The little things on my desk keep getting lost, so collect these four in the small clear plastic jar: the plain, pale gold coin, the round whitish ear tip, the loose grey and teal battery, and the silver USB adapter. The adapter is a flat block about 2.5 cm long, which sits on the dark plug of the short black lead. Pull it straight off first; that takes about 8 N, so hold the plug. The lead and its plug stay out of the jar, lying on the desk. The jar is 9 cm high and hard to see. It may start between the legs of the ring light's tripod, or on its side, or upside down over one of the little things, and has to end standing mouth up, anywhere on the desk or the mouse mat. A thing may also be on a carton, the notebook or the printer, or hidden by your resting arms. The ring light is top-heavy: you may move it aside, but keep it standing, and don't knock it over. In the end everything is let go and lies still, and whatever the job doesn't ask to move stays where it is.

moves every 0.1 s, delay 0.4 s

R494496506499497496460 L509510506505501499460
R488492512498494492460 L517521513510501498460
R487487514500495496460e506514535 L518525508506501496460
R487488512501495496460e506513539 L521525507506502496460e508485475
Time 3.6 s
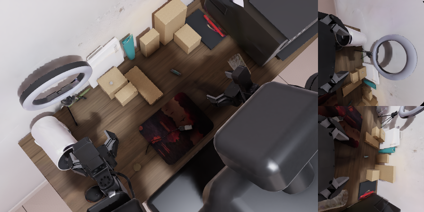C575 R548740335436559549561501579107e642677255 L447707279452557566582503557107e514701183

R489493508499493491467 L522523510510502497463e507482472
R482488509499492492478 L528533508509502495475
R485489506500494496492 L520523505506501496490
R487494499500494495500 L522520501507501497500e504488484
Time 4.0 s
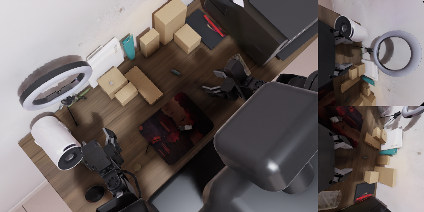C575 R545738338438566543556499583062e642682263 L451712283453550573582495557060e521697176

R488499491498492492500 L527519499511502497500e505484481
R484497490498491492500 L535529496511503495500
R488496494499494496500 L523519497506501497500
R488498491499495496500 L522517494506501497500e502492491
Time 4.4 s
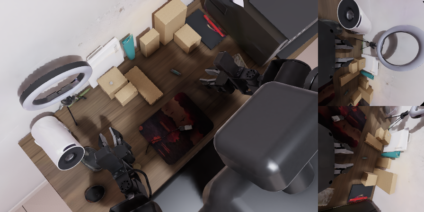C575 R541736340443573537549494587035e640688277 L459720287456541580583485554030e525691169

R490502485498493492500 L527513492510501497500e500491490
R486501484498491492500e476513530 L535523488510502496500
R489499490499494495500 L525516492507502497500
R490501489499495494500 L524515491506501497500
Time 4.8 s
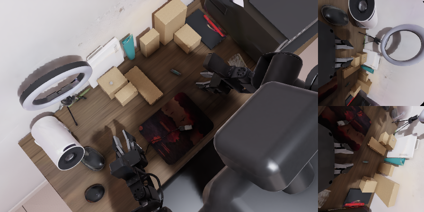C575 R538736337448580530540492591035e635693286 L469727286459531586583474549030e528687164

R490504483498493492500 L528512490510501497500e501500500
R492504486498493489500e482490573 L535519487510501496500e499502501
R494501493499494490500e481491561 L525515491507502498500
R493501487498493489500e474492556 L524513492507502497500
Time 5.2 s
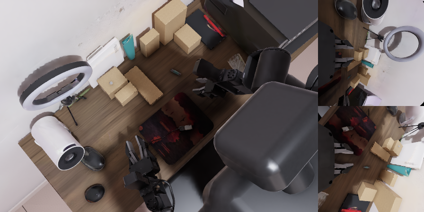C575 R535737332453585524532491594035e629697294 L478732283462522590583466544030e530685162

R492503484498492488500e467495547 L527512490510501497500
R491505481498491487500e463496539 L532517488511501496500e502511514
R492505487499493492500 L522513492507501497500e493511509
R490507483499492491500 L511507499
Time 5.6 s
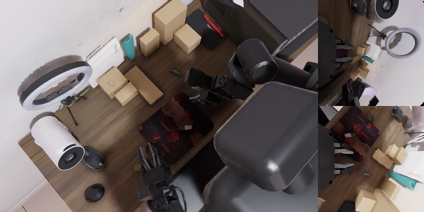C575 R531739324459590517523492597035e624695310 L490737278464510593583457537030e531685163

R488508471497489487500e460490533 L503501501
R490507479498492491500e469487532
R493506486500492492500 Le487503498
R493506481499492491500 Le485503498
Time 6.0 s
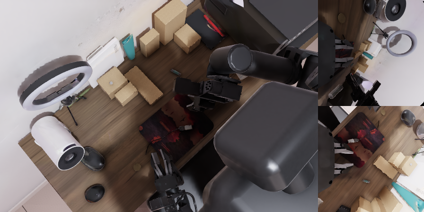C575 R528741318471595511512492599035e613694323 L499742274465500594581450530030e532688167

R490506480498492491500e462484522
R494504491500495495500
R495503493501495496500
R496504490499496495500e478489510
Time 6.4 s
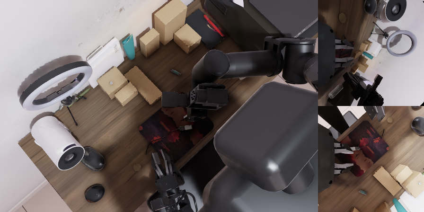C575 R525743308484599505500495600035e600690333 L500742274465500594581450530030e530689167

R495503489499496495500e477486513 Le488502499
R496502495501496496500 Le487503499
R498502494500497497500
R498502495500498497500
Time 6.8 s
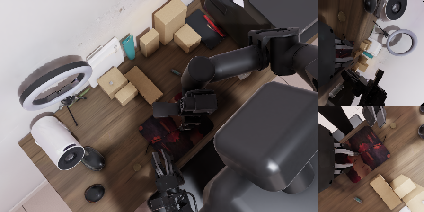C575 R522745302492600502492498600035e590686338 L500742275466500594582450529030e529689167

R498502495500497497500e484485510
R498502494499497498500e483482513
R497501499501497498500
hold
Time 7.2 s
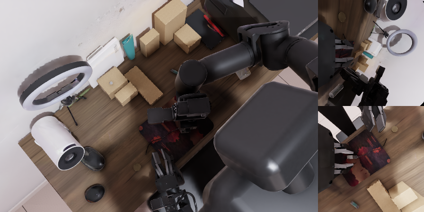C575 R521746299497600501488499599035e583683341 L500742275466500594582450529030e526689166

hold
Re497493505 Le494501500
Re497493505 Le494501500
hold
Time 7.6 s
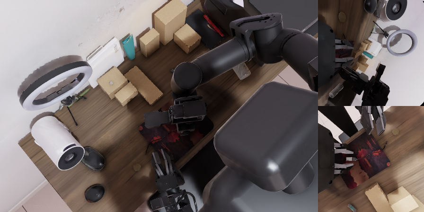C575 R520746297500600499485501599035e578679343 L500742275466500594581450530030e525690166

hold
hold
hold
hold
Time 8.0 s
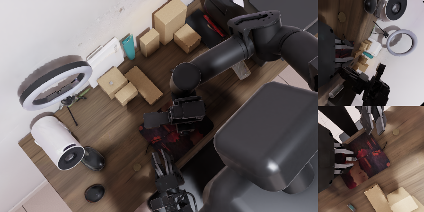C575 R520746297501600500485500599035e576677344 L500742274466500594581450530030e524690166

hold
hold
hold
hold
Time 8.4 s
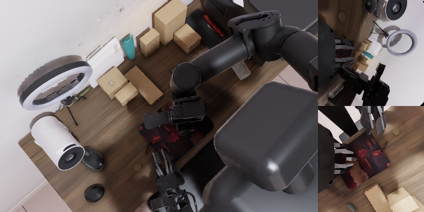C575 R520747297501600500485500599035e576677344 L500742275466500594581450530030e524690166

R501514500
R501527500
R503526498
R501518498e498501499
R500513499e496497501
R500511501
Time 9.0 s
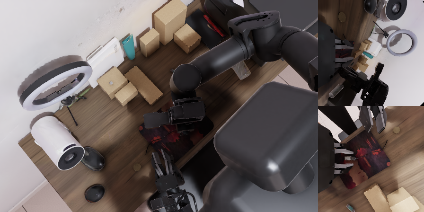C575 R520750298500600501484499599035e576678344 L500742274466500594581450530030e524690166

R500506500500499500465
R500502499500500500465
R501501499500500500477
R501501498500500499486
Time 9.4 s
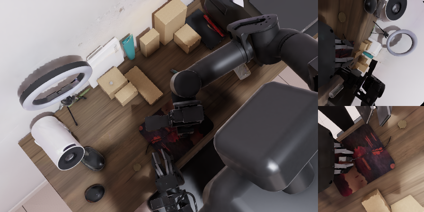C575 R520757297501600500485500599035e576679343 L500742274466500594581450530030e524690166

R501501498499500499486
R501500499499500500486
R501493500
R500486500
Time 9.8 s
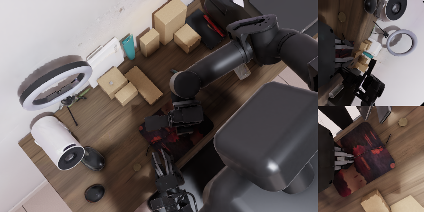C575 R520758298500600500484500599014e576679342 L500742274466500594581450530030e524690166

R498478500
R496474502
R495483502
R496493502e496492505
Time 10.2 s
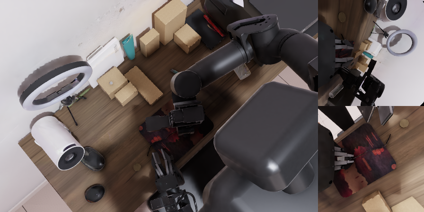C575 R521757297501600499484501599014e576679343 L500742274466500594581450530030e524690166

R497497502e496494503
R499498502
hold
hold
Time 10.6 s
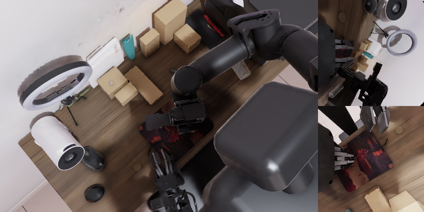C575 R521750297501600499484501599014e576676345 L500742274466500594581450530030e524690166

hold
R497499499497504502490
R494498498494508503490
R490497498491512505490
R487497497489514507490
R488496497489515507490
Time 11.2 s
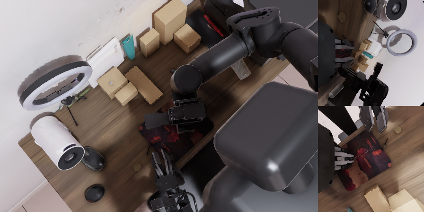C575 R520750297500600499485501599014e577675346 L500742274466500594581450530030e524690166

R488496496488516507490
R488496497488516507490
R489496498488515507490
R488496497489515507490
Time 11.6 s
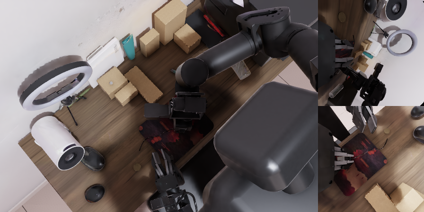C575 R517749296492599487501513599014e583676346 L500742274466500594581450530030e524690166

R488496497489516507490
R489496497488515507490
R489497498488515507490
R488497498489515507490
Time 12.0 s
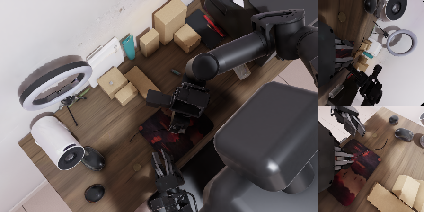C575 R512747295478594474519531593014e593678346 L500742274466500594581450530030e524690166

R489497497488515507490
R489496498488515507490
R490497499489515506490
R489497498489515506490
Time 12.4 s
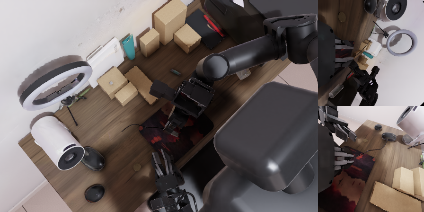C575 R507746294462586465534548581014e602680343 L500742274466500594581450530030e524690166

R489497497488515507490
R490497498488516507490
R490497498488516506490
R495498499493509504490
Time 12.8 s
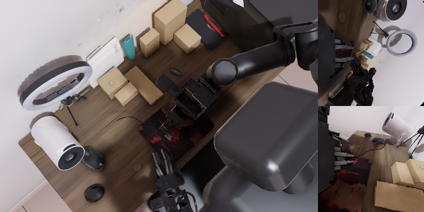C575 R502745293446575461544564563014e609683339 L500742274466500594581450530030e524690166

R494498498494507504490e508508486
R492497501493509505490e507509484
R493499499492510504490
R496500501496506502490
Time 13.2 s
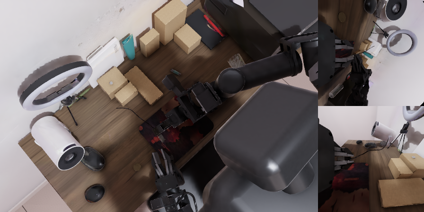C575 R498744292433564463549576543014e615686334 L500742274466500594581450530030e524690166

R496499501496506502490
R493498502495508503490
R494498499494509503490
R495498500494507503490
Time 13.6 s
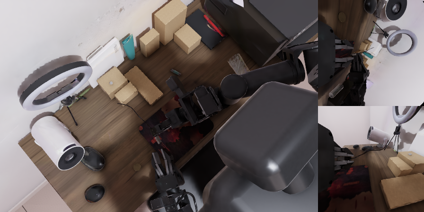C575 R496743291425557465548582531014e617689329 L500742274466500594581450530030e524690166

R497499500497504502490
R498500503
R499500502
R499500502
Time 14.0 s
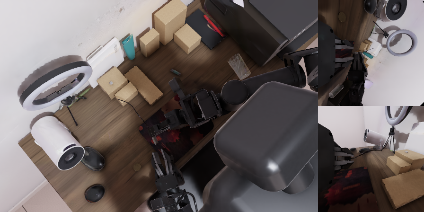C575 R494742291420551469547586520014e619691325 L500742274466500594581450530030e524690166

R499500502
R499500503
R500500502
hold
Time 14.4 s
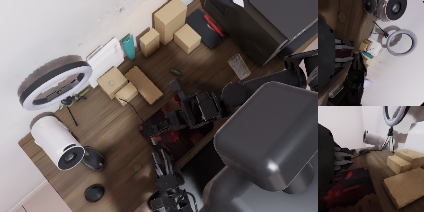C575 R493742290419550469547587518014e619691324 L500742274466500594581450530030e524690166

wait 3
L496500509
L491500518
L490499521
L492499519
L494500515
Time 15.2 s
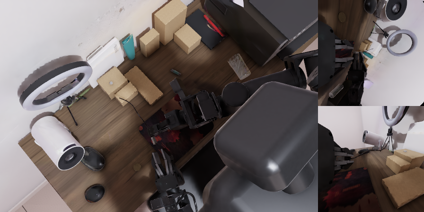C575 R493742291419550470547587518014e619691324 L499742275466500594581450530030e524690167

L496499512
L498500506500500500470
L500499503500500500470
L501500501500500500481
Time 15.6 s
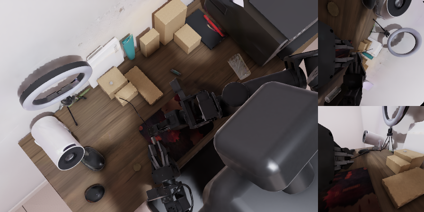C575 R493742291419550470547587518014e619691324 L496742282466500594581450530030e522693170

L500501500500500500492
L500501500500500500492
L500501500500500500492
L501500497
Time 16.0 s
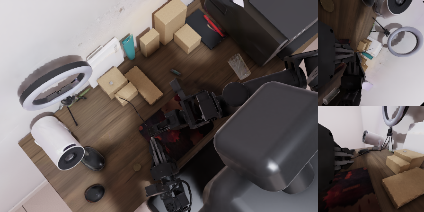C575 R493742291419550470547587518014e619691324 L495742284466500594581450530008e522694171

L502500493
L503500490e495497495
R499500502 L504501489e495497494
R499501504 L505502488
R499501506 L506501486
R499501504 L506490484
L507478483
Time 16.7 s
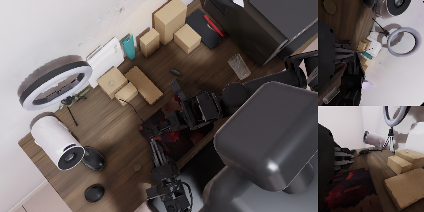C575 R494742290419550469546587518014e619691324 L496741282465499594582450530008e522693170

L505483489
L503494495
hold
hold
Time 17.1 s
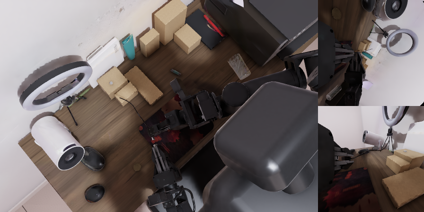C575 R493742291419550470547587518014e619691324 L498741278465500594581450530008e521691167

hold
R503501500503496498490
R506503501506492496490
R509504502509488495490
R512504500510486494490
R512505501511485493490
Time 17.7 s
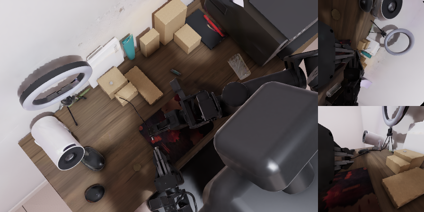C575 R493742291419551470547586519014e619691325 L499736275466499594581450530008e521688163

R512504500511485494490
R511505501511485494490
R512506501512485493490
R512505502512485493490
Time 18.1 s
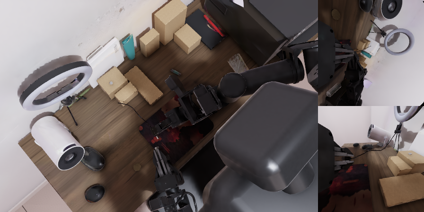C575 R497744292428559465549580534014e617688330 L499736275466499594581450530008e521688163

R512505500511485493490
R511505501511485493490
R511505500511485494490
R511505501511485494490
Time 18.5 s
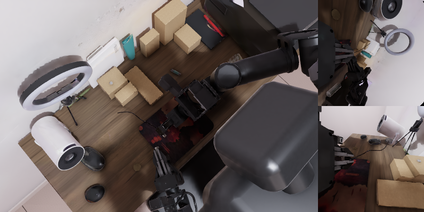C575 R502746293444573462546566560014e611685337 L499736275466499594581450530008e521688163

R513506501511485493490
R512505501511485493490e480500503
R512505500511485493490e479500502
R510504500510485493490
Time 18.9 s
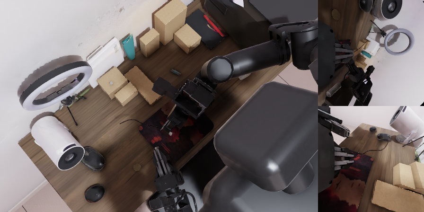C575 R506748294459584465537550578014e604683341 L499736275466499594581450530008e521688163

R511505502511485493490
R512506501511485493490
R513506500511485493490
R513506501511485493490
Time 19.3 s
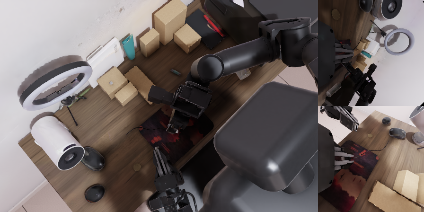C575 R511750295474593473523533591014e596682343 L499736275466499594581450530008e521688163

R513506501511485493490
R512506501510486493490
R511507500509487493490
R509509500507490495490
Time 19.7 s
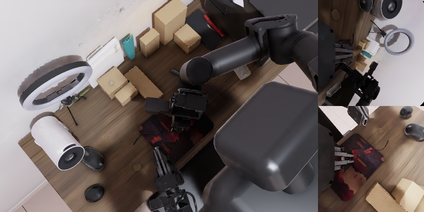C575 R515751297488598485506516599014e587680344 L499736275466499594581450530008e521688163

R507511500504493497490
R505512500502497498490
R504513499
R504509497500499499518
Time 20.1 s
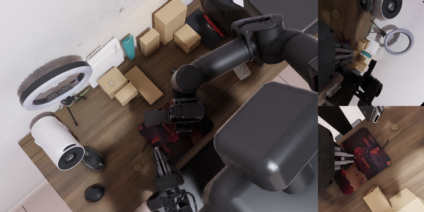C575 R519753297498600497489503599014e579679343 L499736275466499594581450530008e521688163

R505505496499499499518e499498501
R504502497499499499516e498497502
R503501500500500499505
R503501499
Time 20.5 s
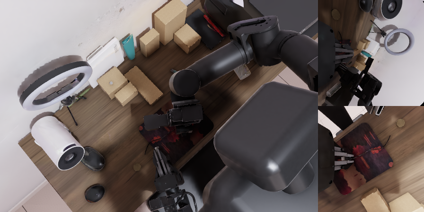C575 R519757298500600501485499599015e577680342 L499736275466499594581450530008e521688163

R503502499
R502502499
R501501499
R501484500
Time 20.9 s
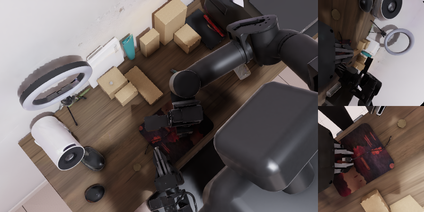C575 R520758298500600500484500599031e576679342 L499736275466499594581450530008e521688163

R501468500
R508471512502506504538
R518480521503511506538
R520488519502511504527e535485517
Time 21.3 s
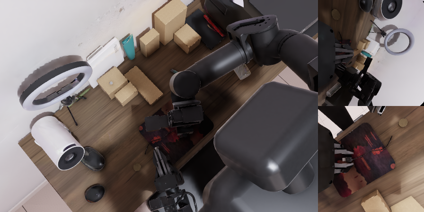C575 R521757297501600499485501599031e577679343 L499736275466499594581450530008e521688163

R519492518501511505509e535484514
R523495523503513506500
R523497519502511504500
R522496517501511504500
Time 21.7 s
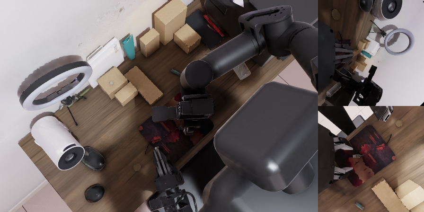C575 R526748302497600502495498600064e586675348 L499736275466499594581450530008e521688163

R523495522502514505500
R521497519502512504500
R521497518502511505500
R524496522502513506500
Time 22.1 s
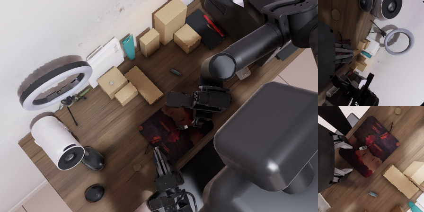C575 R534746310491599506511495599068e602670351 L499736275466499594581450530008e521688163

R523496520502512504500
R522496519502512504500
R523496522502514505500
R522497520502512504500
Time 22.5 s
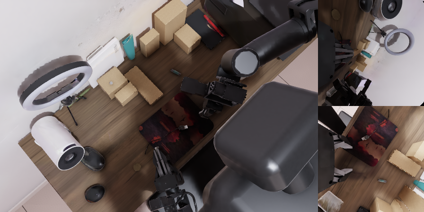C575 R543745319485598511529493596068e617664351 L499736275466499594581450530008e521688163

R522497519503511504500
R525496522503513505500
R524498518502511504500
R525499517501511503500
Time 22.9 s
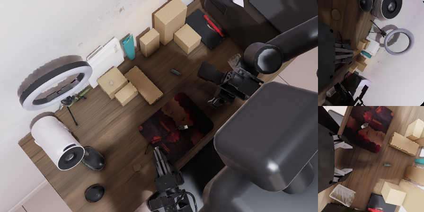C575 R552744327482597517546493588068e631655348 L499736275466499594581450530008e521688163

R526498519502514504500
R524498518502512503500
R525499516501511504500
R524498519502512505500
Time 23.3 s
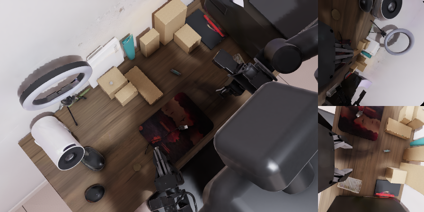C575 R560743335479595524559493580068e640646345 L499736275466499594581450530008e521688163

R525500517502511503500
R515501508501506501500
R512500507500505501500
R511499508501506502500
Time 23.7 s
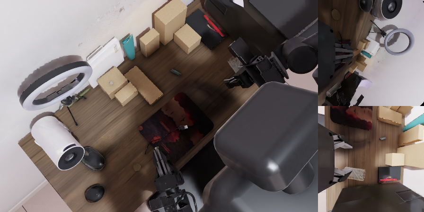C575 R569741344476592531574497567068e646636342 L499736275466499594581450530008e521688163

R513500509501506501500
R510501506500504501500
R508500506500503501500
R507500505500503501500
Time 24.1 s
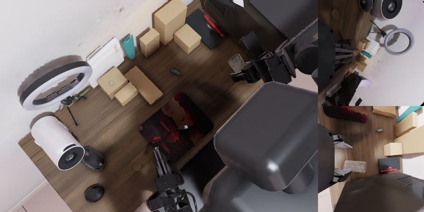C575 R575741349477591535581498559068e649632340 L499736275466499594581450530008e521688163

R507501504501503500500
R507501503501503500500
R506501503500503501500
R506500504
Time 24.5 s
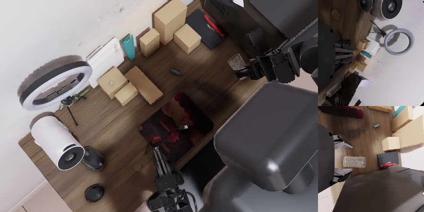C575 R578740352477590537584500554068e649629339 L499736275466499594581450530008e521688163

R504500502
R502501500
hold
hold
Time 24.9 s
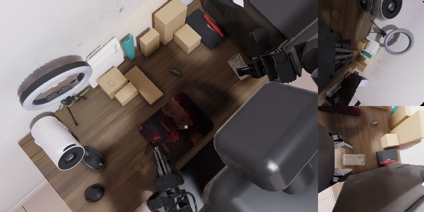C575 R580740353477589539586500551068e650628339 L499736275466499594581450530008e521688163

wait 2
R501511500
R500521500
R501527499
R500528499
R501524499
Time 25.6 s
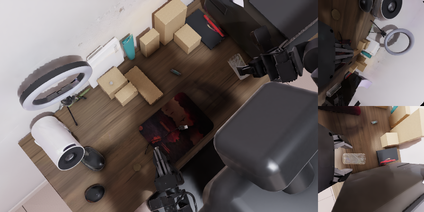C575 R581741354477589539586500550068e650629339 L499736275466499594581450530008e521688163

R500519499
R500514499
R500512499
R500507500500500500460
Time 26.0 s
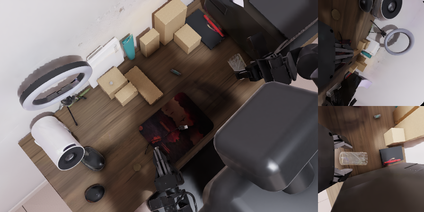C575 R581750354477589539587500550068e648636340 L499736275466499594581450530008e521688163

R500502500500500500460
R500500500500500500460
R500500500500500500460
R500500500500500500460
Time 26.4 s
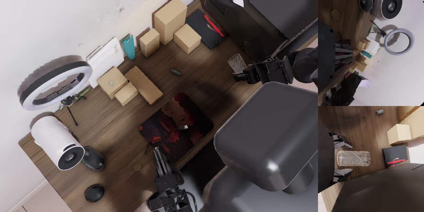C575 R581756354477589539586500550064e646641341 L499736275466499594581450530008e521688163

R500500500500500500460
R500493500
R500486500
R499478501
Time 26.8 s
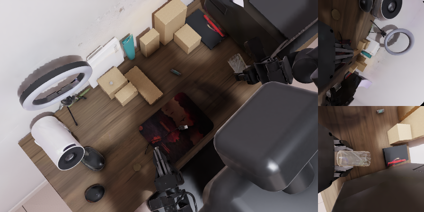C575 R581757354478589539587500550050e646641341 L499736275466499594581450530008e521688163

R497473503
R495481504
R495492503
R496497502
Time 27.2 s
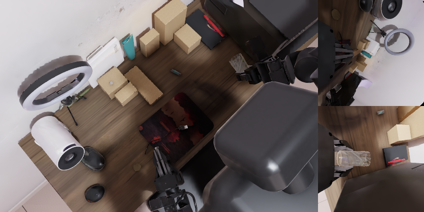C575 R582754353478590538587500550050e647639341 L499736275466499594581450530008e521688163

R497498502
R497498502
R497498503
R497498503
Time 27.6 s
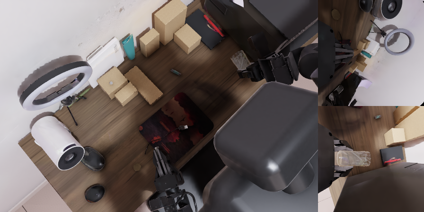C575 R582749353478590538587500550050e648634340 L499736275466499594581450530008e521688163

R498499501
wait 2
R491499494504496502490
R483498488507492504490
R479502476507488504490
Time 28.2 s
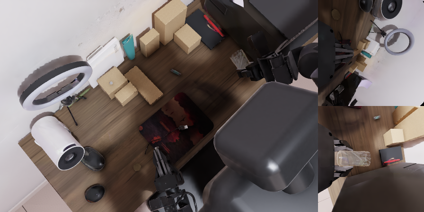C575 R581748354478589539587500550050e648635340 L499736275466499594581450530008e521688163

R477502473509486505490
R486503481505492503490
R488504481505493502490
R479501480510488504490
R486503481505492503490
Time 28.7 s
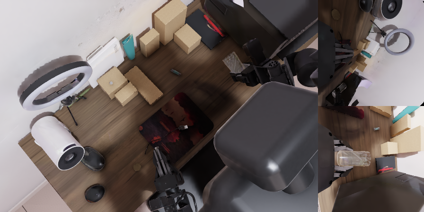C575 R572746350466582546579498562050e647640341 L499736275466499594581450530008e521688163

R488504482505492503490 L499499501497504503493
R479501479509488504490 L499497502495509505492
R486503482505492502490 L497497501497506504492
R486503482506491503490 L498496501496508505492
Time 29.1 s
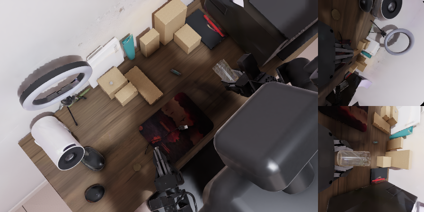C575 R564746343455574549570495572050e645647341 L499736275466499594581450530008e520688163

R480501479510487504490 L499495502492513507492
R487504482506492502490 L496494501495509506492
R486503483506492503490e497516494 L497493502495509506492
R479501478509487504490e495520493 L499495502492513507492
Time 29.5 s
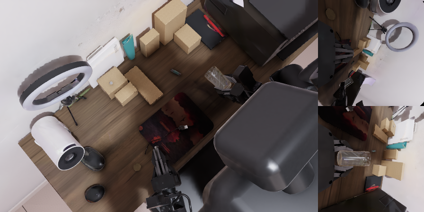C575 R556745337444566550560491579050e642654341 L499736275474503597586456524008e514685160

R485502484506492503490 L497494501495509506492
R484501485506492503490 L498494502496509506492
R477500480510488505490 L499495502493513507492
R483501485506491504490 L496494502495510506492
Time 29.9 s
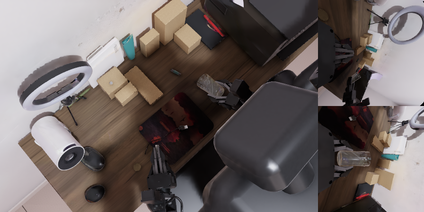C575 R548745330433556548548484586050e640660340 L498734276489511599593466514008e504681156

R484502485506491503490 L497493503496510506492
R477500480510488504490 L499495502493513507492
R483501483506491503490 L496494503495509506492
R484501484506491503490 L497493503495510506492
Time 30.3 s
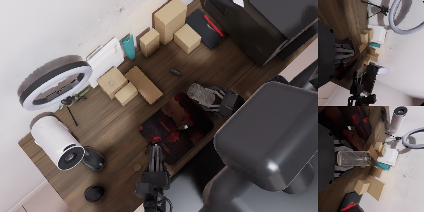C575 R540744324423546544537476590050e637666338 L498733276503519598597475502008e491675154

R478500479510487505490 L498494502493513508492
R483501484507491503490 L496493504496510506492e481489504
R484502485507491503490e494512494 L497493503496510505492
R478500479510488505490e491514493 L497495502493513507492
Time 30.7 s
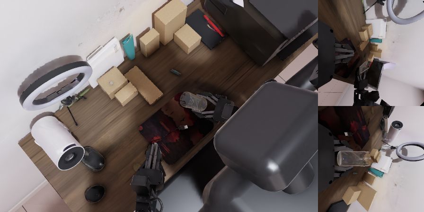C575 R532743318415538537526468591050e633671337 L497731276515528595598482490008e481669154

R484501486506492503490 L496494503495509506492
R483501486506492503490 L497493504496509506492
R476499482510488505490 L498494502493513508492
R482499485507491503490 L496493504496509506493
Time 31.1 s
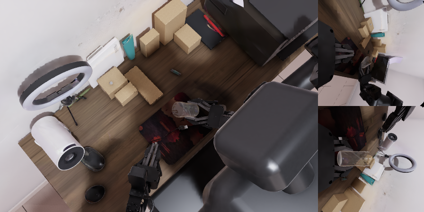C575 R525743312409529529516460590050e630675336 L497730277525536590597488478008e473665156

R486501487506492503490 L496492504496508505493
R484501483507490504490 L498496501494510506492
R483501483507491503490 L497493504496510507492
R491501490504495501490 L498495504498505504492
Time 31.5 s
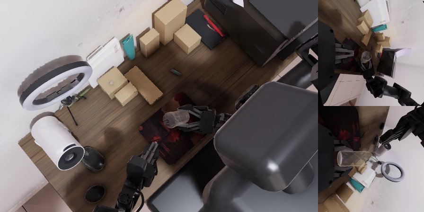C575 R516742305403519517505449586050e624680335 L496728277536548580592495461008e464659160

R493501491503495501490 L498496502498504502492
R493502490504495502490 L499497501497505502492
R492501490504495502490e495506496 L498497502498505503493
R494501491503496501490 L499497502499504503492
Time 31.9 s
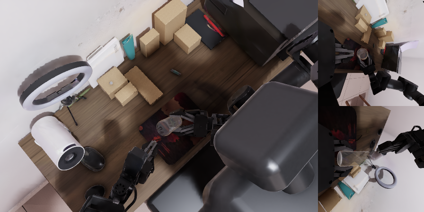C575 R509741300401513508499441581050e619683335 L495727278541556571587498451008e461657162

R495501495502497501490 L500498501499503502492
R496501495501497501490 L500498501499503501492
R495500496502497501490 L500498501498503501492
R495500495502497501490 L499498501498503502492
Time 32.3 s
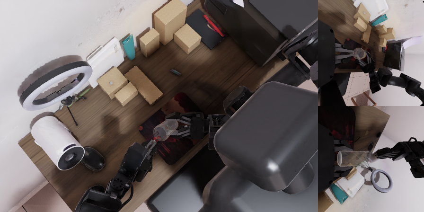C575 R506742297401511503495437577050e617684335 L495726278544560567584499446008e460657163

R496501495502498501490 L500498502499503502492
R499502495
R501502496
R502502497
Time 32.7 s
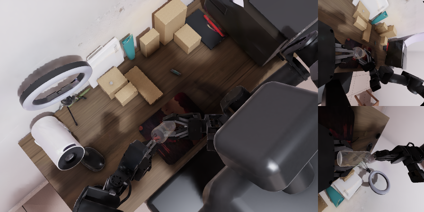C575 R504741295400509499493434575050e615685334 L495725278545563563581500442008e459658164

R502502497
R501501498
hold
hold
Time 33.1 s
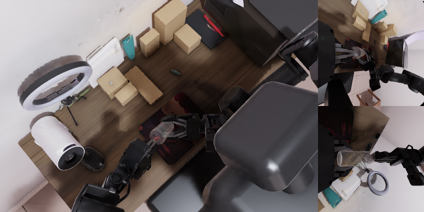C575 R503741295400508498493433574050e614686334 L494725278546564562580500440008e459659165

hold
L505507507
L511514515
L511513515
L508509512
L506509509
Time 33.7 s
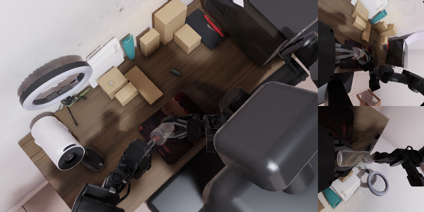C575 R503741294400508497493433574050e614686334 L495726278546564562580501440008e459660166

L507509509
L504506505500500500514
L501502502500500500507
L499501500500499500505
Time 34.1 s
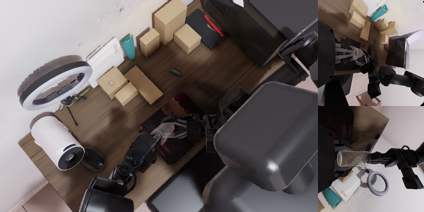C575 R503741294400508497493433574050e614686334 L499730283546564562580501440008e463670169

hold
hold
hold
L493491492
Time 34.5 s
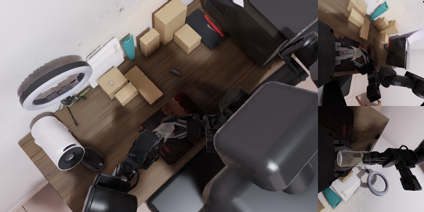C575 R503741294400508497493433574050e614686334 L500732285546564562580501440015e465674170

L487483483
L484479481498502503527
L486480481496503505527
L488494485494506509519
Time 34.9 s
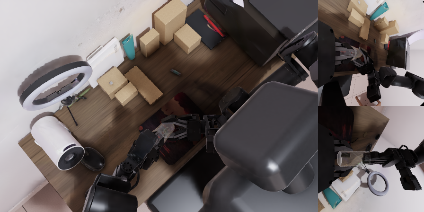C575 R503741294400508497493433574050e614686334 L500732285546564562581500441015e464672170

L490510488491508512505
L492515491490508512500
L492514492490508512500
L492515491490508512500
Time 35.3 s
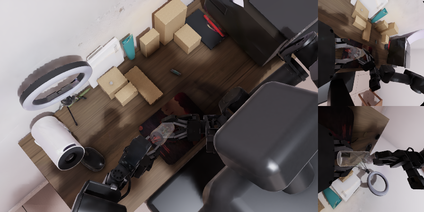C575 R503741294400508497493433574050e614686334 L494725277544569558579501438039e459661167

L493514491491508512500
L494515491490508512500
L494516491490508512500
L494516491490508512500
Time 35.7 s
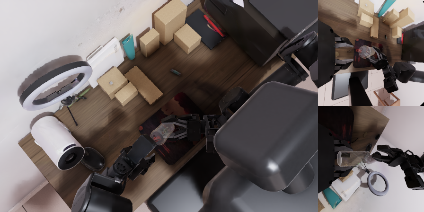C575 R503741294400508497493433574050e614686334 L490731272536584541571504429041e457663171

L493516489489508512500
L494515491490508510500
L495513492492507509500
L494511493494505508500
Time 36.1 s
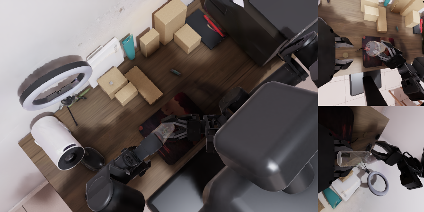C575 R503741294400508497493433574050e614686334 L486738268523594525561506421041e455668178

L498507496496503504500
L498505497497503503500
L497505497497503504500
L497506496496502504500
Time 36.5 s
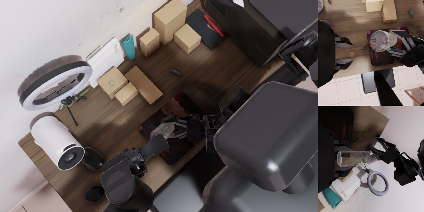C575 R503741294400508497493433574050e614686334 L483744264511599511553503415041e453671185

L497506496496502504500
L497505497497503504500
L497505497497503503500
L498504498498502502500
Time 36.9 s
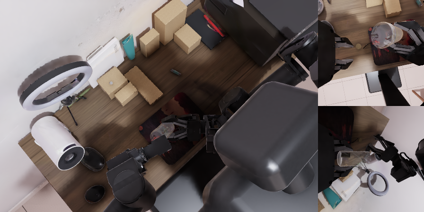C575 R503741294400508497493433574050e614686334 L482746263507600506549502413041e452672188

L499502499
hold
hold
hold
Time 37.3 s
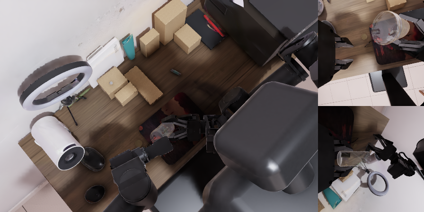C575 R503741294400508497493433574050e614686334 L480748262501600501546500411041e451673191

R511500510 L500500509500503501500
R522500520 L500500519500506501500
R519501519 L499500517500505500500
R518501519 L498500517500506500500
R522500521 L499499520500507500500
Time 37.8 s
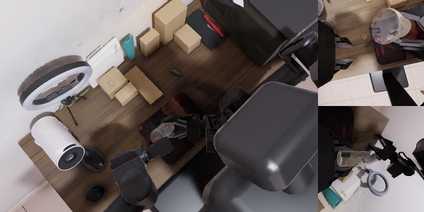C575 R504741294400508497493434574050e615685335 L480748262501600501545500411041e451673192

R524502524 L499499522500507500500
R519501519 L499500518500505500500
R510500511 L499500510
R504500504 L499499510500503500500
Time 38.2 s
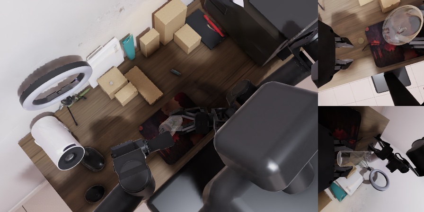C575 R512741301400508497493434575050e620681337 L480748269501600500537500407041e451674198

L500500513500505500500
L499499514500504500500
L499499511500503500500
L499499509500503500500
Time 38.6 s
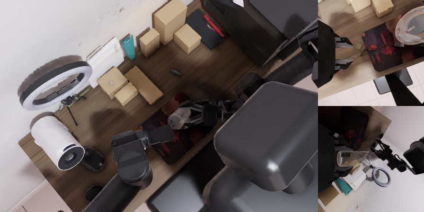C575 R518742307400509497492433574050e623677339 L480748275501600500531500405041e450675203

L499500508
L499500507500502500500
L500499507
L500499507500502500500
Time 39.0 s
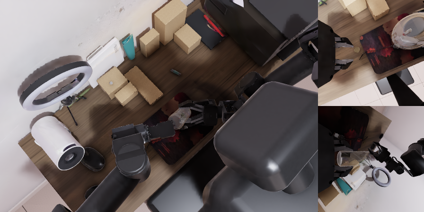C575 R518742307400509497492433574050e624677339 L480748279501600500525500403041e450675206

L500500506
L499500503
hold
hold
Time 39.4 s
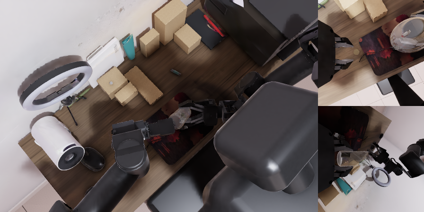C575 R518741308400508497492433574050e624677339 L480748282501600500523500403041e450675208

hold
L500510500
L500521500
L501525498
L502523497
L502517498
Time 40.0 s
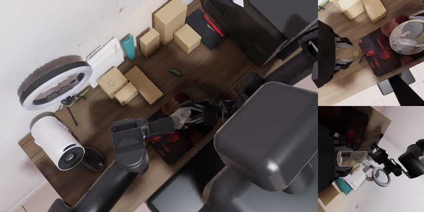C575 R518741308400508497492433574050e624677339 L480749283500600500522500402041e450676209

L502512498
L502509499
L502509499
L502506499500501500460
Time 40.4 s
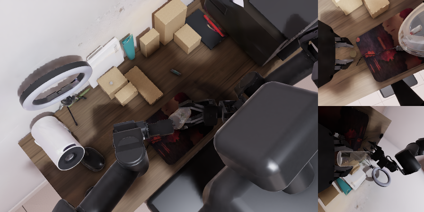C575 R518741308400508497492433574050e624677339 L479757283500600500522500402041e452678209

L501503498500501500460
L501503497500500500470
L501503497500500500475
L501503497499500500475
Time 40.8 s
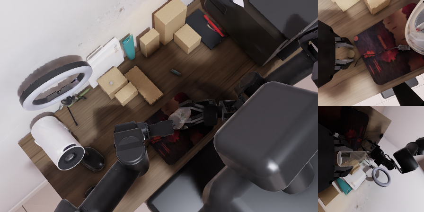C575 R518741308400508497492433574050e624677339 L480760283500600500522500402036e453679210

L501503497499500500475
L501496497
L501489497
L500480499
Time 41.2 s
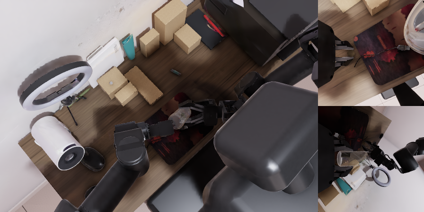C575 R518741308400508497492433574050e624677339 L480760284500600501521501402025e453679210

L499475501
L499484502
L499494502
hold
hold
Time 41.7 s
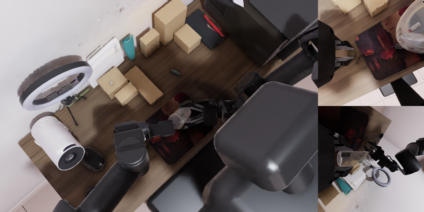C575 R518741308400508497492433574050e624677339 L480755282501600499521499402025e452678209

L505495501503496496490
L510491503505493492490
L516488504507490489490
L519485506508489488490
L521484506508488487490
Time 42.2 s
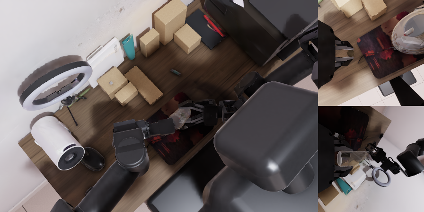C575 R518741308400508497492433574050e624677339 L480751283501600501522500402025e451677208

L520484506509488486490
L520484505509488486490
L519484505508488487490
L520484505508488487490
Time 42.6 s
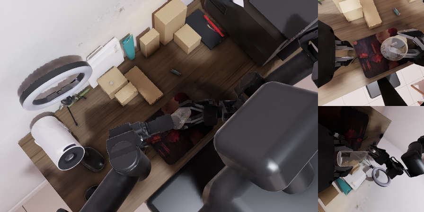C575 R518741308400508497492433574050e624677339 L487746285516598512536506407025e453678203

L520484505509488486490
L520484505509488486490
L519484505508488486490
L520484505508488486490
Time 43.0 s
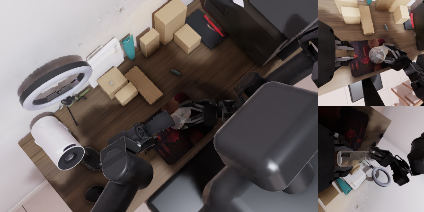C575 R518741308400508497492433574050e624677339 L494740288529592526550508414025e456681196

L520484506509488486490
L520485505508488487490
L518486504507489488490
L516493506505493491490
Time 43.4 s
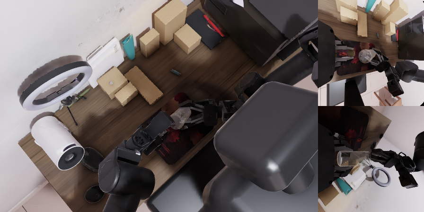C575 R518741308400508497492433574050e624677339 L502733291541580545567507426025e465685187

L512501508503495494490
L509507509501498497490
L509509508
L505506505500500500514
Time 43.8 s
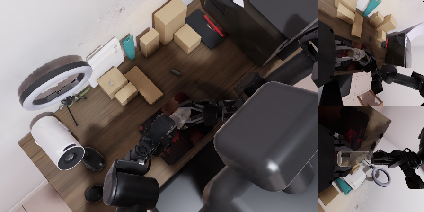C575 R518741308400508497492433574050e624677339 L510727294545567559579502438025e475689180

L502501502500500500509
L502500500500500500507
hold
hold
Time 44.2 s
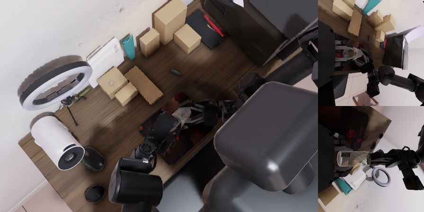C575 R518742308400509498493433574050e624677339 L513729297546564562580500440025e479692181

hold
L494491493
L489480485
L488470492504498495540
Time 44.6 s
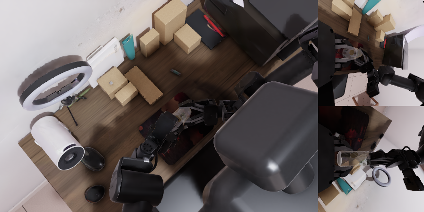C575 R518742308400509498493433574050e624677339 L513729297546564562580500440032e479692181

R500502502 L492465503507497490540
R500502502 L494479505505498494532
R496494507495500501490 L495480509507497492513
R491486512490500503490 L497475513509496487500
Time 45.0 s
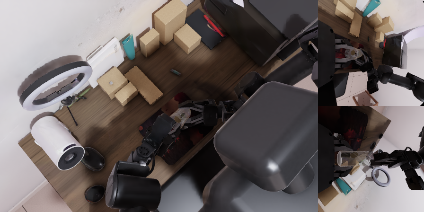C575 R518741307400508497493433574050e624677339 L511724294546563563581500441038e478690178

R485479521487500505490 L494474516510495485500
R482475525485501506490 L493475517510495486500
R481473526485501506490 L493480519510495486500
R481474525484500506490 L493483520510495485500
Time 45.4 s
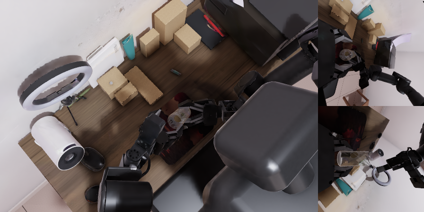C575 R517740308400507496493438578050e623677339 L509713297551550570582495443075e481691176

R488483517491500504490 L496492512506497491500
R489483516491501504490 L495498514506497492500
R487478518485501505490 L494499521508497489500
R487474519484501507490 L494501520507497489500
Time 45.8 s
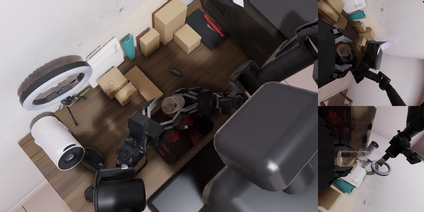C575 R511731316400499496497457590050e621676341 L507703305554528579584486448075e489695178

R490474517484500507490 L495500516505498493500
R500478508484500506490 L498500508502499496500
R508481499485500505490e510502493 L500499502e506503504
R512490491488500503490e512503492 L507500510
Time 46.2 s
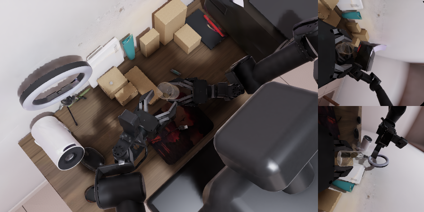C575 R506723323400493498499476597050e618677342 L505702312553512584584479450075e495699182

R511494494492501502490 L512501518
R507496497496501501490 L512500517
R504499498 L509500514
R502500499 L507501512
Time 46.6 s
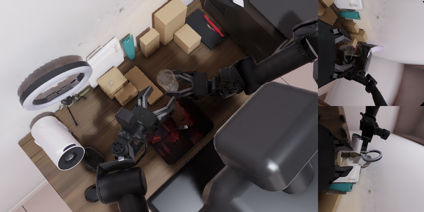C575 R507714325401484500500497600050e619677341 L504702315552507585584476451075e498701186

L507500511
L506500509
L505500507e493500505
L504500506e491499503
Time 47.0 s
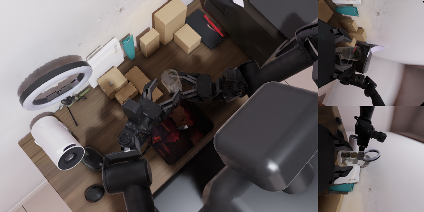C575 R509713323401483501501502600050e621677340 L508703321552507585584476451075e499703192

L503500505
L504500505
L503500506
L503499505
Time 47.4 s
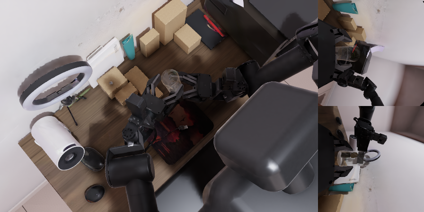C575 R509713323401483502501502600050e621677340 L510703325552507585584476451075e499704195

L501499502501500500460
L500499501501500500460e495499499
L500500500500500500460e494499499
L500500500500500501460
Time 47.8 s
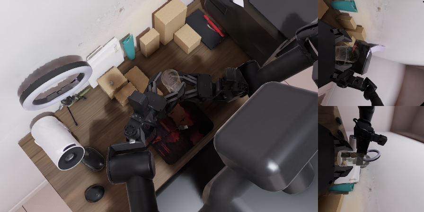C575 R509713323401483502501503600050e621677340 L512703327552507585583476450075e498704196

L500500500500500501460
L500500500500500500460
R500500499500499500527
R500500499500499500527
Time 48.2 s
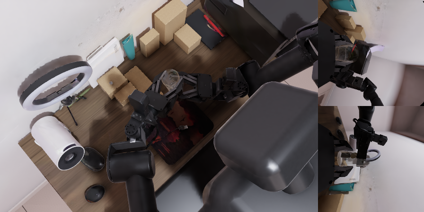C575 R509713324401483502501503600050e621677340 L512703327552506585583476450052e497704196

R500500500500500500524
R500500501500500500508
hold
hold
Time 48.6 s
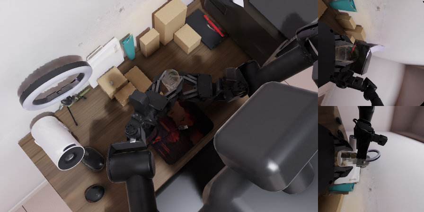C575 R509713323401483501501503600059e621677340 L512703327552507585584477450052e497704196

hold
hold
hold
hold
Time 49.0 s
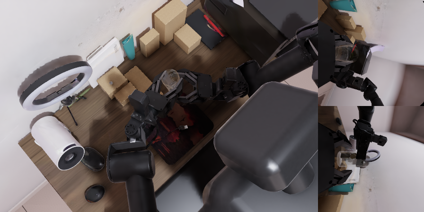C575 R509713323401483501500503600075e621677340 L512703327552507585584477450052e497704196

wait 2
R515503500
R530506499
R525509499
R524510500499502497460
R530509503498503495460
R536512503497503493465
R524514508496506489484 L497505498500499505490e491497496
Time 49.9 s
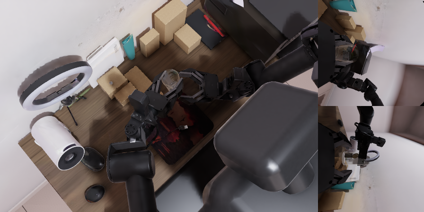C575 R516714324402482501500502600075e624676340 L512703327552507585584477450052e496704196

R512518513496508484494 L495510497501499510490e489496492
R502517516495508483500 L493516495502498515490
R497516518495509483500 L492519494502497516490
R493515518496509484500 L492521492501497517490
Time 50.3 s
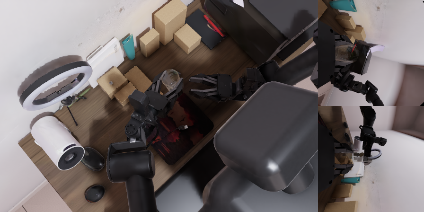C575 R527718326401491506505505600034e631671339 L512703327552507585584478451052e496703196

R491515518496508484500 L492521492501498517490
R489515519496508484500 L492521492502498517490
R487514520496508484500 L492522492501497518490
R486513521496509484500 L492522492501497518490
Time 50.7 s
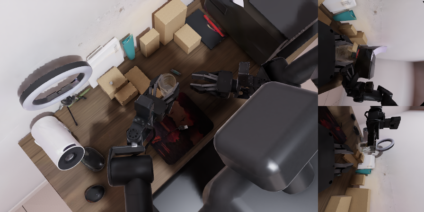C575 R528726333403517519520508598031e635664341 L508709325546515587589498454052e492702192

R485512522497509485500e493502504 L493520492502498517490
R484511521497508485500e489506505 L492522492501497517490
R485513521496508485500 L492522492501497517490
R484512521496508485500 L493521492502498517490
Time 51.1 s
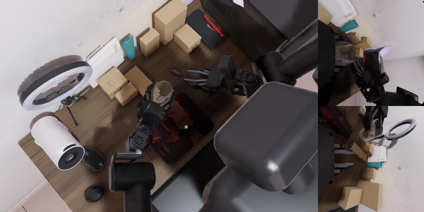C575 R525735341414543528534508594031e634660344 L504717323537524590588522458052e489699188

R484510522497508487500 L493520493501498516490
R487504516499505492500 L496514495500498510490
R492499508501502497500 L496512495501498509490
R496497503 L494514494501498511490
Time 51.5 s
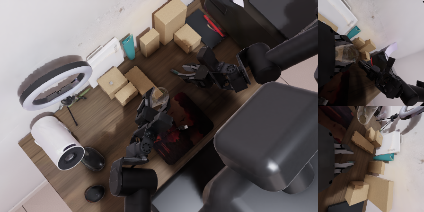C575 R521743348432564534547503588031e630662346 L500725320526529592581545463052e488698185

R498498501 L495515494500499511490
R498498501 L498508497500499506490
R498498501 L499507497500499504490
R499498501 L498507497500499505490
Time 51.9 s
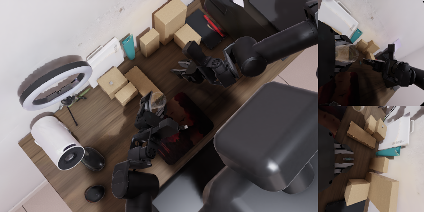C575 R518746353441572537553500585031e624664348 L497730319518531593573560466052e487697183

L498509497500499506490
L497508497500499505490
L497508497500499505490
L497507497500499505490
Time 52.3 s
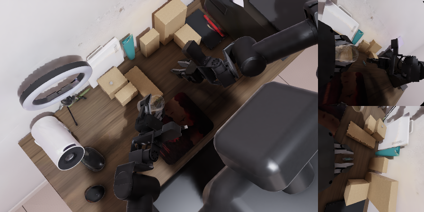C575 R518745353441572537553499585031e624664348 L496733317514532594567567468052e487696182

L499506497500499504490
L499505498
L500503499
L500502499
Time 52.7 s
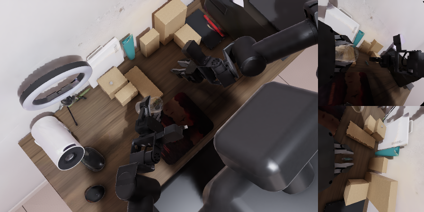C575 R518745353441571537553499585031e623664348 L494736317510531594562572469052e487696182

hold
hold
R500514500
R501527501
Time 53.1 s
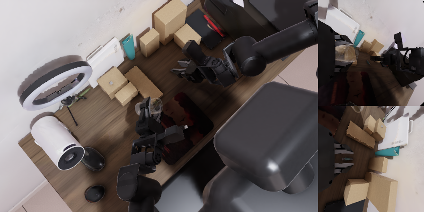C575 R518745353441571537553499585031e624664348 L494737316509532594560574470052e487696182

R503530499
R504525497
R502517497
R502515497
R502509497499500500469
R502505497499500500469
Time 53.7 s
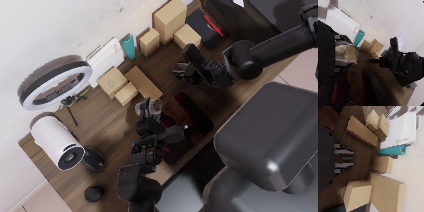C575 R517752355440571538553499585031e622668347 L494737316508532594560574470052e487696181

R501503497499499500480
R501503498500499500491
R502503498500500499491
R502503498499500499491
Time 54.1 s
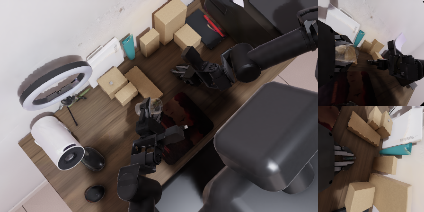C575 R518756354440571538553499585015e621670346 L494737316508532594560574470052e487696181

R502496498
R502489499
R500478501
R496471502
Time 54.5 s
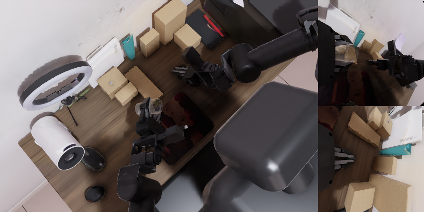C575 R517756354440571538553500585010e621670346 L494737316508532594560574470052e487696181

R494478503
R494488504
R497495503
R497495503e502502498
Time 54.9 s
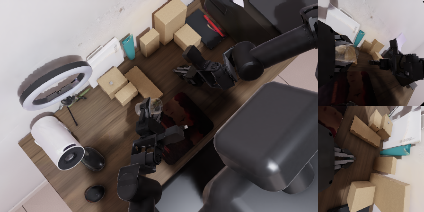C575 R519753353442573536553500585010e622667347 L494737316508532594560574470052e487696181

R496495503
R497496501
R498498500
R498498501
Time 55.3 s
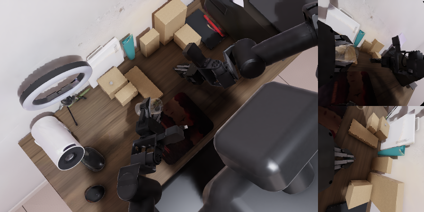C575 R519749353441572536552500585010e623665348 L494737316508532594560574470052e487696181

R499499501
hold
hold
hold
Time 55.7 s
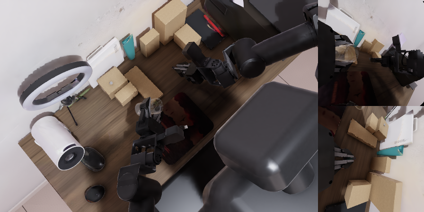C575 R518749354441572537553500585010e624666347 L494737316508532594560574470052e487696181

hold
R497493488501496501491
R494486477501492501491
R492480464500488502491
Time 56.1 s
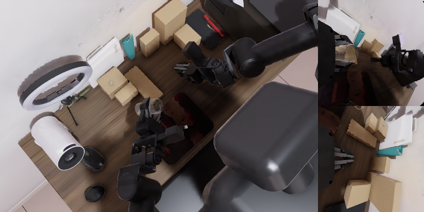C575 R518748354440571537553500585010e624666347 L494737316508532594560574470052e487696181

R491476458500485502491
R491474454500484502491
R490473455501484503491
R490473455501484503491
R491474454501484502491
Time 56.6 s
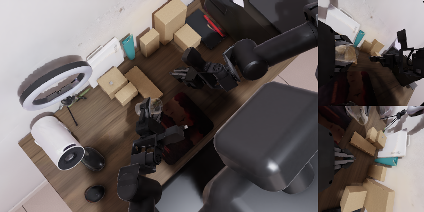C575 R516743346436570532544500590010e624665348 L494737316508532594560574470052e487696181

R490473454501484502491e495504500
R489473453500484503491e492506500
R492482474500491503491
R497493492
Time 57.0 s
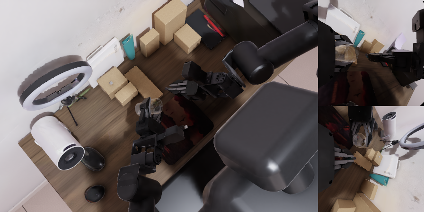C575 R511732326427567515520500598010e624663349 L494737316508532594560574470052e487696181

hold
hold
hold
R493507501
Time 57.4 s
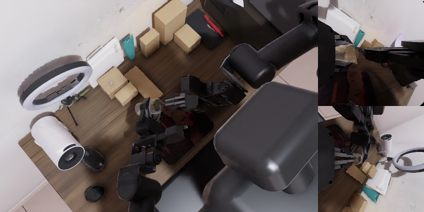C575 R508724312424565502503500600010e622664349 L494737316508532594560574470052e487696181

R485514501
R485517500
R488515500
R490512500
R491510499
R492509499
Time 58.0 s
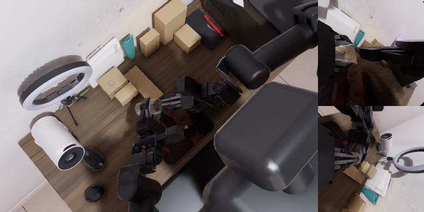C575 R504726312423564503503499600010e619667349 L494737316508532594560574470052e487696181

R492509499
R496506499499500499514
R499503499499500499508
R501502500500500500506
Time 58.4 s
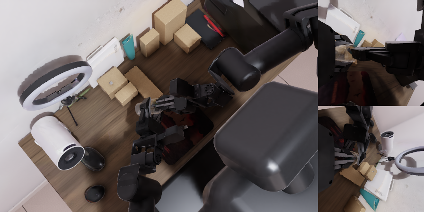C575 R500730312424564503503499600010e614670348 L494737316508532594560574470052e487696181

hold
R501502500
R502503499
R512492499
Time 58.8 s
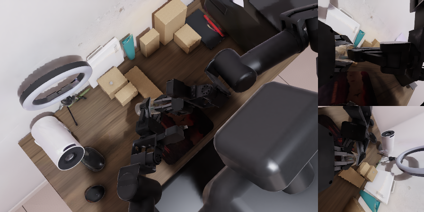C575 R498732312424565502503500600017e613672348 L494737316508532594560574470052e487696181

R522482498
R510473505500500499515
R494469513500500499515
R486470517502500502510
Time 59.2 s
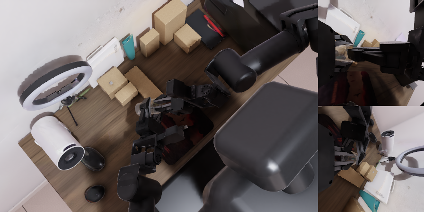C575 R499732312424565502503500600017e613671348 L494737316508532594560574470052e487696181

R482478519e491498504
R476482520501501500500e484501504
R470479524
R480484517
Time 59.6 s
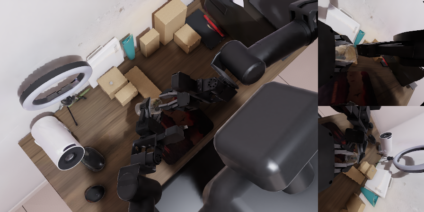C575 R502723314425566501503501600030e616666351 L494737316508532594560574470052e487696181

R478491516501500500500
R472497517
R463493522501501500500
R464500519
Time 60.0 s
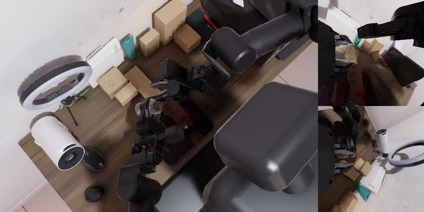C575 R494717321426567502503500600031e610665353 L494737316508532594560574470052e487696181

R464504517501500500500
R466509516501500499500
R479505509e481508495
R480508507500501499500e481510493
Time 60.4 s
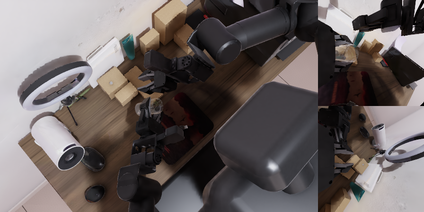C575 R484717327427568502503500600031e601666354 L494737316508532594560574470052e487696181

R473512509
R470513511500501499500
R480508508
R483507506
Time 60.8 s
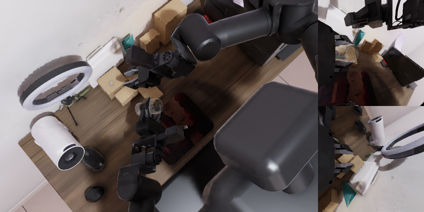C575 R473720331428569503503500600031e590668353 L494737316508532594560574470052e487696181

R484508505
R484507505
R487505505500500499500
R490504504
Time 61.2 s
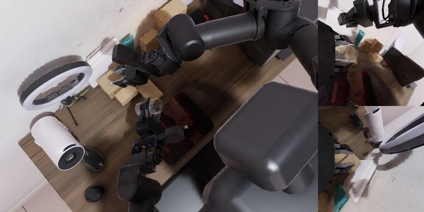C575 R463724334429570503504500600031e582671350 L494737316508532594560574470052e487696181

R491502503
R493503502
R493501502
R494502502
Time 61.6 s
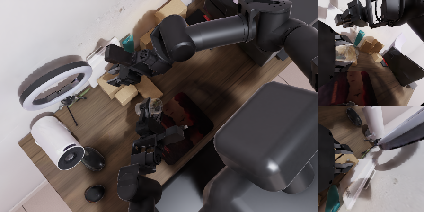C575 R458727336429571503504500600031e577671349 L494737316508532594560574470052e487696181

R493501502
R494501502
R496500502
R498499501
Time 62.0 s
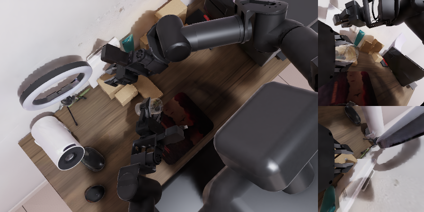C575 R456729337430571503504500600031e574671348 L494737316508532594560574470052e487696181

hold
hold
hold
hold
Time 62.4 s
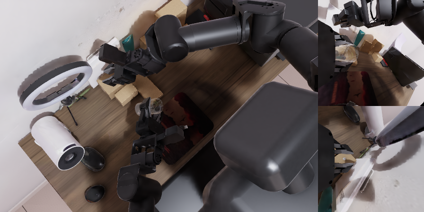C575 R454730337430571503504500600031e573671348 L494737316508532594560574470052e487696181

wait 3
R500510500
R501521500
R504528498
R504527498
R502519498
R502513499
R502510499
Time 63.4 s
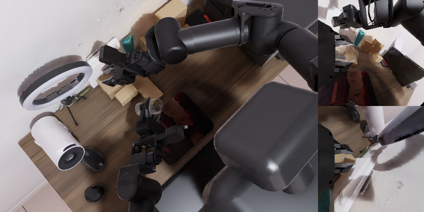C575 R453733338429570503504499600031e572672347 L494737316508532594560574470052e487696181

R502510499
R502508498500500499469
R501505498500500499469
R501503499500500499480
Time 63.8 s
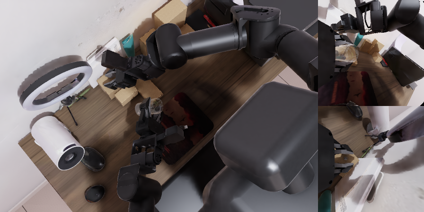C575 R454739338429571503504500600031e572674345 L494737316508532594560574470052e487696181

R502502500500500499489
R502502500500500499489
R502502500499500499489
R502495500
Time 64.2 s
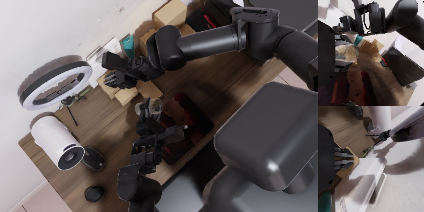C575 R454741337429571503504499600011e572675344 L494737316508532594560574470052e487696181

R502488500
R499478501
R496469502
R496477503e502498502
R497489503e502502499
R498497500
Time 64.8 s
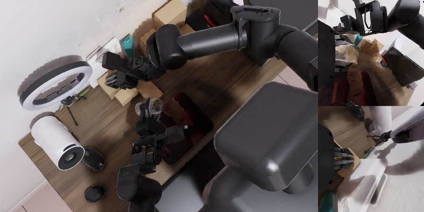C575 R455740336431573502504500600011e572674345 L494737316508532594560574470052e487696181

R498498498
R498497500
R498497500
R498497500
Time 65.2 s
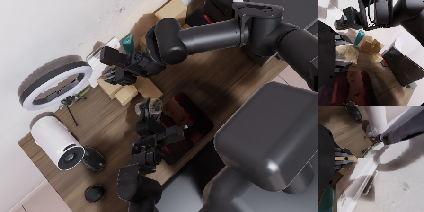C575 R455734337431572503504500600011e573673346 L494737316508532594560574470052e487696181

hold
hold
hold
hold
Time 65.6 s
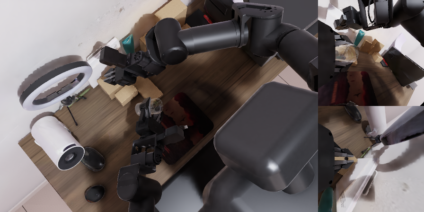C575 R454733337430572503504500600011e573673346 L494737316508532594560574470052e487696181

R512493496500500501490
R524486493
R532485492500500501490
R531484490501499502490
R531485490
R531485489500500501490
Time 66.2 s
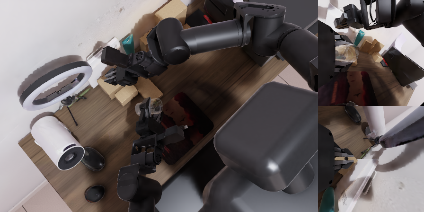C575 R457731336430571503504500600011e576673347 L494737316508532594560574470052e487696181

R532485490
R532486489500500501490
R532490488500499502490e533501498
R533494485e534502495
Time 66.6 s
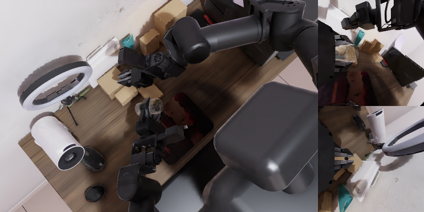C575 R469724332428569503504499600011e588672350 L494737316508532594560574470052e487696181

R534497483499500501490
R532502482
R531509480500500501490
R530514479
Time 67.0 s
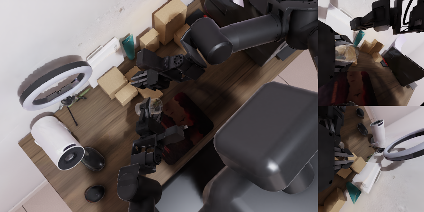C575 R482719328426568503503499600011e600671351 L494737316508532594560574470052e487696181

R530519476499499500490
R528521476
R525521477
R511519485
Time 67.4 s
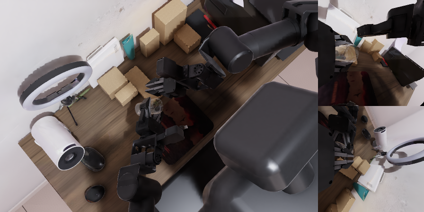C575 R492718322425565504504499600011e611671349 L494737316508532594560574470052e487696181

R499519491499500500490e500513490
R493517495e495514491
R493513498
R491509502
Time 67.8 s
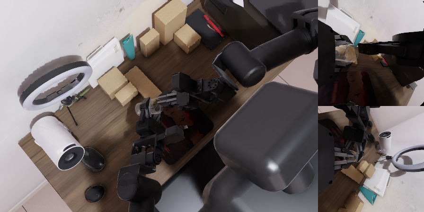C575 R502725314424565503503499600011e619672345 L494737316508532594560574470052e487696181

R491509501
R494506501501500500514
R498504499500500499508
R501503499500499499506
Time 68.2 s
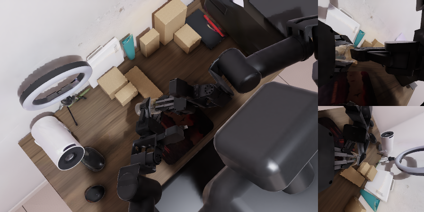C575 R500731312424565502503500600011e617676343 L494737316508532594560574470052e487696181

R501502500
hold
R501502500
R509495500
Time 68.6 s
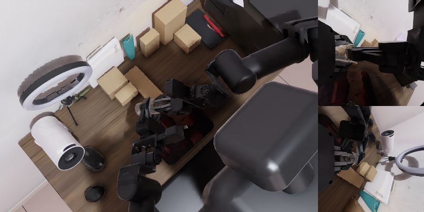C575 R497732312424565503503500600019e615678342 L494737316508532594560574470052e487696181

R514490500
R512490499
R508490499
R506489500
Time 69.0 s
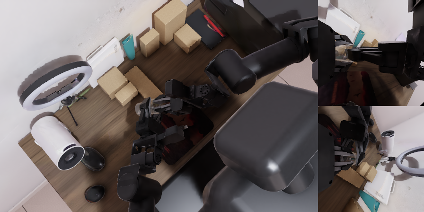C575 R497732312424565502503500600019e615678342 L494737316508532594560574470052e487696181

R505489501
R504491501
R503492501
R502493501
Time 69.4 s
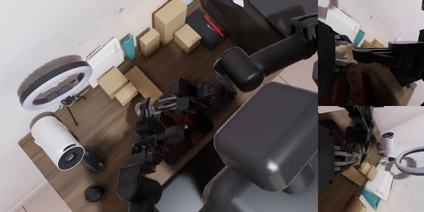C575 R502729312424565502503500600019e619674344 L494737316508532594560574470052e487696181

R502493502
R502492502
R502493502
R500495502
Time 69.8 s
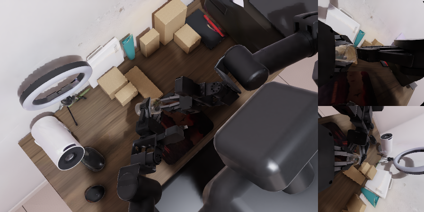C575 R504726311424565502503500600019e621672344 L494737316508532594560574470052e487696181

R499498502
R499498502
R499498501
R499498501
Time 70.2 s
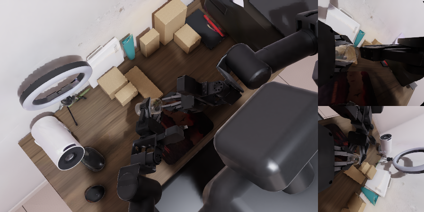C575 R505724311424565502503500600019e622671345 L494737316508532594560574470052e487696181

R499498501
hold
hold
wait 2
R510497505500500500531 L502500499500500495490
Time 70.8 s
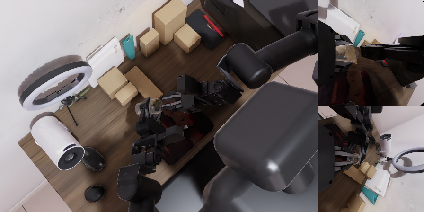C575 R505723312424565502503500600019e623670345 L494737316508532594560574470052e487696181

R520493509500500500531 L504501498499500490490
R529491513500501500522 L506503497499500487490
R533490513500501500506 L506503497500500486490
R528493510 L505503498499500489490
R527493510 L504503498499500490490
R530492512 L506502497500499488490
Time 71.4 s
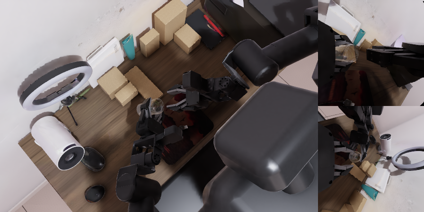C575 R510721315424565502503500600046e627665345 L496737316511531594567567469052e487696181

R528493512 L505503497500499489490
R516498505 L506503497499500486490
R506501499 L507502497499500483490
R502502497 L508503496499500483490
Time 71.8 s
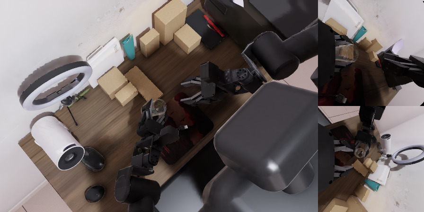C575 R521717319423564503503500600049e638652345 L498738315516529594578555469052e489696181

R501502498 L509503496499500483490
R501502498 L508503496499499482490
R501502498 L508503496500499482490
R501502498 L507505496500500484490
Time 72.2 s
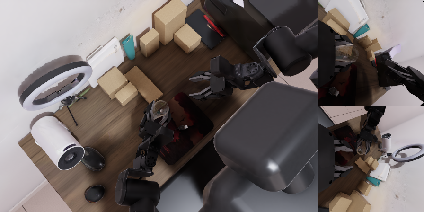C575 R526715322424564503504499600049e642643344 L501738314521526594587539469052e491697181

R501501499 L506506497499500486490
L503507498499499491490
L502508499500500494490
L501509499500500497490
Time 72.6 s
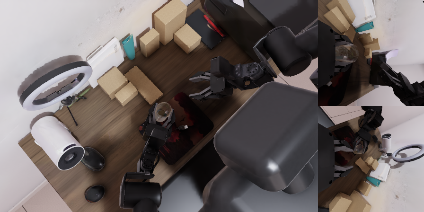C575 R527716322424565503503499600049e642643344 L505739312528520594594513470052e494698181

L500510500
L500505500500500500524
L500502501500500500524
L500500501500500500522
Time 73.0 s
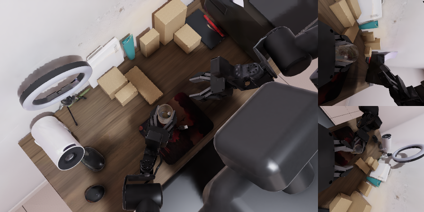C575 R527716322424565503503499600049e642644344 L506742312530517594595501470052e496699182

L500500500500500500507
hold
hold
hold
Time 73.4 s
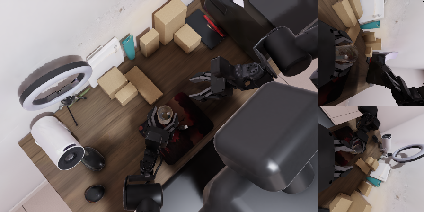C575 R527716322424565503503500600049e642643344 L506744312529517594595500470072e497700183

hold
L499489495
L497479492
L497483493
L498486494
L498487493
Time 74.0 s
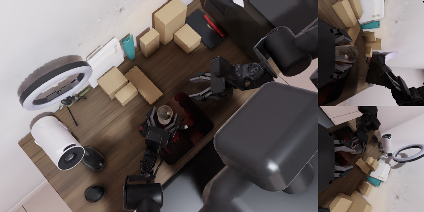C575 R527716322424565503503500600049e642643344 L506743311530517594595500470075e497699183

L497486494
L497489495
L498492496
L498494496
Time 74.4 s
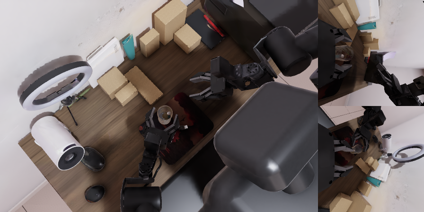C575 R527716322424565503503500600049e642643344 L506736309530517594595500470075e495697178

L498495497
L498495497
L498495497
L498495497
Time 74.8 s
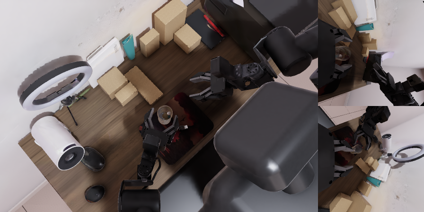C575 R527716322424565503503500600049e642643344 L505732307530517594595500470075e494695175

L498497498
hold
hold
hold
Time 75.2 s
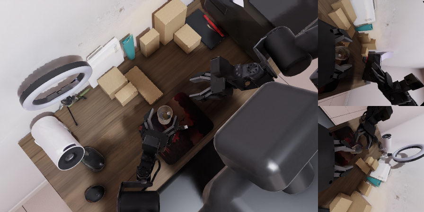C575 R527716322424565503503500600049e642643344 L505730306530517594595500470075e493694174

hold
hold
hold
hold
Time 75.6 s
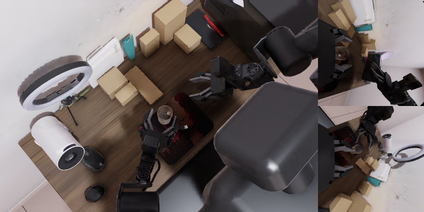C575 R527716322424565503503500600049e642643344 L505729306530517594595500470075e493693173

hold
hold
hold
hold
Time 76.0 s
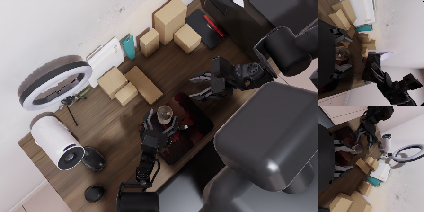C575 R527716322424565503503500600049e642643344 L504729306529517594595500470075e493693173

hold
hold
hold
hold
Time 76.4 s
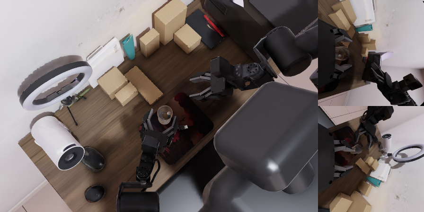C575 R527716322424565503503500600049e642643344 L504729306529517594595500470075e493693173

hold
hold
hold
hold
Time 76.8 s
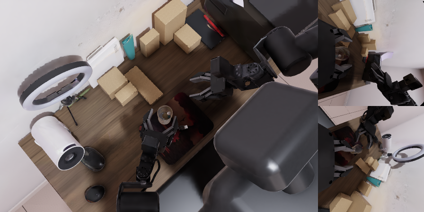C575 R527716322424565503503500600049e642643344 L504729306529517594595500470075e493693173

done
